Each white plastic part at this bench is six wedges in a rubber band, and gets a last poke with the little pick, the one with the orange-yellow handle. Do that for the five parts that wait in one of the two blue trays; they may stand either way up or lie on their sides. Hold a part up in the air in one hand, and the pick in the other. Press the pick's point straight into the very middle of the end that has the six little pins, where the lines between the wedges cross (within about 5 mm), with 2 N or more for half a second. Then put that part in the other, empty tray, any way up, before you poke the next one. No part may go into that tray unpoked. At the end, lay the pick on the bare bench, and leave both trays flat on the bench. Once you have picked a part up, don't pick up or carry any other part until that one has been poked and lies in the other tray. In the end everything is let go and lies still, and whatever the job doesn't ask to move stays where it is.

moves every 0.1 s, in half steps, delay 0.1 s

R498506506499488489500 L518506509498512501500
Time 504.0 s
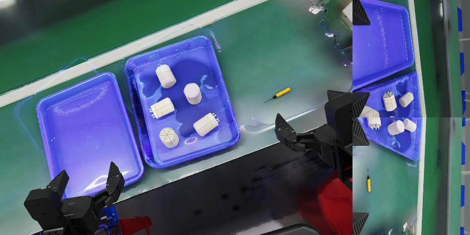C567 R532680326469559575592500538108e597658216 L416679298489556582599501512108e427668169

R498512514497476481500 L539510517495524503500
R502510523496472476500 L544512520493528502500
R502510523496472476500 L544512520493528502500e424490536
R500508525496472476500e557452598 L544512522493528504500e421486539
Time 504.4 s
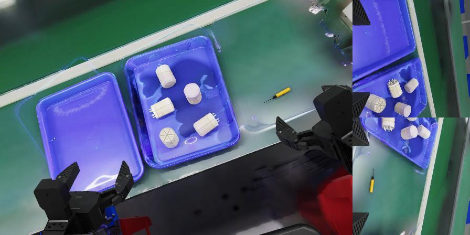C567 R531683328465566567584490553108e604656228 L424681301502559581600502495108e418667173

R499512520494472476500e558436599 L539514523492528506500
R504512524496472476460 L544512522493530504460
R501514521494470478460 L544512520493528502460
R503514521492470477460 L542514520493528502461
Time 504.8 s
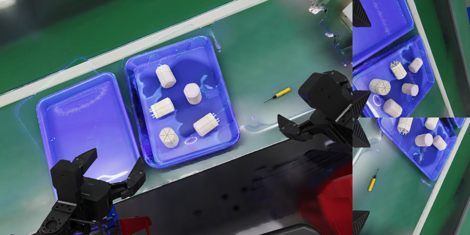C567 R530686331463574556568481571095e613644247 L433684306517564575597504474097e404664183

R504512524493472480460e528416582 L544514520493528502475e438472554
R504512524493472480462e521414576 L544512522495528505491e441468559
R503514521491470479472 L539512523495528505500
R499510527493470481485 L544512522493530502500
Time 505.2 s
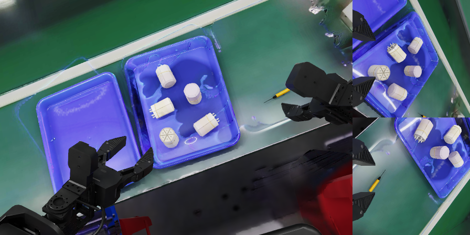C567 R530690334464584541547478585043e617630262 L442687309531568567589504455065e393659194

R499510527494470484495 L541512524493528504500
R500512523492468485500 L542512522495528505500
R500514523492468485500 L544512520495528505500
R500514525492470485500 L544514522493528504500
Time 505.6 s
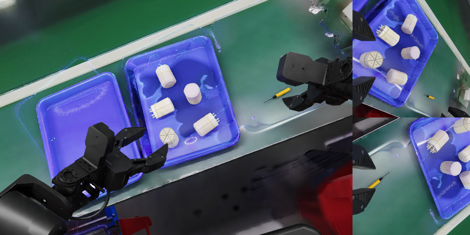C567 R530693338466590527523481595034e615623272 L452690313542572555577503437065e387654208

R496514522491468487500 L544512522493528502500
R494514521490468489500 L542512522495528503500
R499516520490468489500 L542512522495528505500
R496518522492466492500 L544512522495522503500
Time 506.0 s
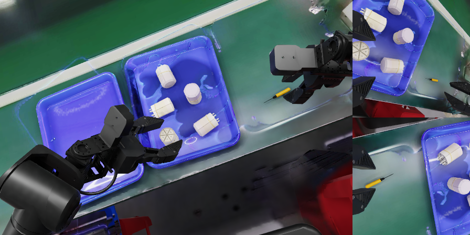C567 R530697342470595511498487599034e611622279 L461692317551575542562501422065e386651221

R498518522492468492500 L544512522498514501500
R500510515495482495500 L526510511498506501500
R499508512497484497500 L522506510
R497512510495478497500 L525508515
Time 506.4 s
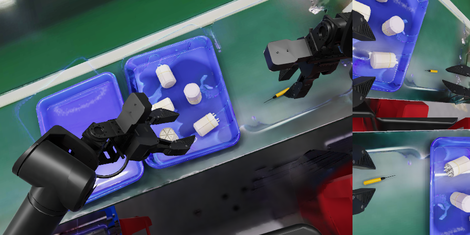C567 R530700344474596501478493597034e607622283 L468695320554576536556500417065e389650230

R499512512495480497500 L527510514
R498506508499490498500 L512506507
R498504506499490498500 L511506505
R499506504498488499500 L512506507
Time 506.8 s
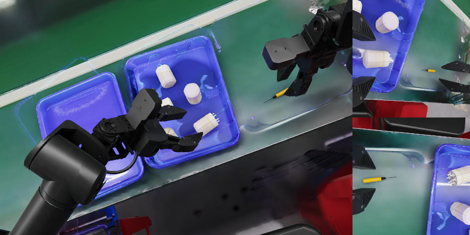C567 R530702345476597495466497594034e604623285 L472696322554576536555500417065e392651233

R500506506498490499500 L513506506
R501506504499490498500 L511506507
R497506505498490499500 L511506507
R497506503498490499500 L511506507
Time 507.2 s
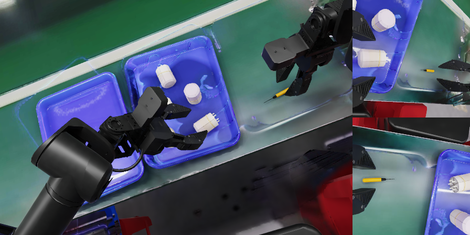C567 R530704346478597491459499591034e602624287 L475697324554576536555500417065e394652235

R499504504498492499500 L509504506
L503502503
hold
hold
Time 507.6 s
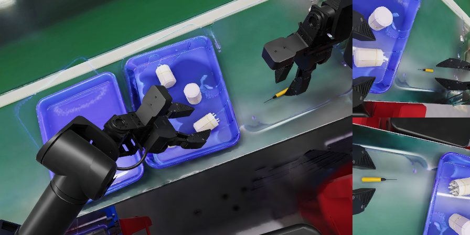C567 R530704346478597489455500590034e601625288 L477697324554576536555500417065e396653236

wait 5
R501514502 L503520503
R503526503 L508538508
R504522499 L510530501
R501520496 L510526501
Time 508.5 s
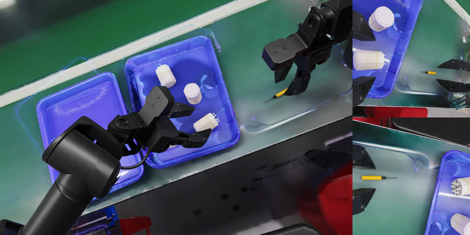C567 R530707347478597489455500589034e600625288 L477702326553577536556500417065e397654236

R498520499 L511526505
R499522496 L512528501
R501520496 L510522501
R501516498 L508518500
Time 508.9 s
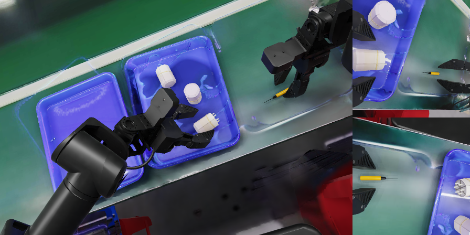C567 R530710347478597489455500589034e599627288 L478707327553577536556500417065e398655236

R499514498 L508516500
R499510498 L506510500
R499510496500500500492 L506508500501500498485
R499510498500500500492 L506508500501500498485
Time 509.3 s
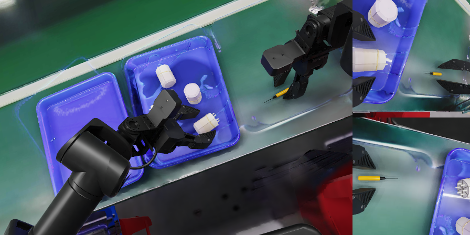C567 R530712347478597489455500589033e599627288 L479709327553577536556500417063e399656236

R499512496500500500488 L507508498500500500485
R501512498500500500492 L507506498500500500492
R501510496500500500490 L505504497
R501508498500500500493 L503502497
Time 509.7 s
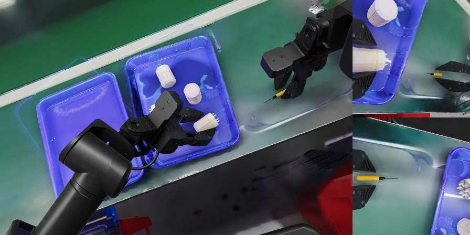C567 R529714347478597490455499589021e598628288 L479710327553577536556501417047e399656236

R501506498498500499479 L504500499501500498460
R501504498498500499482 L504500499501500498460
R501504496500500500490 L502500499500502500463
R501504496500500500492 L502500499500502500463
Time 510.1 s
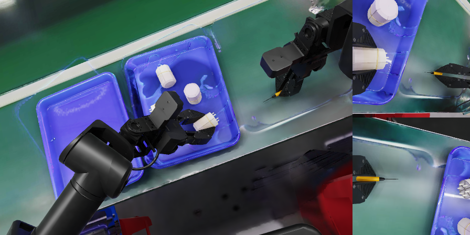C567 R529714347478597490455499589008e598628288 L479711327553576536556501417038e400656236

R503504497498500499492 L502500499498500499463
R503504497499500498492
R503504497
R503504497
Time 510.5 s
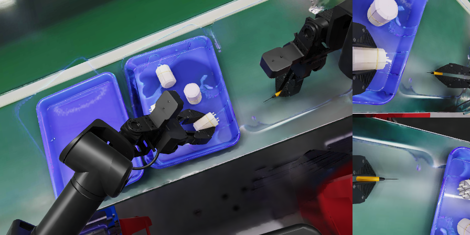C567 R529714347479597489454500589008e598628288 L479710327553577536556500417038e400656236

R503504497
R503504497
R503504497
R503504497
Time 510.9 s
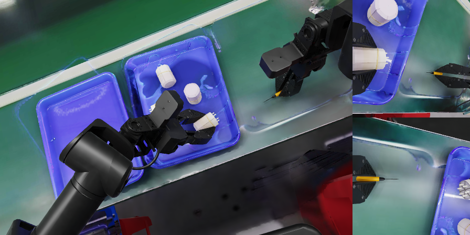C567 R529714347479597490455500589008e599628288 L479710327553577536556500417038e400656236

R501504496
R501504496
R501474498507500504492 L500488500
R499444498514498508492 L500476500501502498490
R495424503518496509492 L499466504
R489424503518496509492 L497468505
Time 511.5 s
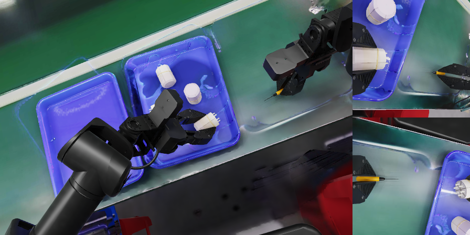C567 R529706347476597497454491588008e604624285 L480707327554576535555499417038e399656236

R483424502520496511492 L497468503
R481426501520496511492 L497468503502500499490
R475430500520496510492 L497466505
R465432499522496510492 L497468505501502498490
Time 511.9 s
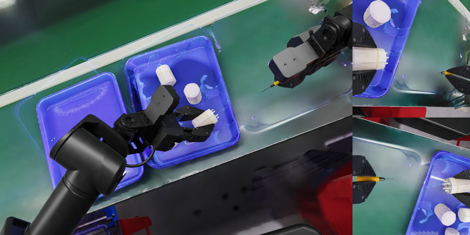C567 R526693347470595508452478585008e609619281 L480702327555576535555499417038e398655237

R470448496516496509492 L497474505
R464458495514496508492 L494472507502500499490
R452460495518498509492 L495466505
R437468489520496510492 L494454507503500497490
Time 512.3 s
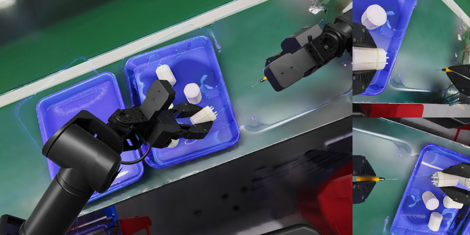C567 R519683346464591519452465581008e612617280 L479697327556575534554498416038e397653238

R433480486518494509492 L494454507
R450490487512496507492 L494464507
R460496487511498507492 L497470505502502499490
R463498490511498505492 L497472503
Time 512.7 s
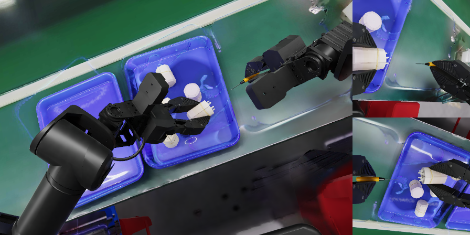C567 R508680344459586529453453575008e610620280 L479690327558574534554497416038e397651240

R466500489509496505492 L495474505
R471498492507498504492 L497478505
R479498494505498503492 L497482503
R479498494505498503492 L499486504501500498490
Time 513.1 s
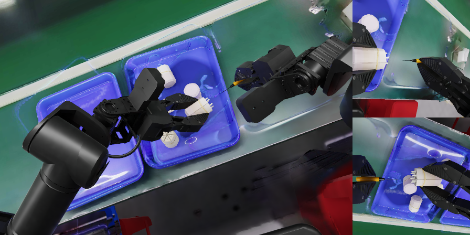C567 R502681342456583533453447571008e608622281 L478686328558574534554497416038e396650241

R483498495 L499486504
R483498495503498503492 L499486504
R484496498505498503492 L499486504
R485498496505498503492 L499486502
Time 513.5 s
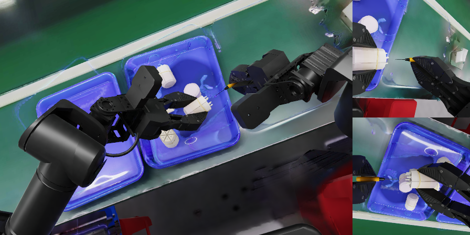C567 R499681341455582535453445569008e608624282 L478684328559574534554496416038e396649241

R488498497 L499490502
R496496499 L499494502
R498494501 L499496502
R497494503 L499496502
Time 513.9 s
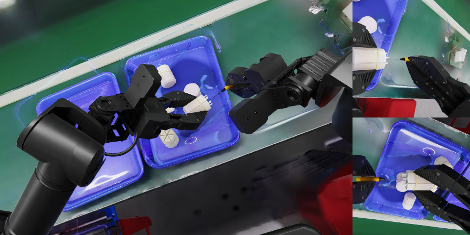C567 R498681340454581536453443568008e607624282 L478683328559573534554496416038e396649241

R499496504
R499496504
R499496504
R499494504
R499494504
R499496504
R499496504
R499496502
R499496502
R499496502
R498496501
R498494501
R498494501
R498496501
R498496501
R498496501
R499496502
R499496502
R499496502
R498496501
R498496501
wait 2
R495492497
R491488494
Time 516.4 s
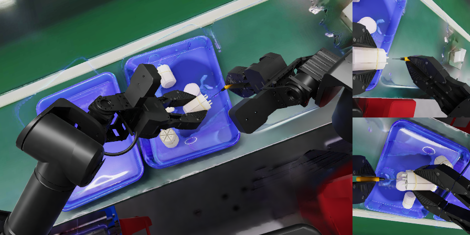C567 R498681340454581536454443568008e607625282 L478683328559573534554497416038e396649241

R488490493
R487496494
R488500493
R489498493
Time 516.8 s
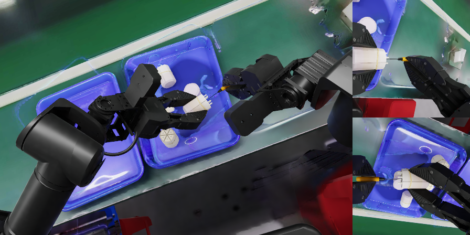C567 R496680339454581536454443568008e606625283 L478683328559573534554497416038e396649241

R491498494
R493500496
R489500493
R486500490
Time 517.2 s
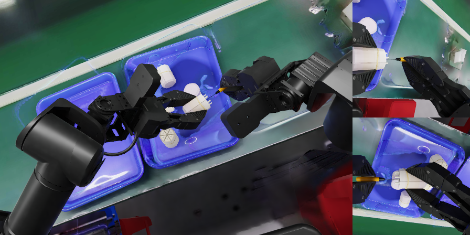C567 R495680339454581537454443568008e605626283 L477683328558573535554497416038e396649241

R485498488
R487498488 L504498499
R489498489 L506498500
R489498489 L506498500
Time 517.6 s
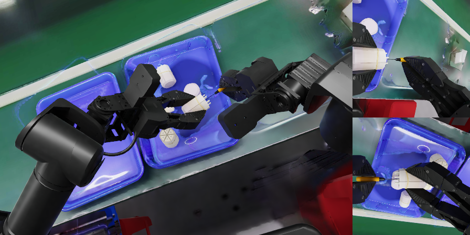C567 R494680339455581537454443568008e604626283 L477683328558574535554497416038e395649241

R489498489 L506498500
R489498489 L506498500
R489498489 L506498500
R489498489 L506498500
R489498489 L506498500
R489498489 L506498500
R489498489 L507498498
R489498489 L507498498
R489498489 L506498500
R489498489 L506498500
R489498489 L506498500
R510496503 L506498500
R531496515 L506498500
R527498514 L474508497500494500490
R512500507500498500492 L441520497499484502490
L437522496499482502490
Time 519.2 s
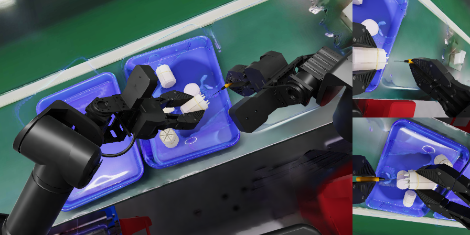C567 R498679341453581536453443568008e607624282 L474683328557573537556497417038e394649239

R502502501500496500492 L440522492498484499490
R500502500502494501492 L434524493498482501490
L437522496499482502490
R502502501500496500492 L440522492499484502490
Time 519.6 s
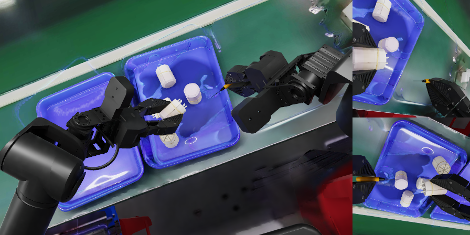C567 R498679340452580535452442566008e608623281 L461687328552574544566498425038e391651230

R500500500500494500492 L434524493498482501490
L439522494498482499490
R502500501502496501492 L439522494500482500490
R500500500502494501492 L434526493499482502490e484496458
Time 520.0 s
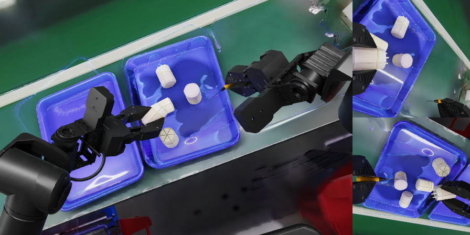C567 R497679340450580534449442563008e609623281 L447691327545574550576498435038e388652222

L439524494498484501490e487494465
R502500501500496500492 L438526494498484501490
R501500498500494500492 L434528493499482502490
L438528494498482501490
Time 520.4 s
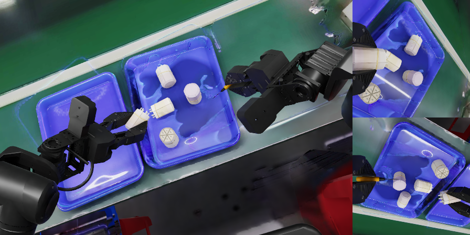C567 R498679340450580533447442562008e609622280 L436695327539574555582499443038e386652215

R502498501502496501492 L440528492498482501490
L433528495499480502490
R501500502501496498492 L438528492498482501490
L446528492498484501490
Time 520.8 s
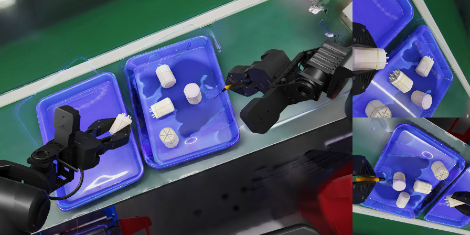C567 R498679340449580532446441560008e610621280 L424700326530575559589499455038e386653209

R498498501502496501492 L452528495499486502490
L458528493499488502490
L467522493498490499490
R502500501500498500492 L476516496498494499490
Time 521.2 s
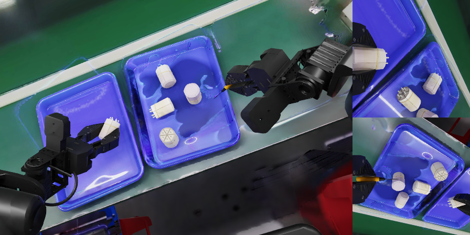C567 R498679340448580531445441559008e610621280 L415705325524575561593500463038e386654205

L482516497
R499500502500498500492 L486518496
R498498499 L487518494498498499490
L489516495
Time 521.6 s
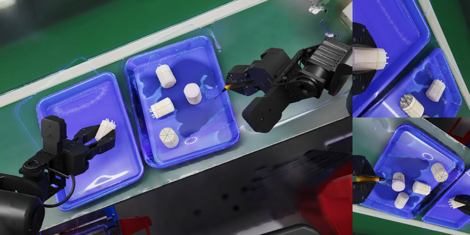C567 R498679341448580531444441558008e610621280 L411707325523575562594500465038e386654204

L489516495
R499498498500498500492 L491516495499498502490
L493512494
L497508495498500499521
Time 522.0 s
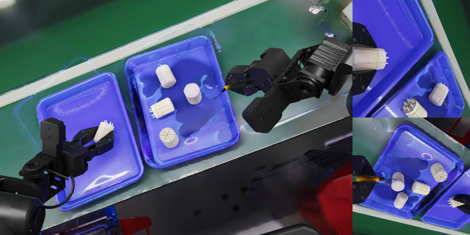C567 R498679340448580530443441558008e610621280 L410709325522575562594500466038e386654203

L499506498498500499521
L499506498498500499519
L499504498500500500508
hold
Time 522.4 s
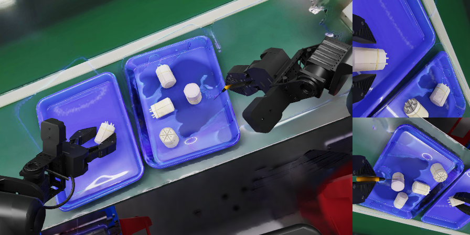C567 R498679340448580530443441558008e610621280 L410710325522575562594500466056e387654203

L499504496
hold
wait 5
R506502508 L501474496500494500500
R511502513502500501492 L504448493500488500500
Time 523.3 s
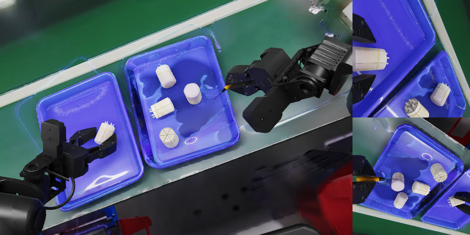C567 R498679340448580530443441558008e610621280 L409710324522576562594500467057e387654203

R509500513 L515444504502486499500
R503500505 L524454513503484497500
R498500501502498501492 L535460524505482495500
R498500501502496501492 L541462534505480497500
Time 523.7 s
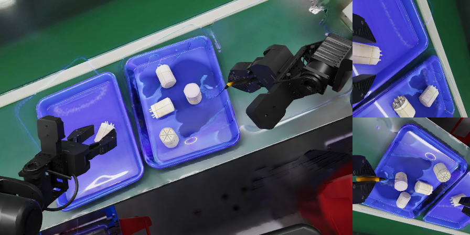C567 R499679342448579531443440557008e611620280 L413701325515575564598499478057e393659205

R498500501502496501492 L551472541503478497500
R497500503502496501492 L557472549505478495500
L551478541505482495500e567528545
R499500504502496501492 L549484542505480495507e564520540
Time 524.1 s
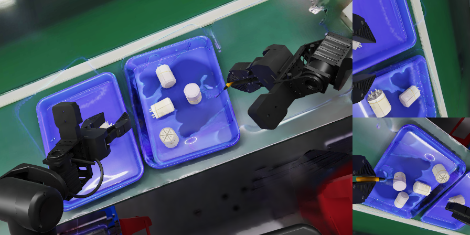C567 R499679342447579530442440555008e611620280 L422696333505573568600498494057e410669216

R496498501502494501492 L550494546503476497507
R497498503 L559494543503480495505
R497500503502496501492 L555496542503480495500
R496500501502494501492 L556498546503478495500e556504530
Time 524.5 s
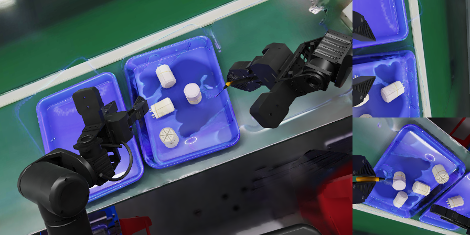C567 R498679342445579529440439553008e610620280 L431694341495571570599496512063e425673223

R497500503 L557500542503480495500e538498527
R495500503500496500492 L551506543501480496500
R496500501501494498492 L555506544501480496500
L552504539503482497500
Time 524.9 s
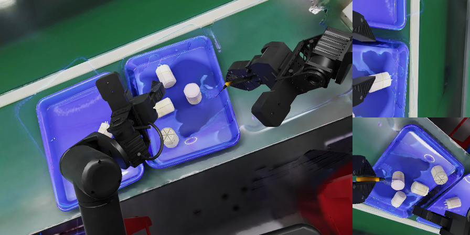C567 R498679343445579527438439550008e610620280 L441695350485570570596493528063e436673229

L534504526502490499500
R498500501502498501492 L528506520501494498500
L523502521e491492518
R498500501500498500492 L524504519500496500500
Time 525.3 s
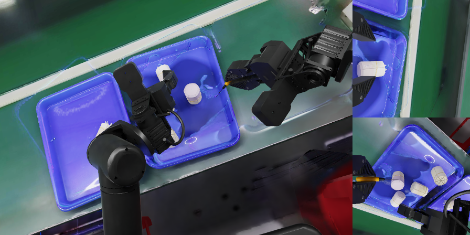C567 R498679343445579527437439549008e610620281 L447696356480570569593491536063e439672232

L514502516
L519502513501498498500e486494513
R498500499502498501492 L513500512502496499500e478492513
L510502511
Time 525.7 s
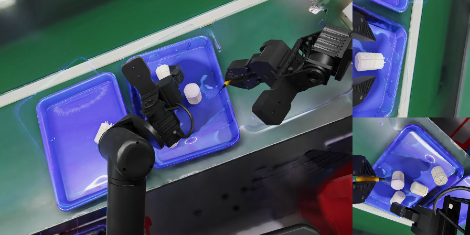C567 R497679343444579526437439548008e610620281 L450696359478569569591490539063e438671235

L514502510500498500500
L511500511
L511500507e473490516
L505498503e468492512
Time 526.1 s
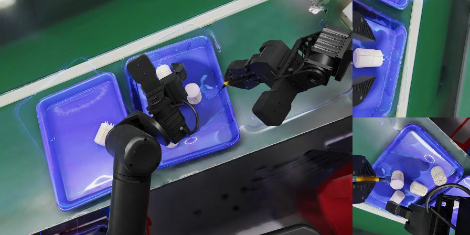C567 R497679343444578527437439547008e610621281 L453697360478569568591489540063e437670237

L497498503
L503498503
hold
hold
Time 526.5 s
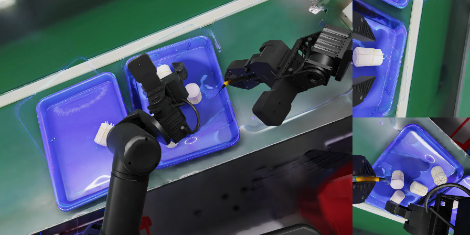C567 R497679343444578527437439547008e610620281 L453697360477569568591490540063e434669238

hold
L498518508
L494536513
L494536509
L495528509e466488512
L497522510e461486514
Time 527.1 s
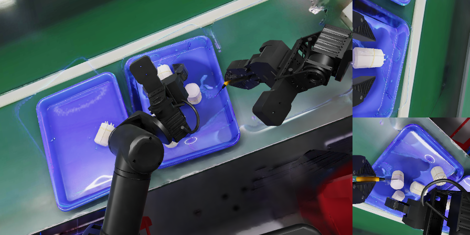C567 R497679343444578527437439547008e610620281 L452703362478569569591489540063e433669238

L492520508
L502516507
L498514506
L500512506e478490511
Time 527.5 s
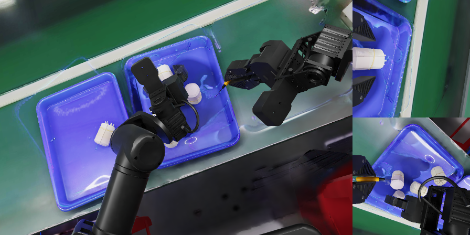C567 R497679343444578527437439547008e610620281 L451707364477569568591490540063e428667240

L501508504e474488512
L495506505499502504486
L499506504499502502486
L499506502500502500460
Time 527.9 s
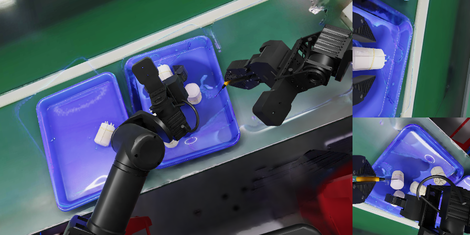C567 R497679343444578527437439547008e610621281 L451708365478569568591490540057e425666242

L499506502500500500460
L499504502500500500460e488492507
L502502501500500500464e486492507
L498502499499500502464
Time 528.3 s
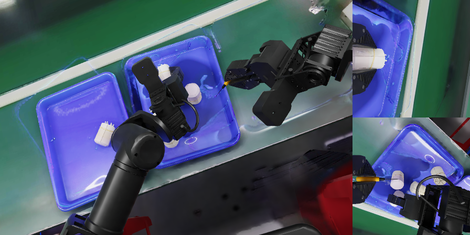C567 R497679343444578527437439547008e610621281 L451709365478569569591490540036e424665242

L501502498500500500464
hold
hold
R486500507500496500492 L503480488501512502490
R472500513500494500492 L504458478503522505490
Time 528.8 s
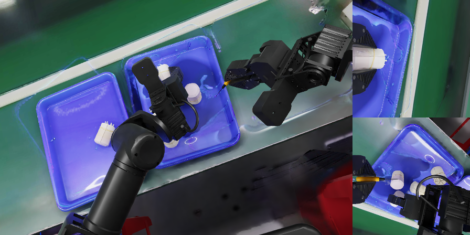C567 R497679343444579526436439547008e609621281 L451708365479569569592490538036e422664242

R462496519501492502492 L502450468504530507490
R459494520501492502492 L508452461506534508490
R459496522502492501492 L506458456506536508490
R456494519502492501492 L509460453506538508490
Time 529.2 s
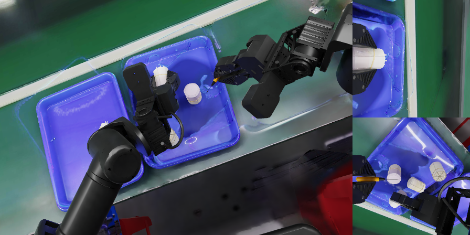C567 R490679347442578523434438543008e603624286 L452699358491566575598494517036e409662237

R456496519502492501492 L505462450506536508490
R456494517502492501492 L510464449506536508490
R456496517502492501492 L508466448506536508490
R452494516504490501492 L505466450506536510490
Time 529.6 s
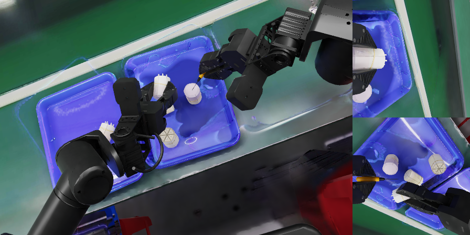C567 R481679350441578521432438539008e595627291 L453692347509563577599499490036e395656230

R470496511 L503478472504520507490
R473496507 L504480476505516505490
R471498507500496500492 L507480467503524503490
R468496504502494501492 L500478469503522505490
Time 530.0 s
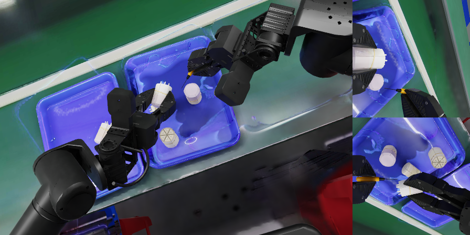C567 R474680352440577519430437535008e589628294 L454687339522561576595504469036e386649225

R482494506 L500486484503510505490
R484496500500496500492 L504490486503510503490
R484498500 L503490482501512502490
R484496500 L500490485501510502490
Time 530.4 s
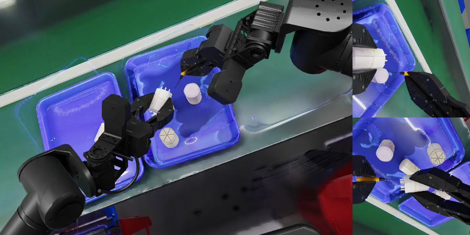C567 R471680352439577518430437533008e586629296 L454685336527560575592506462036e382645222

R486496498502498501492 L501490488501510502490
R487496501 L501490488501508502490
R485498500500498500492 L501490490503508503490e494496490
R485496500500496500492 L503490490503510503490
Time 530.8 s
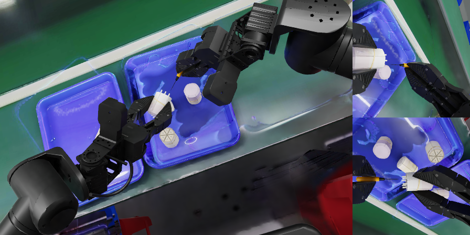C567 R468680352439577517429437532008e584629296 L455683333531560574589509455037e380642220

R490496499 L501494490499506502490
R494496500 L499496496
R496496499
R498496499
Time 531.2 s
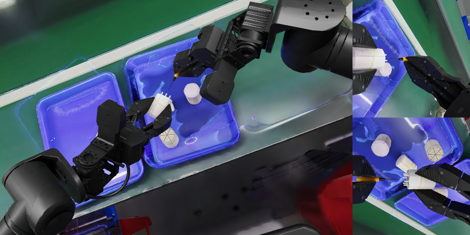C567 R467680352439577517429437531008e582629297 L455682331533560573588509453037e379642219

R498496499
R498496499
R498496499
R498496499
R498496499
R498496499
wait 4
R497502495
R494504490
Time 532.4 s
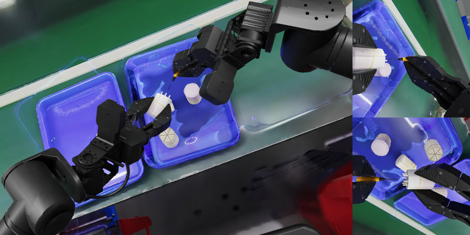C567 R467679352439577517429437531008e582629297 L455682331533560573588509453037e379642219

R495506486
R495508486
R495506488
R496506491
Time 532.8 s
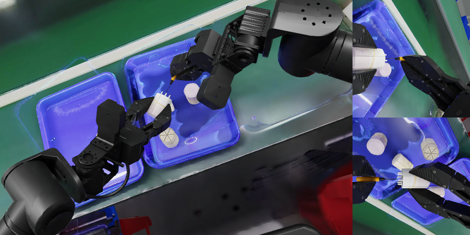C567 R465679350439577517429437531008e582630297 L455682331533560573588509453037e379642219

R498506491
R498506491
R497506489
R495506486
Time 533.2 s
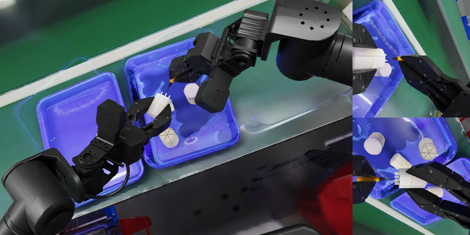C567 R465679348439577517429437531008e582630297 L455682331533560573588509453037e379642219

R495506486
R495506486
R495506486
R495506486
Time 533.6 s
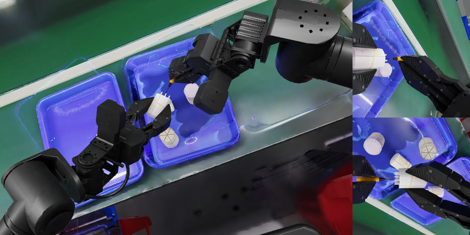C567 R465679348439577518429437531008e582630296 L455682331532560573588510453037e379642219

R495506486
R495506486
R495506486
R495506488
R495506488
R495506486
R495506486
R495506488
R495506488
R495506486
R495506486
R508502508
R519500530
R517492529506496502492 L480508489500508500490
R506482516514492504492 L458520472496518499490
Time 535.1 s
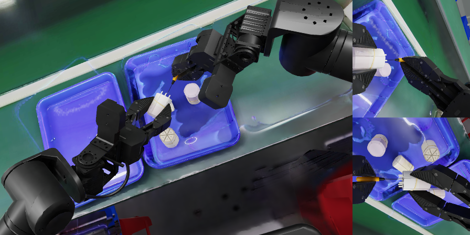C567 R466679351439577517429437530009e583629297 L455682331534560573587509452037e378641218

R499484498518488503492 L439534463493520502490
R494486490518488501492 L438536463493520502490
R493490488514490502492 L449532468493516502490
R493490488514488502492 L446532469493516502490
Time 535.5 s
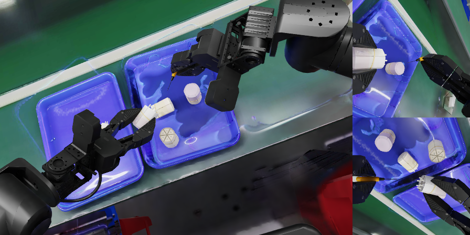C567 R466676351436574521428433517009e584628297 L444686325545561565579508439036e373632211

R493492486516488502492 L445532465494520500490
R493494486514490502492 L442534468493516502490
R494496484514488502492 L445536467491516502490
R493496481516486500492 L443536464491520502490
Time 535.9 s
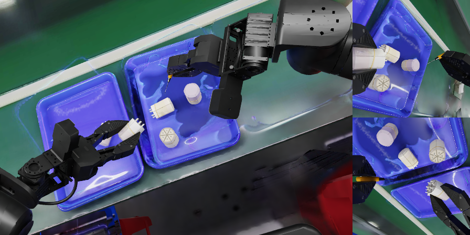C567 R464673349433570524429430504009e586628296 L435690318553564556569506428036e370627206

R494498484515490500492 L444534468493516502490
R492496483514490502492 L446534469494516500490
R493496481514488502492 L443538466494520500490
R494498482512488501492 L444536470493516502490
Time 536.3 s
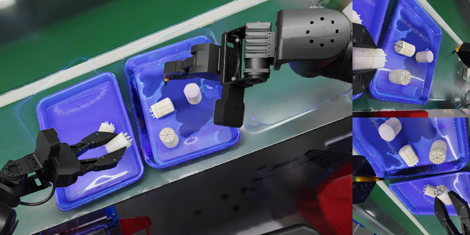C567 R462672346430566527430430490009e587627296 L425696312561566545556504418036e370626205

R495498486512490501492 L455534475493514502490
R495500486512490501492 L462530479496514501490
R495500486510492501492 L465528482496510499490
R499502489506494500492 L471524484496508501490
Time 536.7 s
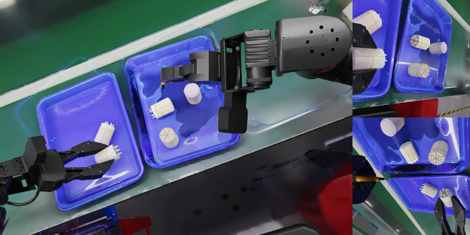C567 R460670344427563528432430479009e588627295 L416702307565568535546502411036e371628206

R498502491504494499492 L478518488498506501490
R500504494504496499492 L486516492e506516502
R499500496504496501492 L489518493e506518500
R500500494504496501492 L492516492498502499490
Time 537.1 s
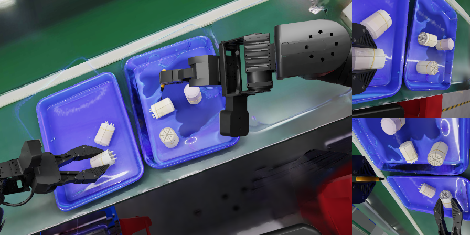C567 R460670342426562527433431474009e588627295 L412705305566568532543501410036e372630207

R502502494 L491516494
R500502494504498499492 L491516495
R499504496 L493514494
R501504498 L496512493496502499522
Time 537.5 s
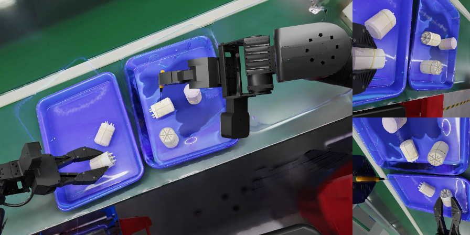C567 R459669341426561528433432471009e588627295 L411707304566568532542501409037e373632208

R502504501 L500510494496502499522
R502504501 L499506498500500500520
R502504501 L499504498500500500509
R502504501 L497506495
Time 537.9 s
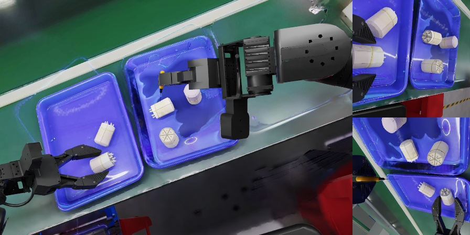C567 R459669341426561528433432471009e589627295 L411708304567568531541501409057e373633208

R502504501 L497506495
L499504496
L499504496
L499504496
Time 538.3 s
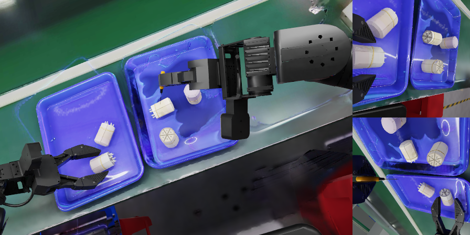C567 R459670341426561528433432471009e589627295 L411709304567568531541501409057e373633208

L499506496
L499506496
L499504496
L499504496
L499504496
L499504496
L499504496
L499504496
L499504498
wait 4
R503498505504498501492 L508486500500496500500
R503494511507496504492 L518470503500492500500
R504496507512492503492 L539464508502484501500
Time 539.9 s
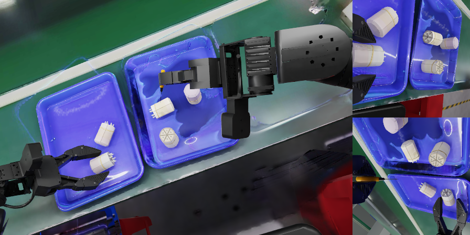C567 R459669342425559529434431469009e589627295 L411707304566568532543500410057e372632207

R502500501516488500492 L558468514502476501500
R501502496511492499492 L547480502501486498500
R499498498510492501492 L548482505501488498507
R499496498514488502492 L556482515500476500507
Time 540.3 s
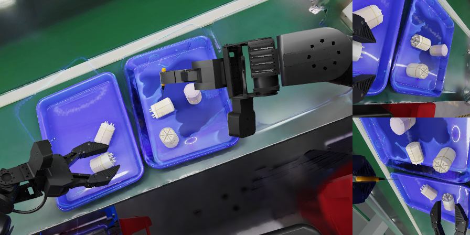C567 R460669343423556530437434459009e590626294 L420702306561568541556500417058e370626203

R501498496512488501492 L560480510502482499505
R501498498514490502492 L560484508502482499500
R501498498516488500492 L562484515501476498500
R499500496512490501492 L560482510501482498500
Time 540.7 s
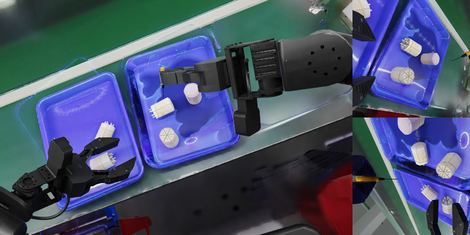C567 R460669343419551529442438448009e591626294 L431699310553567552570500428064e370626202

R499500498512490501492 L559484512502482499500
R501500498514490502492 L557486513502480499500
R502502499513490499492 L556486509501484498500
R501502496506494500492 L537490508500490500500e513532506
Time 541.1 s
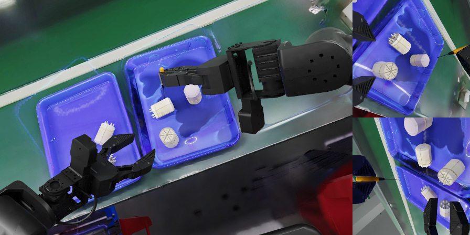C567 R460669343417547528447443438009e592626294 L442697312545567559580500440064e371630203

R499500498506494500492 L530490510502494499500e513532506
R499498498506494500492 L525492509502492499500
R501498498506496500492 L524496504500494500500
L521496506500496500500
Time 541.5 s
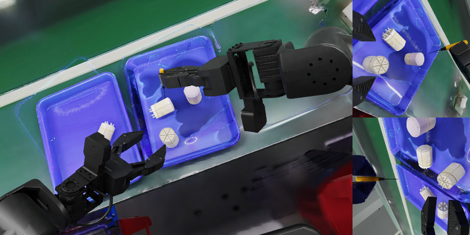C567 R460669343416546527449446433009e592625294 L448696313541567562583500444064e374635205

R499498498504496501492 L516492509
L515494506502496499500
R500500500502498501492 L513494506
R500498500504498501492 L516496502501496498500
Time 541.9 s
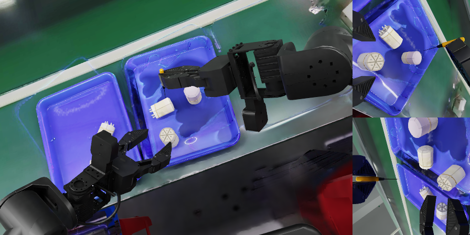C567 R460669343415545527451447431009e592625294 L451696315540566564585500447064e375638206

L512498503
L508498502
hold
hold
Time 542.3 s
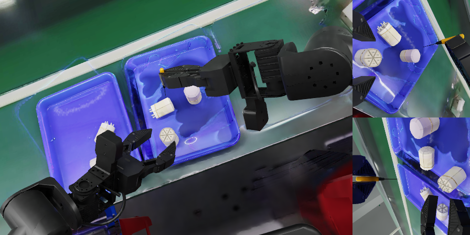C567 R460669343415544527451448430009e592625293 L453696315539566564585499448064e376640207

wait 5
L504520507
L507538514
L508538510
L506530510
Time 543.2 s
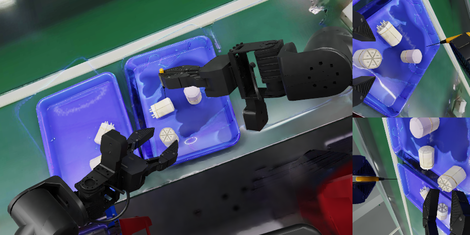C567 R460669343414544527451448430009e592625293 L454700317539566564585500448064e378643208

L506526510
L504522507
L503518505
L503514505
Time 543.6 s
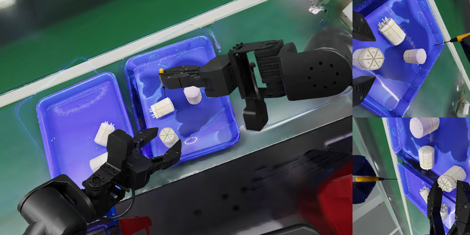C567 R460669343414544527451448430009e592625293 L455705319539566564585500448064e380646209

L503514505
L503510505
L503508505500500500485
L503508505500500500485
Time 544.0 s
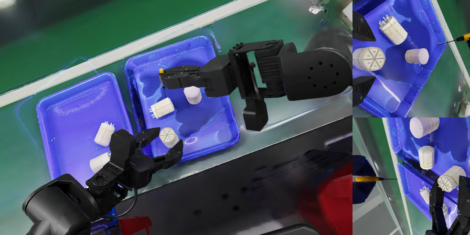C567 R460669343414544527451448430009e592625293 L456708320539566564586500448061e381647210

L501508502500500500460
L499504502500500500460
L500502500500500500460
L500500500500500500464
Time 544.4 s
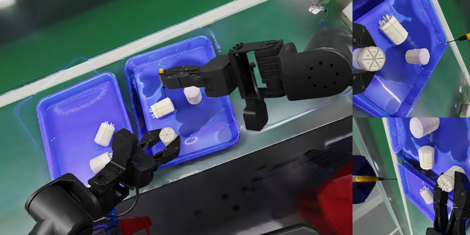C567 R460669343414544527451448430008e592625293 L456709320539566564586500448037e382648210

L500500500500500500464
L500500500500500500464
R491488487512490501492 L499484502498502499490
R484476475524482502492 L498466501
R481470472528482503492 L490452508501504498490
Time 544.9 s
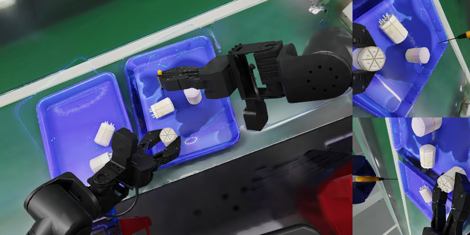C567 R458667341413542525455453424008e592625293 L456707320539567563585499448037e381647211

R481468472528482503492 L487454509
R481470470526480503492 L485456510500504500490
R481470470526480505492 L485456510
R479472470528482505492 L482454514500504500490
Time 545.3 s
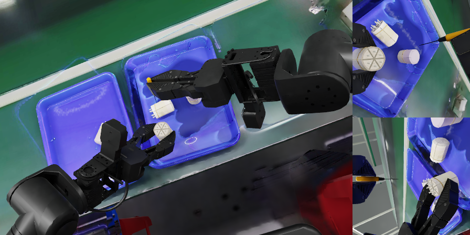C567 R454661334409535520468468411008e593624294 L454698321542567562584498445037e379644212

R481478470526482503492 L485458510
R489484480516488502492 L487472509
R488488484512492501492 L490480506500504500490
R488492482514490502492 L491480504
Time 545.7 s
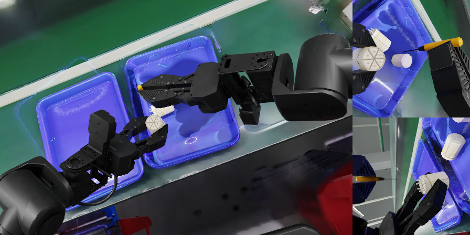C567 R451658329406530515479483404008e593624294 L452691322544567560582497443037e377640214

R486490482514490504492 L485478508
R491494487510494501492 L490484506
R494496490506496500492 L495490505500502500490
R494500492506496502492 L495490503
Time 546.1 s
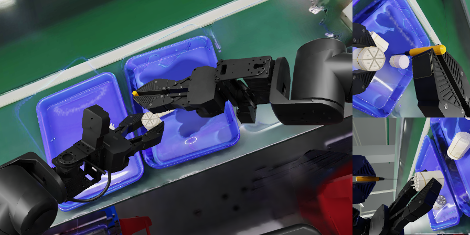C567 R449656326405528512485490402009e592625294 L451688323544567559581498442037e376639215

R492504492508494502492 L491488504
R493508488508494500492 L491486504498502499490
R494508490508494500492 L493486504
R496504493 L492492506e502504499
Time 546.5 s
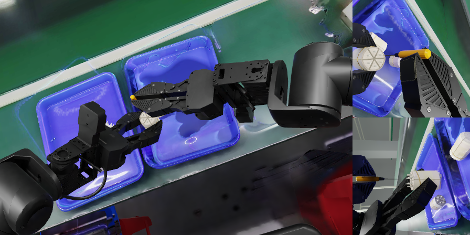C567 R448657324404527510488496401008e592625294 L450686324545567558581497441037e376638215

L496498501
hold
hold
hold
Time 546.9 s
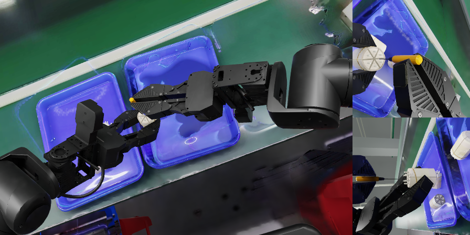C567 R447657323404527509490497401008e591625294 L449685324545567559581497441037e376638216

hold
R502510501
R504518501
R504522501
R502518501
R500514500
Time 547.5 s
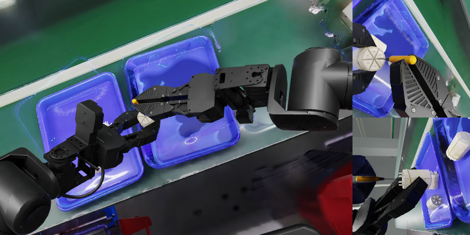C567 R448660324404526509490497401008e591626294 L449685324545567558581497441037e376638215

R500510500
R500508500
R500508500
R501512498
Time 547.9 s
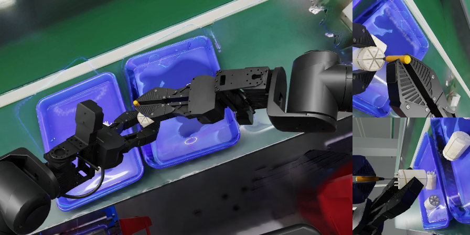C567 R448662324404526509490497401009e591627293 L449685324545568558581497441037e376638215

R501516498
R502518499
R502514499 L503496503
R502514499 L503496503
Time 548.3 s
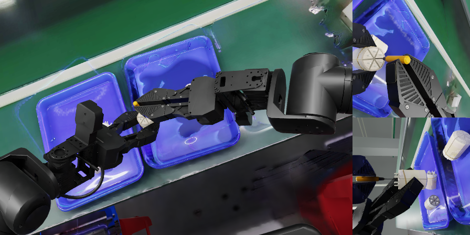C567 R448663324404525509490497401008e591628293 L448686324545568558581497441037e376638215

R502514501 L503496503
R502512501 L503494503
R504512499 L503494503
R504512499 L504494501
R504512499 L504494501
R504512499 L503494503
R504512499 L503494503
R504512499 L504494501
R504512499 L503494503
R504510499 L503494503
R504510499 L503494503
R502510499 L503494503
R502510501 L503494503
R504486501 L503494503
R504460501 L503494503
R500466500484504498492 L475504516502492501490
R497480503471508499492 L446524523499484502490
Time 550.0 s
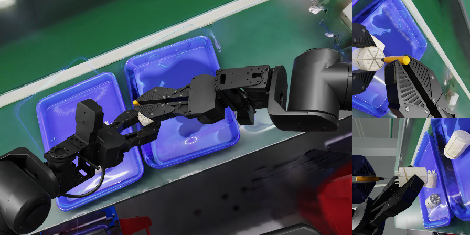C567 R448660323404527509489493401008e591626294 L449684325545567559581497441037e376638215

R499492504468510498492 L433534527499480502490
R498492506468510498492 L435534526498480501490
R499492504468510498492 L435534526498480501490
R498492506468510498492 L437532527499480502490
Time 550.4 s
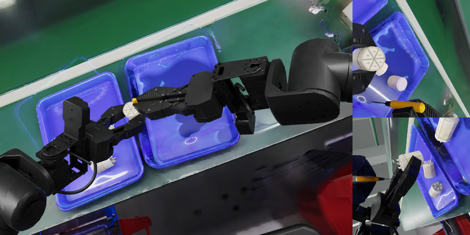C567 R448660323405532508482469407008e590626295 L437688331537566565588498452037e377639214

R499492504466510497492 L437534527499480502490
R499492504466510495492 L437536527498482501490
R499492504468510498492 L437536525498482501490
R498492506468510498492 L437536527499480502490e514524502
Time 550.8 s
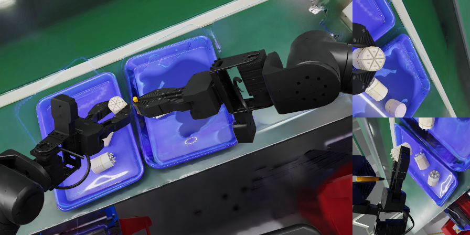C567 R448660323407536506474447420008e589626296 L425693338528566570593498464037e378641214

R499496504468510498492 L437538525499480502490e518526503
R499492504469510498492 L443540520498482501490
R499494502482506499492 L462528511498488501490
R500496500484504498492 L469528508498490501490
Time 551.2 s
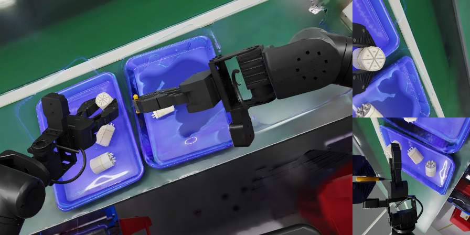C567 R448660324408539504467431436008e587626296 L415698344519565573597499476037e380645215

R498496499480504499492 L466530510498490501490
R498494501484504500492 L467532508498490501490
R499494502488504499492 L473524507498490501490
R500494500490502499492 L481524503498494501490
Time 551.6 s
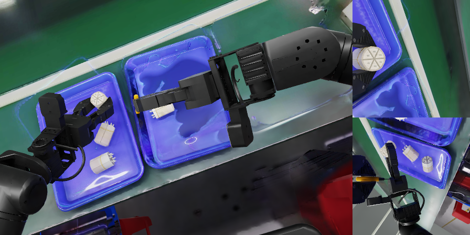C567 R448660323409541502464423446008e586626297 L409702346514565575598499482037e382647216

R500494500490502499492 L485524500
R499494502492502500492 L488522499
R498492501494502500492 L490522499498496501490
R498494499494502500492 L490520499
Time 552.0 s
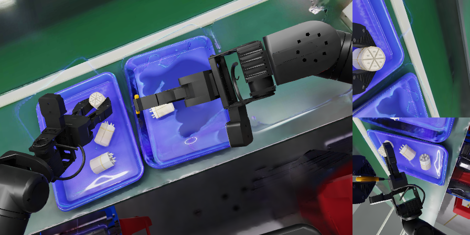C567 R448660323409541501463420453008e586626297 L407705348512565575599500484037e383648217

R498494499494502500492 L492522498
R499494502 L493518496
R499494502 L495514495498500499522
R499494502 L497512495498500499522
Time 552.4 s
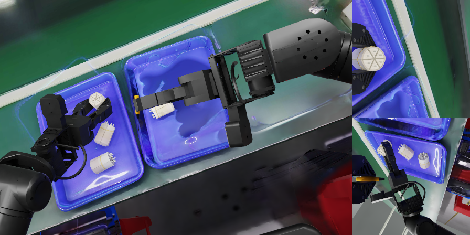C567 R448660323409542501462419456008e586626297 L406707348511565575599500485037e384649217

R499494502 L496514493498498501520
R499494502 L496512493498498501509
R499494502 L498512493
R500496500 L498510493
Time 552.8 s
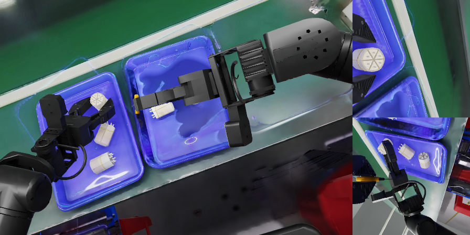C567 R448660323409542501462419456008e586626297 L406707348511565575599500486057e384649217

L498510493
L498510493
L495510495
L496510493
L497510495
L497510495
L497508495
L497508495
L497508495
L497508495
L497508495
L497508495
L497506497
L497504497
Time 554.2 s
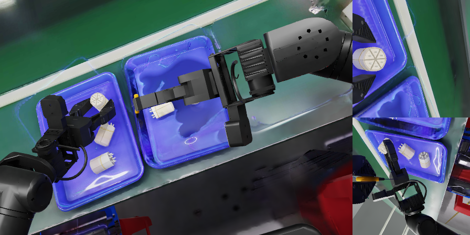C567 R448659323409541501462419456008e586626297 L406708348511565575599500486058e384649217

hold
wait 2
R507502504490504499492 L501474488498502501500
R516504509482506499492 L504446476
R523508514480508497492 L502428478499504502500
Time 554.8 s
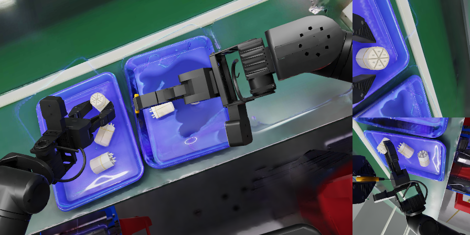C567 R449659324409541500462416460008e586626297 L406705345511567574599500486058e382647216

R525514513478508496492 L515434475498506501500
R526516511478506498492 L522432479499506502500
R521518508484504498492 L520448487
R521520508482506497492 L527456491499504502500
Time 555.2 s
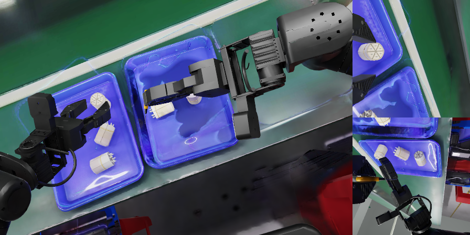C567 R454660326409542498459412475008e588626296 L409693340513568572598500482058e378642213

R525520507478506496492 L545458485496506501500
R536526512472508497492 L559454495498506499500
R540528515466510497492 L565464499499506502500e519522528
R543534516462510494492 L570476502498506501506e526530534
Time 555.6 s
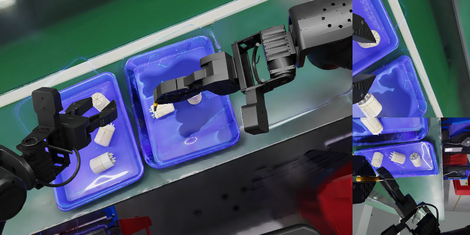C567 R459663328410543495457410493008e590626295 L418686337514570569598500479058e379642216

R543532516462510494492 L571482505498506499506
R545530518464512495492 L570490508500506500505
R545532516464512495492 L573498507498506499500
R544532514464510496492 L575504508496506499500
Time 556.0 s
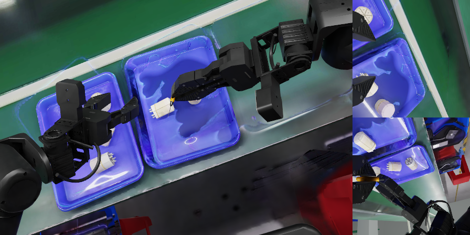C567 R469668331411544489455414524008e592627293 L435684338517572567597500475063e385648225

R544532514464510496492 L571506513496506501500
R543532516464512495492 L569510512496506501500
R544530514464510495492 L569512512498506501500
R544530514462510496492 L567516512498506501500
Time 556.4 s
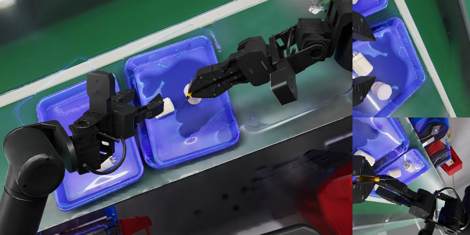C567 R477671334411542485456423546008e593628292 L447686340519574565596500472063e392652232

R544532514462512496492 L569518514496506499500
R539532510466510495492 L560518514496504501500
R534530511472508495492 L549516511498504501500
R526524511478508496492 L541512511
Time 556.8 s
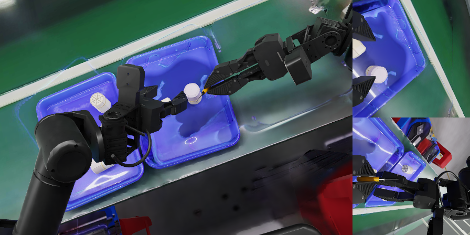C567 R485676337410540480458439567008e593629291 L460690342520576562595500468063e399654239

R513518506486504496492 L523506506
R512516503488504497492 L519506505500502500500e503492513
R514514504488504499492 L518506509e503492513
R516516502488504497492 L517508507
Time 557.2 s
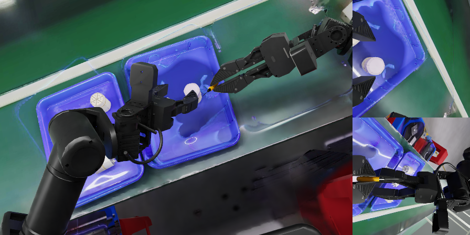C567 R488677338410539479460446574009e593630291 L465692344521576561594500467063e402655241

R512514503490504497492 L517504507
R510512503490502497492 L515504506
R510514501490502497492 L513504506
R508512502492504498492 L513504506498502499500
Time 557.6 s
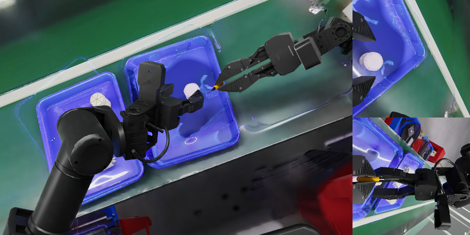C567 R490678339410538478461452578009e593631290 L468694344521576561594500467063e404655243

R510514501490504497492 L513502506
R508510500494502498492 L509500505
R504510499 L506500502
R502508499
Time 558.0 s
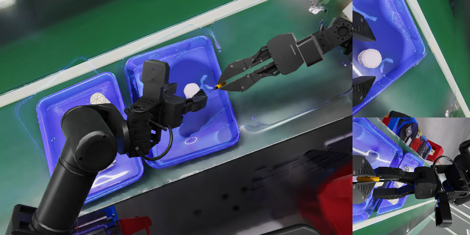C567 R491679339410538478462455581009e594631290 L470695345522577560594500466063e405655244

R501508498
R501508498
R499504498
R499504498
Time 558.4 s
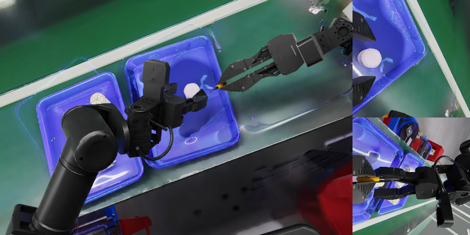C567 R492680340410538478462455581009e594631290 L470694345522577560594500466063e405655244

R501504498
R501504498
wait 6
L500520506
L501538513
L502538507
L503532505
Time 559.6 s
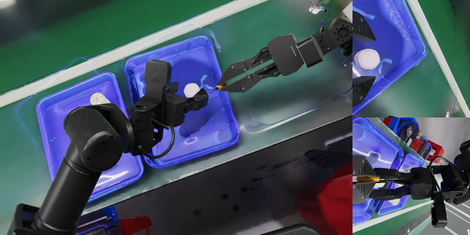C567 R492680339410538478462455581009e594631290 L470698347522576561594500466063e406655244

L503528505
L501526502
L503522503
L504518501
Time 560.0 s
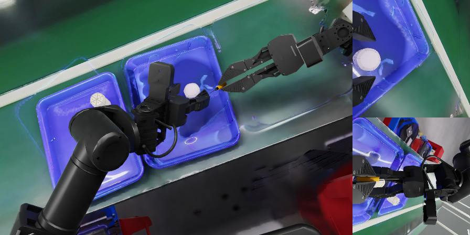C567 R492680339410538478462455581009e594631290 L471703349522576561594500466063e406656244

L502516501
L500514500
L500512500500500500486
L502512501500500500486
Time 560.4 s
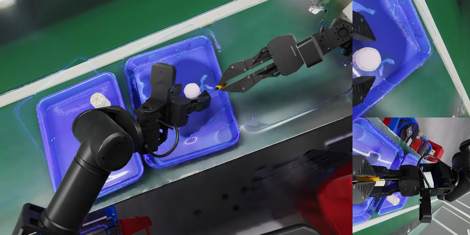C567 R492680339410538478462455581009e594631290 L471706349522576561594500466062e407656244

L500510500500498500460
L501508498498500499460
L501506498498500499460
L499504498499500502464
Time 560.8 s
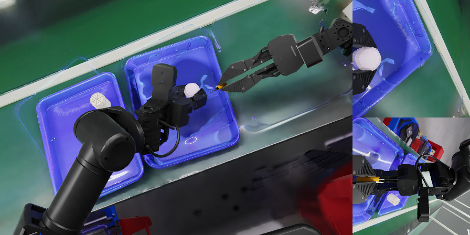C567 R492680339410538478462455581009e594631290 L472707350522576561594500466036e407656244

L499504498499500502464
L499504498499500502464
L499504498
L499504498
L499504498
L499504498
L499504498
L499504498
L499504498
L499504498
R486510496490502499492 L489476493498498491490
R475522493480504499492 L480448489498498485490
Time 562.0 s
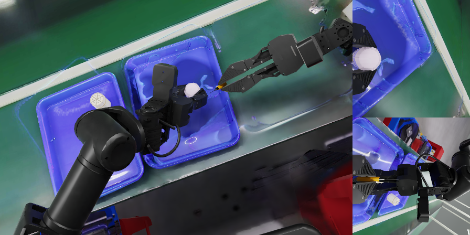C567 R491681339410537478462457582009e593632290 L472706348524577560594497466036e406656244

R479520494484504498492 L479448501501496488490
R481520495486506498492 L477446500502496484490
R474520497482506499492 L472440488498498477490
R469526492478504498492 L463434492499496479490
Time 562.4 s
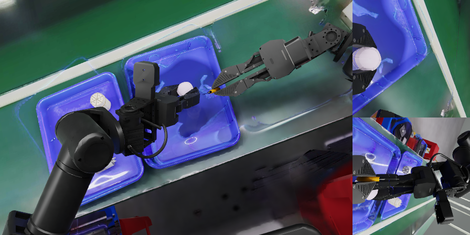C567 R487684338410536477464467587009e591634290 L468697346531575559594487467036e402655241

R469524494478506498492 L465434493500496477490
R467522493478508498492 L464434488500496475490
R467520493480506497492 L459438491499496479490
R465516493480506499492 L461438490500496477490e481496476
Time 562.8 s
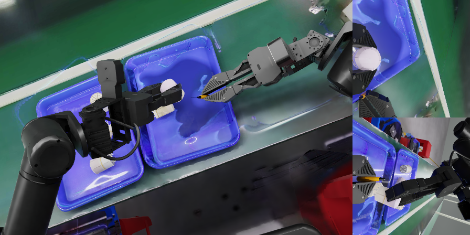C567 R480689337409533475468481593009e587637291 L461685343541570558591471470036e395653236

R462512494478506498492 L458436487500496477490e482498474
R465512493478506498492 L458438487500496477490
R462502494480506499492 L461440492499496479490
R464498496482506497492 L465450491499496481490
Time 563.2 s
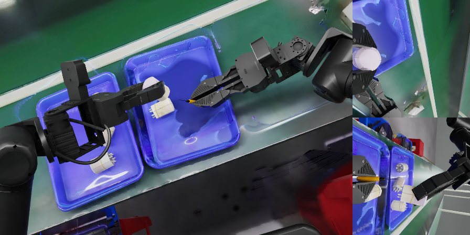C567 R473692335408531474472496596009e583638291 L453673340551564558586457472036e391651231

R468492498484504498492 L469458494500496484490
R473490501487504501492 L474466495499496487490
R477488502489504501492 L486480498500498494490
R479486501488504499492 L493492502
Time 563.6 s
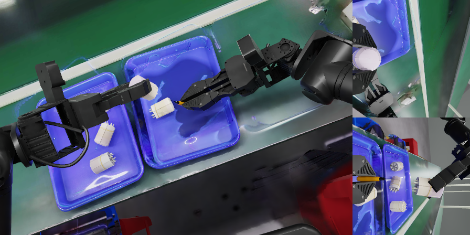C567 R467692334408529474475507596009e581639292 L449666338556559558581448474036e388649228

R481484501490504499492 L497492503
R484484504492502500492 L499492504
R487488503492502500492 L499492504
R487486503494502500492 L499492502
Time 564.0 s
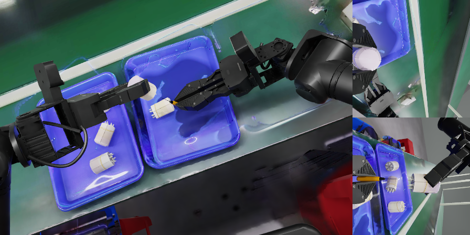C567 R464690334408527473477515596009e580639293 L448667338556559558581448474036e388649228

R487488503494502498492 L499490502
R487488503494502498492 L499490502
R491488504 L499492504
R497492503 L499492504
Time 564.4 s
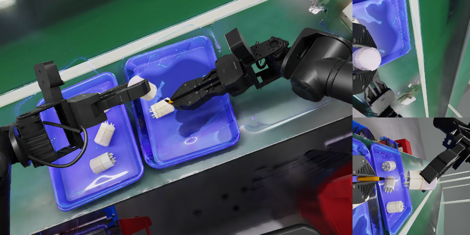C567 R462688334408527473478519596009e579638293 L448666338557559557581448474036e388649228

R499496504 L499492504
R499496504 L499492504
R499496504 L499492504
R499496504 L499492504
R499496504 L499494502
R499496504 L500496500
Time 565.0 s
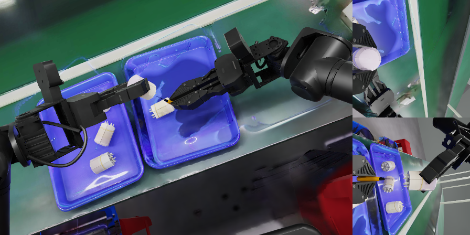C567 R462688334408527473478519596009e579638293 L448666338556559558581448474036e388649228

hold
hold
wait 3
R496492501
R491484504
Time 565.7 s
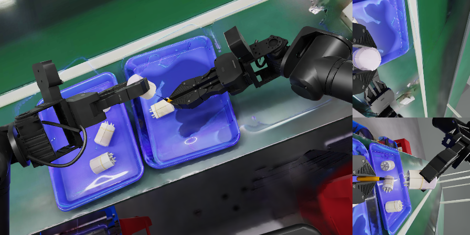C567 R461688334407527473478519596009e579638293 L448665338556559558581448474036e387649228

R490480506
R491484504
R494488500
R494490500
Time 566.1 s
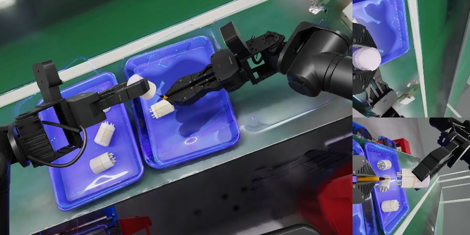C567 R459684335407527473478519596009e579637294 L448665338556559558581448474036e387649228

R498492501
R498492501
R494488500
R491484502
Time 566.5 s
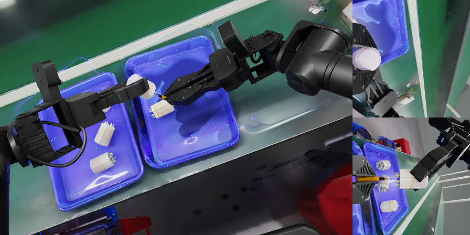C567 R459684335408528473478519596009e579636295 L448665338556558558581448474036e387649228

R491484502
R494486500
R494486500 L502502499
R494486500 L502504499
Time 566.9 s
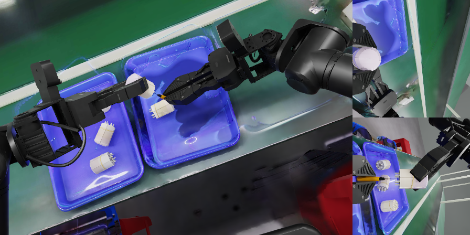C567 R459683335408528473479520596009e579636295 L447665338556558559581448474036e387649228

R494488498 L505504497
R494488498 L505504497
R494488498 L503504497
R494488498 L505504497
R494488498 L505504497
R494488498 L505504497
R494488498 L505504497
R494488498 L505504497
R494488498 L505504497
R494490498 L505506497
R509510498 L505506497
R522530496 L505506497
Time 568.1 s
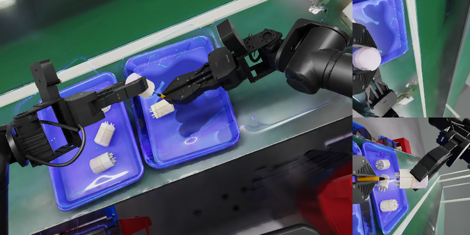C567 R459683336408528474478519596009e579636295 L448665339556558559581447474037e387649228

R518528496495504503492 L476520496502510509490
R509520498490508499492 L445530496507518514490
R506508500490508499492 L440524500507514514490
R506506500490506499492 L444526500507516514490
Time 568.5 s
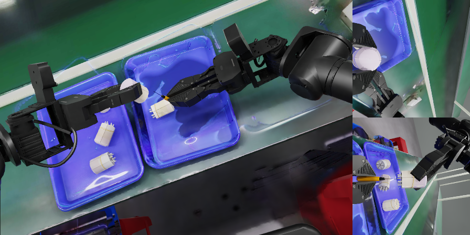C567 R460685335406525475481522596009e580638293 L442669338558560555582453466037e384646227

R504510499490508499492 L442530499508520517490
R504510499490508499492 L444526500506514516490
R505510495490506499492 L447528498507516514490
R507508498489508501492 L440534499508520517490
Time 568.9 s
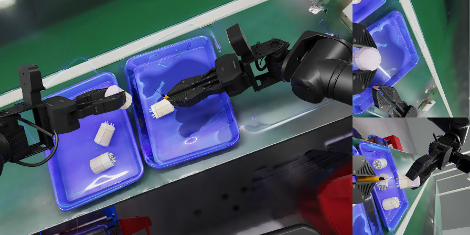C567 R460685335405522479486530595009e581639292 L429676337558564550580466451037e379639226

R505508497490506499492 L446532500504516516490
R507512498490506499492 L451532499505516514490
R504508499489508501492 L442534499508518517490
R505512497490508499492 L445534498507516514490
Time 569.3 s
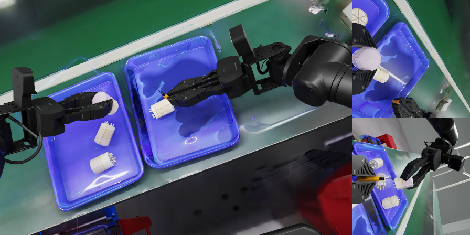C567 R460685336404520482490535593009e583639291 L419683336557568546576476440037e377635225

R505510497490506499492 L451536499507516514490
R504508499488506499492 L446544500506518516490
R506510500490506499492 L451538499505516514490
R505508497492506500492 L458540501505514514490
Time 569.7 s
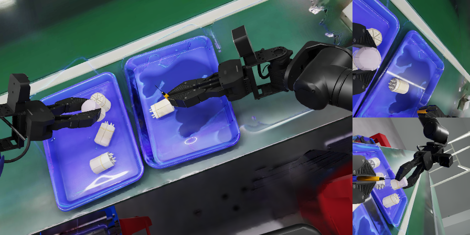C567 R460685336403518485494542591009e584640290 L409691336555572542569487429037e377634226

R505510497492508500492 L464540503507514512490
R505508497492506500492 L471536500506514510490
R507510498492504498492 L475528502504510509490
R504510499494504498492 L482522504503506505490
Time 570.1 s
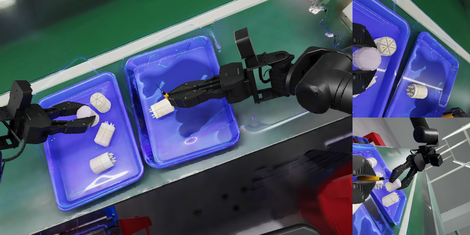C567 R460685336402516489498547588009e585641289 L402699335553575539562496422036e378635229

R504508499 L491520504501504502490
R505508497496502499492 L493518502
R504508499 L495512503501502502490
R505510497 L494512500
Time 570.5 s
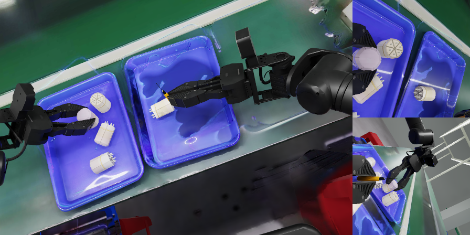C567 R460685336402516490499549587009e586641288 L400703335553576538560498420037e379636230

R505510497496502499492 L496512501501502502490
R504510499 L496512501
R505510497 L498510501502502501490
R504510499 L498508501502502501522
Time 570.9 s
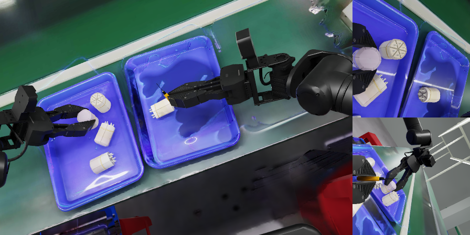C567 R460685336402515491500550587009e586641288 L399706336552577538559500419037e380637231

R504510499 L498506499500500500522
R504510499 L500502500500500500520
R505510497 L500500500500500500509
R505510497
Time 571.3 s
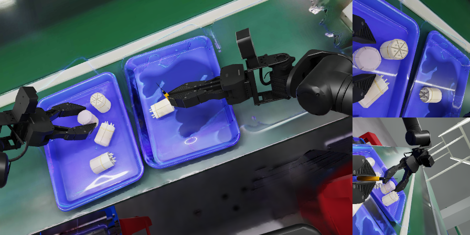C567 R460685336402515491500550587009e586641288 L399706335552577538559500419057e380637231

R504506499
R504506499
R504506499
R502506499
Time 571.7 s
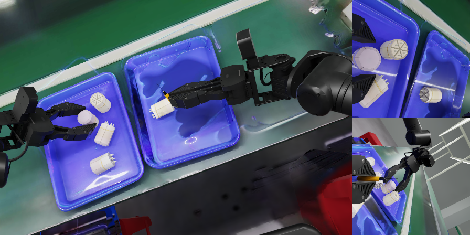C567 R461686335402516491500550586009e586641288 L399706335552577538559500419057e380637231

R502506499
R502506499
R502504501
R502504501
R502504501
R502504499
R502504499
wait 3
R502506492497502497492 L497470495500502500500
R501510482493504496492 L492442490500504500500
R499508481492504498492 L489442493
R497504481494502500492 L503448497502504501500
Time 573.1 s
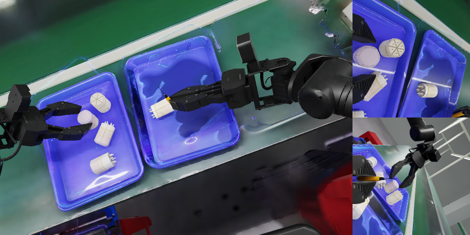C567 R461687334402517492503553585009e587641287 L398700334553577537557500418057e378634229

R497500481494504500492 L516448494500506500500
R495498480494504500492 L527452499502506501500
R496498478494504500492 L535462501
R493498471493506502492 L551474503502506501500
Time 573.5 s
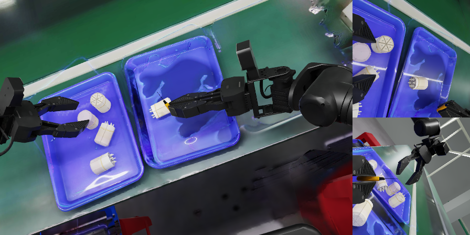C567 R460687330402517494505556583009e589642285 L402691333554577535555499416057e376631228

R489498462491506502492 L561480506502508501500
R489496458489506503492 L570492508500508500507
R488492460489508503492 L572500511500508500507
R491496464489508501492 L561502510502506501505
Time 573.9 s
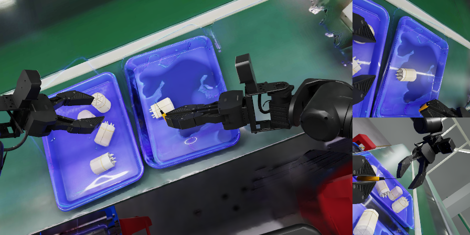C567 R458687323401516498509562578009e592644282 L415688334556577532550499414061e377632230

R491494462491506504492 L561506510502506501500e518522517
R489494462491508504492 L566512509500508500500e523526523
R489496462489508501492 L568514508499508498500
R489494462489506503492 L562516508500506500500
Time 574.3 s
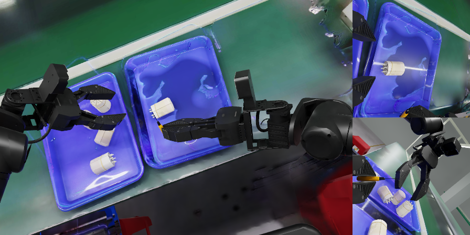C567 R456687315401515502512567573009e594645278 L428690336557576530546500411064e381635234

R491492464491506504492 L561518512502506501500
R492496467491506502492 L556516509500506500500
R494496478493506502492 L533512507
R494496484493504502492 L525510509500502500500
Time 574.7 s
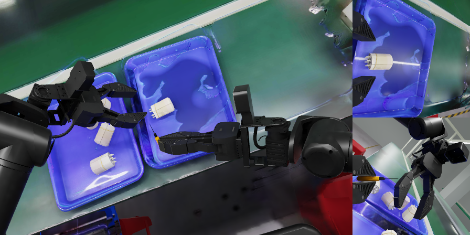C567 R454686308401515506515572568009e596647274 L441694337559576527542499409064e385639238

R494496484496504501492 L523512508
R494494484496504501492 L525510507
R495496486 L517508505502502501500
R496496491 L515508504
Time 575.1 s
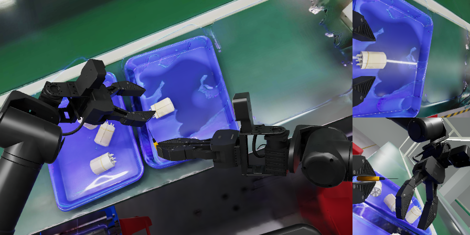C567 R453686305401515507516574565009e596648273 L445695339559576526541500409064e387640240

R496496493498502501492 L512508503
R496496491 L512508501
R496498491498504501492 L512510503
R498498493 L514508502
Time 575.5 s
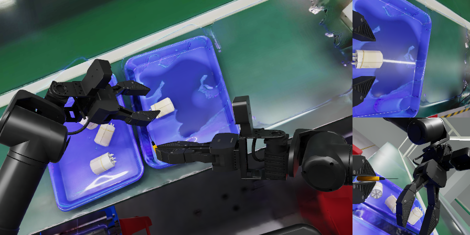C567 R453686303401515509517575564009e596649272 L447697339559576526540500409064e388641241

R498498493 L508506502
R499498498 L502504501
hold
hold
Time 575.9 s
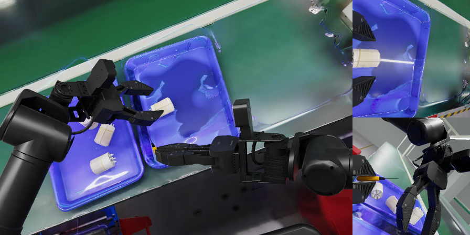C567 R453686302401514509517575564009e596649271 L449697339559576526540500409064e389641242

hold
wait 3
L505520503
L509536505
L510536501
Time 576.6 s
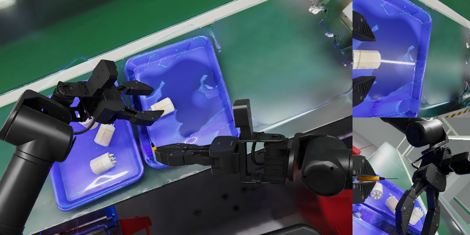C567 R453686302401514509517575564009e596649271 L449700340559576527541501409064e390642242

L508528502
L507522504
L508520502
L505516503
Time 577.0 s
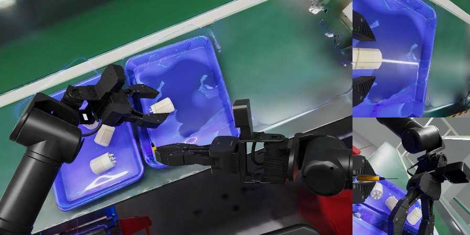C567 R453686302401514509517575564009e596649271 L451706340559576527541500409064e392644243

L505514503
L506514502
L504508501
L504506501500502500485
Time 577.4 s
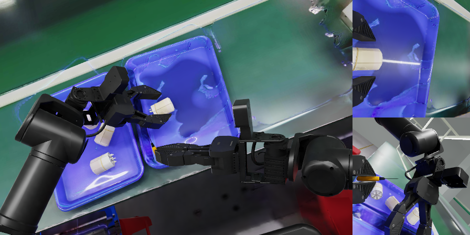C567 R453686302401514509517575564009e596649271 L452709341559576527541500409064e394645244

L504506501500502500485
L504504501500500500460
L501500502500500500460
L502500501500500500460
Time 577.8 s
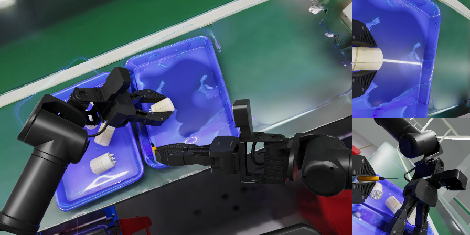C567 R453686302401514509517575564009e596649271 L452710341559576526541500409040e394646244

L502500501500500500463
L502500501500500500463
L502500501500500500463
R495500497494504500492 L500480500498488493490
R489500493489508501492 L498462499496476484490
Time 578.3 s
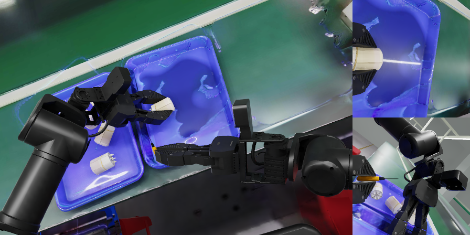C567 R453686302402514510517576563009e596650271 L452710341559576527542499409038e394646243

R488496491487508503492 L494458498496472482490
R488498491489506503492 L495464497496472482490
R488498493489506501492 L495464495496472482490
R489498495489508501492 L491464495496470482490
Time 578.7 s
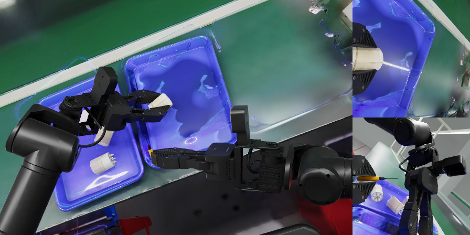C567 R450686301402514514520581556009e595652269 L452702341562570537559490420038e391648237

R488494497489508503492 L493464496496470482490
R486498496489508503492 L491464495496472482490
R485496500489508501492 L491464495496472482490
R487496503489508501492 L488464497496470484490
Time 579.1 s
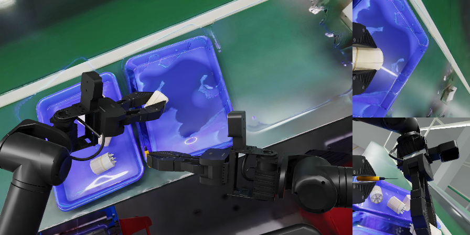C567 R448685300403515519522585548009e593655267 L450696340561563548574479436038e391652229

R490494508491508504492 L491464495496470482490
R491496510489508503492 L493464496497472481490
R493498512489508501492 L491466494496470482490
R494496515489508501492 L489464495496470482490e545544471
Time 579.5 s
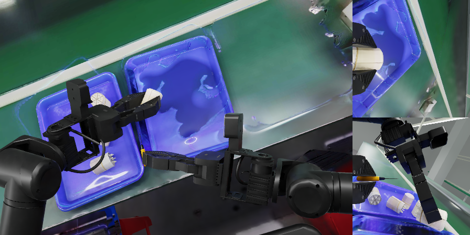C567 R445685301404515523523589540009e590657266 L448689339556558559583467454038e394658222

R494496515489508501492 L489464495496472482490e552546475
R496494515489508501492 L488464497497470481490
R496494514491506502492 L488466497498472483490
R497496512493506502492 L489472495497476487490
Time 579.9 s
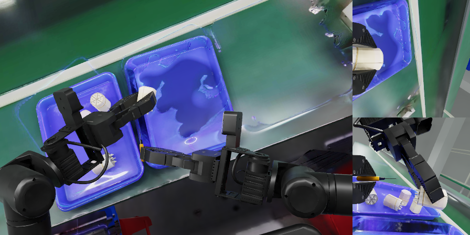C567 R444684304405516527525591532009e589658265 L446683338549554569585455474038e404666217

R499498510493506502492 L491474495499480489490
R500500506 L494484498500490494490e507504489
R499498510494504500492 L498494499e488496493
R500498515490506499492 L495498503
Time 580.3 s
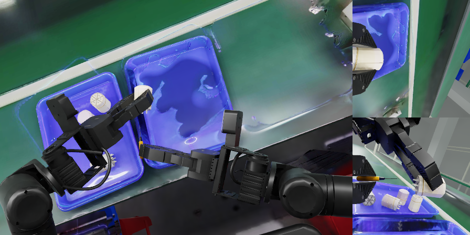C567 R444684305406517530525593527009e588659264 L445679337545552573585449484038e410670215

R500494516489508501492 L499494502501498498490
R498494516491508504492 L498494501
R498496514491508504492 L498494501
R500500508494504500492 L498494501
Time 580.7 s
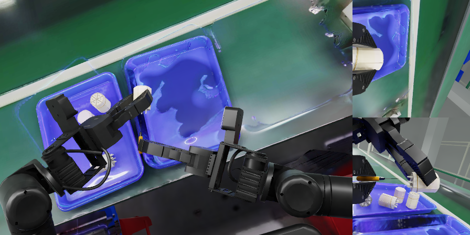C567 R444683308407518533525595519009e587660264 L445679337544552573585449485038e410670215

L499494502
L499496502
L499496502e493498496
L499496502
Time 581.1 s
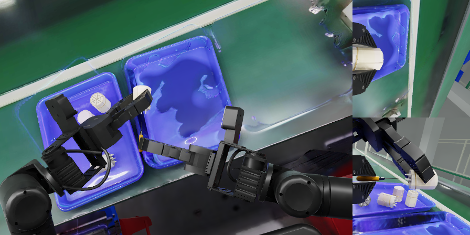C567 R444683309408518534525595517009e586661263 L445679337544552573585449485038e410670215

hold
L498496501
L498496501
hold
L498496501
L498496501
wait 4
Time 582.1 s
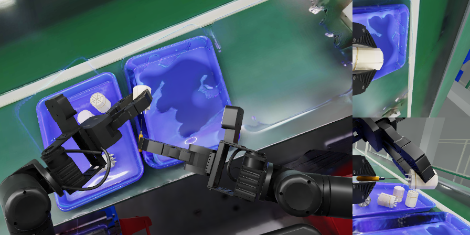C567 R444683309408518534525595517009e586660264 L445679337544552573585449485038e409669215

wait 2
R501500513
R503500521
R503500519
R503500513
R501498513
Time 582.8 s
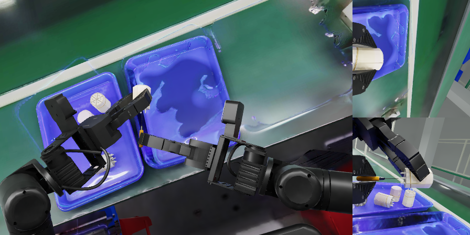C567 R444683312408518534525595517009e586660265 L445678338544552573585449485038e409669215

R502498515
R501498513
R501500511
R502500509
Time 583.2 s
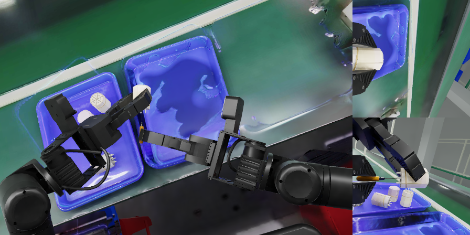C567 R444682314408518534525595517009e586659266 L445678338544552573585449485038e409669215

R501500511
R500498515
R501498519
R504500516 L502502499
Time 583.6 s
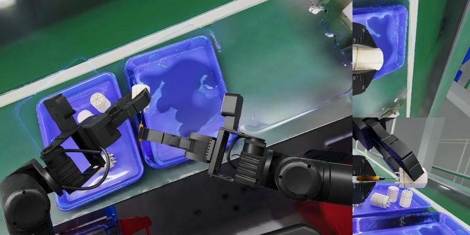C567 R444682315407518533525595517009e586659266 L444678338544551574585449485038e409669215

R505500514 L505502497
R505500514 L505504497
R505500514 L505504497
R505500514 L505504497
R505500514 L505504497
R505500514 L505504495
R505500514 L505504495
R505500512 L505504497
R505500512 L505504495
R505500512 L505504495
R505500512 L505504495
R505502512 L505504495
R505502512 L505504495
R504506486 L505504495
R502510461 L505504495
R525516461500500494492 L482512489498500508490
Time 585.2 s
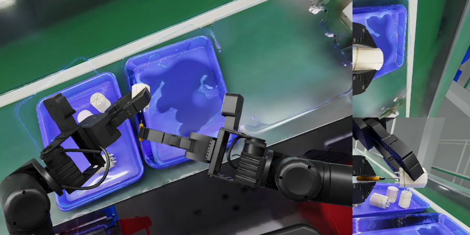C567 R444682314408518534525595518008e587659266 L445678338544551574585449485038e408669215

R547518473499496487492 L460514485496500515490
R565520499502496476492 L447516482494500521490
R567520504502492468492 L444512483496500524490e449472488
R542506505503494480492 L463506490498500514490e458476489
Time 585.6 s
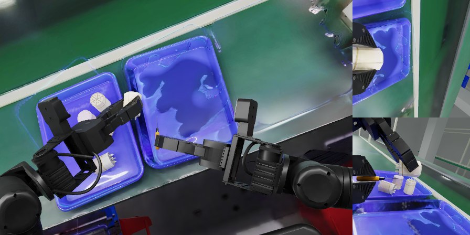C567 R454687311410531532538591519008e594655265 L437681334538559572590459486038e404667213

R542502513503494480492 L463508490498502514490
R556516509502492469492 L455514484495502519490
R541504515506496479492 L464510488496500515490
R541504511504494478492 L465508491498500514490
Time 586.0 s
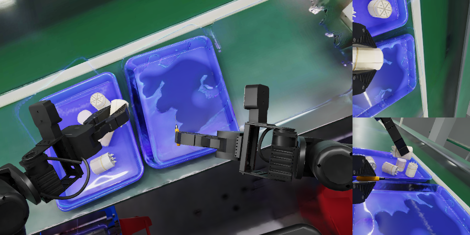C567 R465689314416546529553582522009e601647269 L429684331531565570594469486038e396662211

R555516511502492469492 L452514485497502520490e459466485
R541504517503494480492 L466512487496502515490e462468488
R540506513503494480492 L468512487496500515490
R556518515504492470492 L456516486497500520490
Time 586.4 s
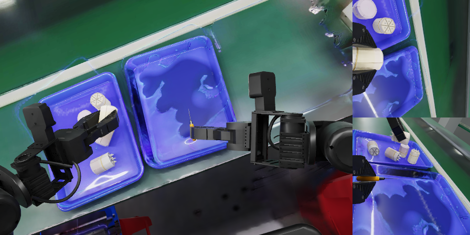C567 R474692316424560527565571526009e604641272 L421686329524570568597480486038e390657209

R540508515504494478492 L464512488498500514490
R540508519504496478492 L469516485496502514490
R557520517502492469492 L455518484495502519490e470466488
R541510517504494478492 L468512487496500514490e475472491
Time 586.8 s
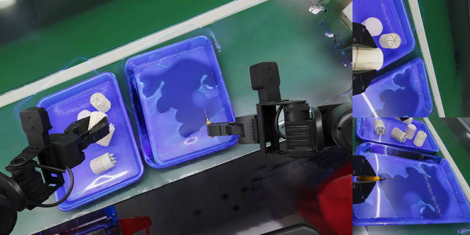C567 R485695319436573524577557530009e606636275 L412689326515574566599492486038e386653206

R540510519504496478492 L470516490497500510490
R556520517502492469492 L459524485497502510490
R539512517501496480492 L466518487498500506490
R539514517504496478492 L469520485
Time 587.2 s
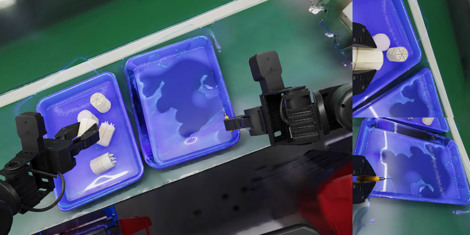C567 R495698323450583524584541534009e605632278 L405692323510576565599500486038e381647203

R556526515502492469492 L457524484
R536514514501494480492 L464520488
R535516516502494478492 L466526487
R550526513502492469492 L460530485
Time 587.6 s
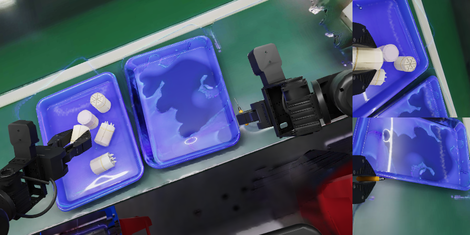C567 R504702327464590524589525538009e604631281 L398696321510576565599500486038e379644199

R534518511501494480492 L466526487
R527518509500496484492 L478524490
R533524509501496480492e481512507 L479526494
R529524508501494482492 L478530490
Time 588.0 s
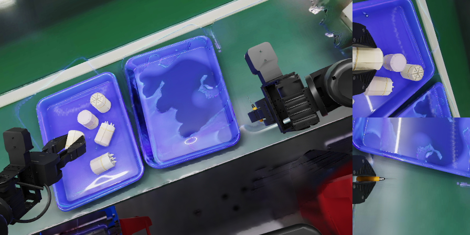C567 R513706330479595525590509542009e601631284 L392701319510576565599500486038e378642195

R521520506500496485492 L484524491
R517520505501498490492 L489520495
R508518500 L492518498
R507518498 L497516497
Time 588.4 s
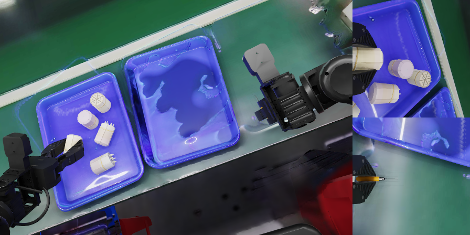C567 R517709332487596525590501543009e599632285 L389706318509576565599500486038e378642194

R509520496 L497514497
R511520497499498496492 L499514498
R511518497 L498514499
R505516495 L498512499
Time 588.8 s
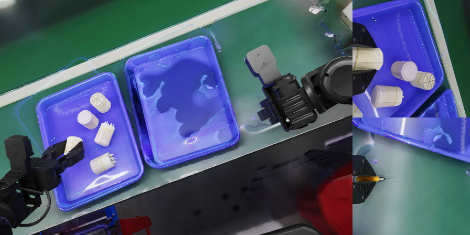C567 R519711333488596525590500544009e599633285 L389708317509576564599500486038e379642194

R503512495498498499526 L500506500500500500521
R502510494498498499526 L499502502500500500521
R502508494499500498521 L499502502500500500519
R502506494499500498508 L499500502500500500509
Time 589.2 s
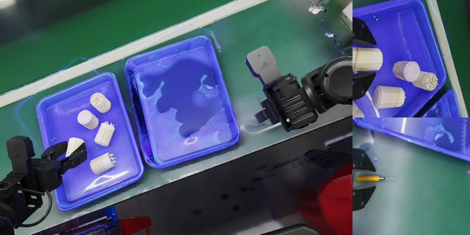C567 R520713333489596525590499544031e599633285 L388710317509576564599500486055e379643194

R498506493
R499504496
R499504496
R499504496
R499504496
R499504496
R499502498
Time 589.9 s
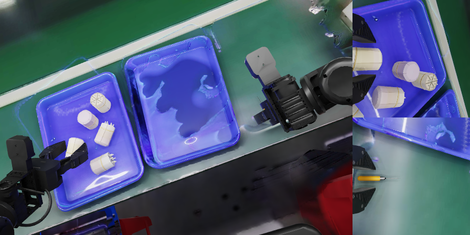C567 R520713332489596525590499544032e598633285 L388709317509576564599500486058e379642194

R501502498
hold
R502468494 L497468487
R505434491 L497434474
R503416497 L491416473
R503416495 L493418471
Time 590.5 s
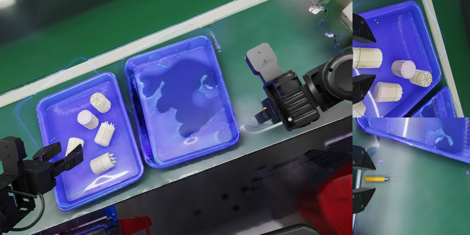C567 R520705330489597524590499544032e600630285 L388701314510576564599499486058e377639191

R504416493 L491420473
R503416495 L491418473
R502450501 L494450484
R499482504 L495482497
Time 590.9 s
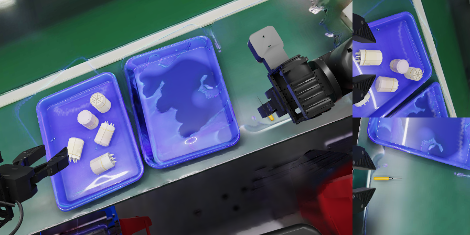C567 R521690329489596524590499544032e602625286 L387686309510576564599499486058e375633186

hold
hold
hold
hold
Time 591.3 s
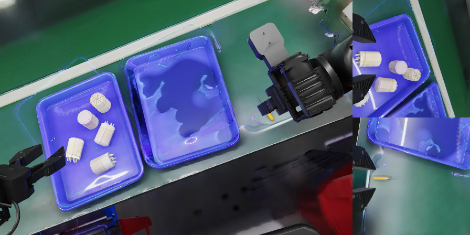C567 R521688329489596525590499544032e602624286 L387684308509576564599500486058e375633186

hold
hold
hold
hold
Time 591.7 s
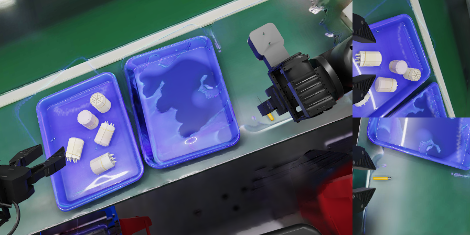C567 R521688329489596525590499544032e602624286 L387684308509576564599500486058e375633186

hold
hold
hold
hold
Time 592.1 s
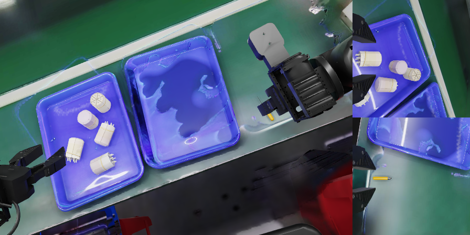C567 R521688329489596525590499544032e602624286 L387685308509576564599500486058e375633186

hold
hold
hold
hold
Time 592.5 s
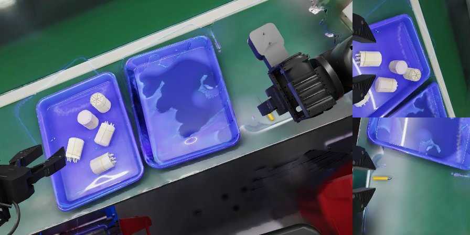C567 R521688329489596525590499544032e602624286 L387685308509576564599500486058e375633186

done
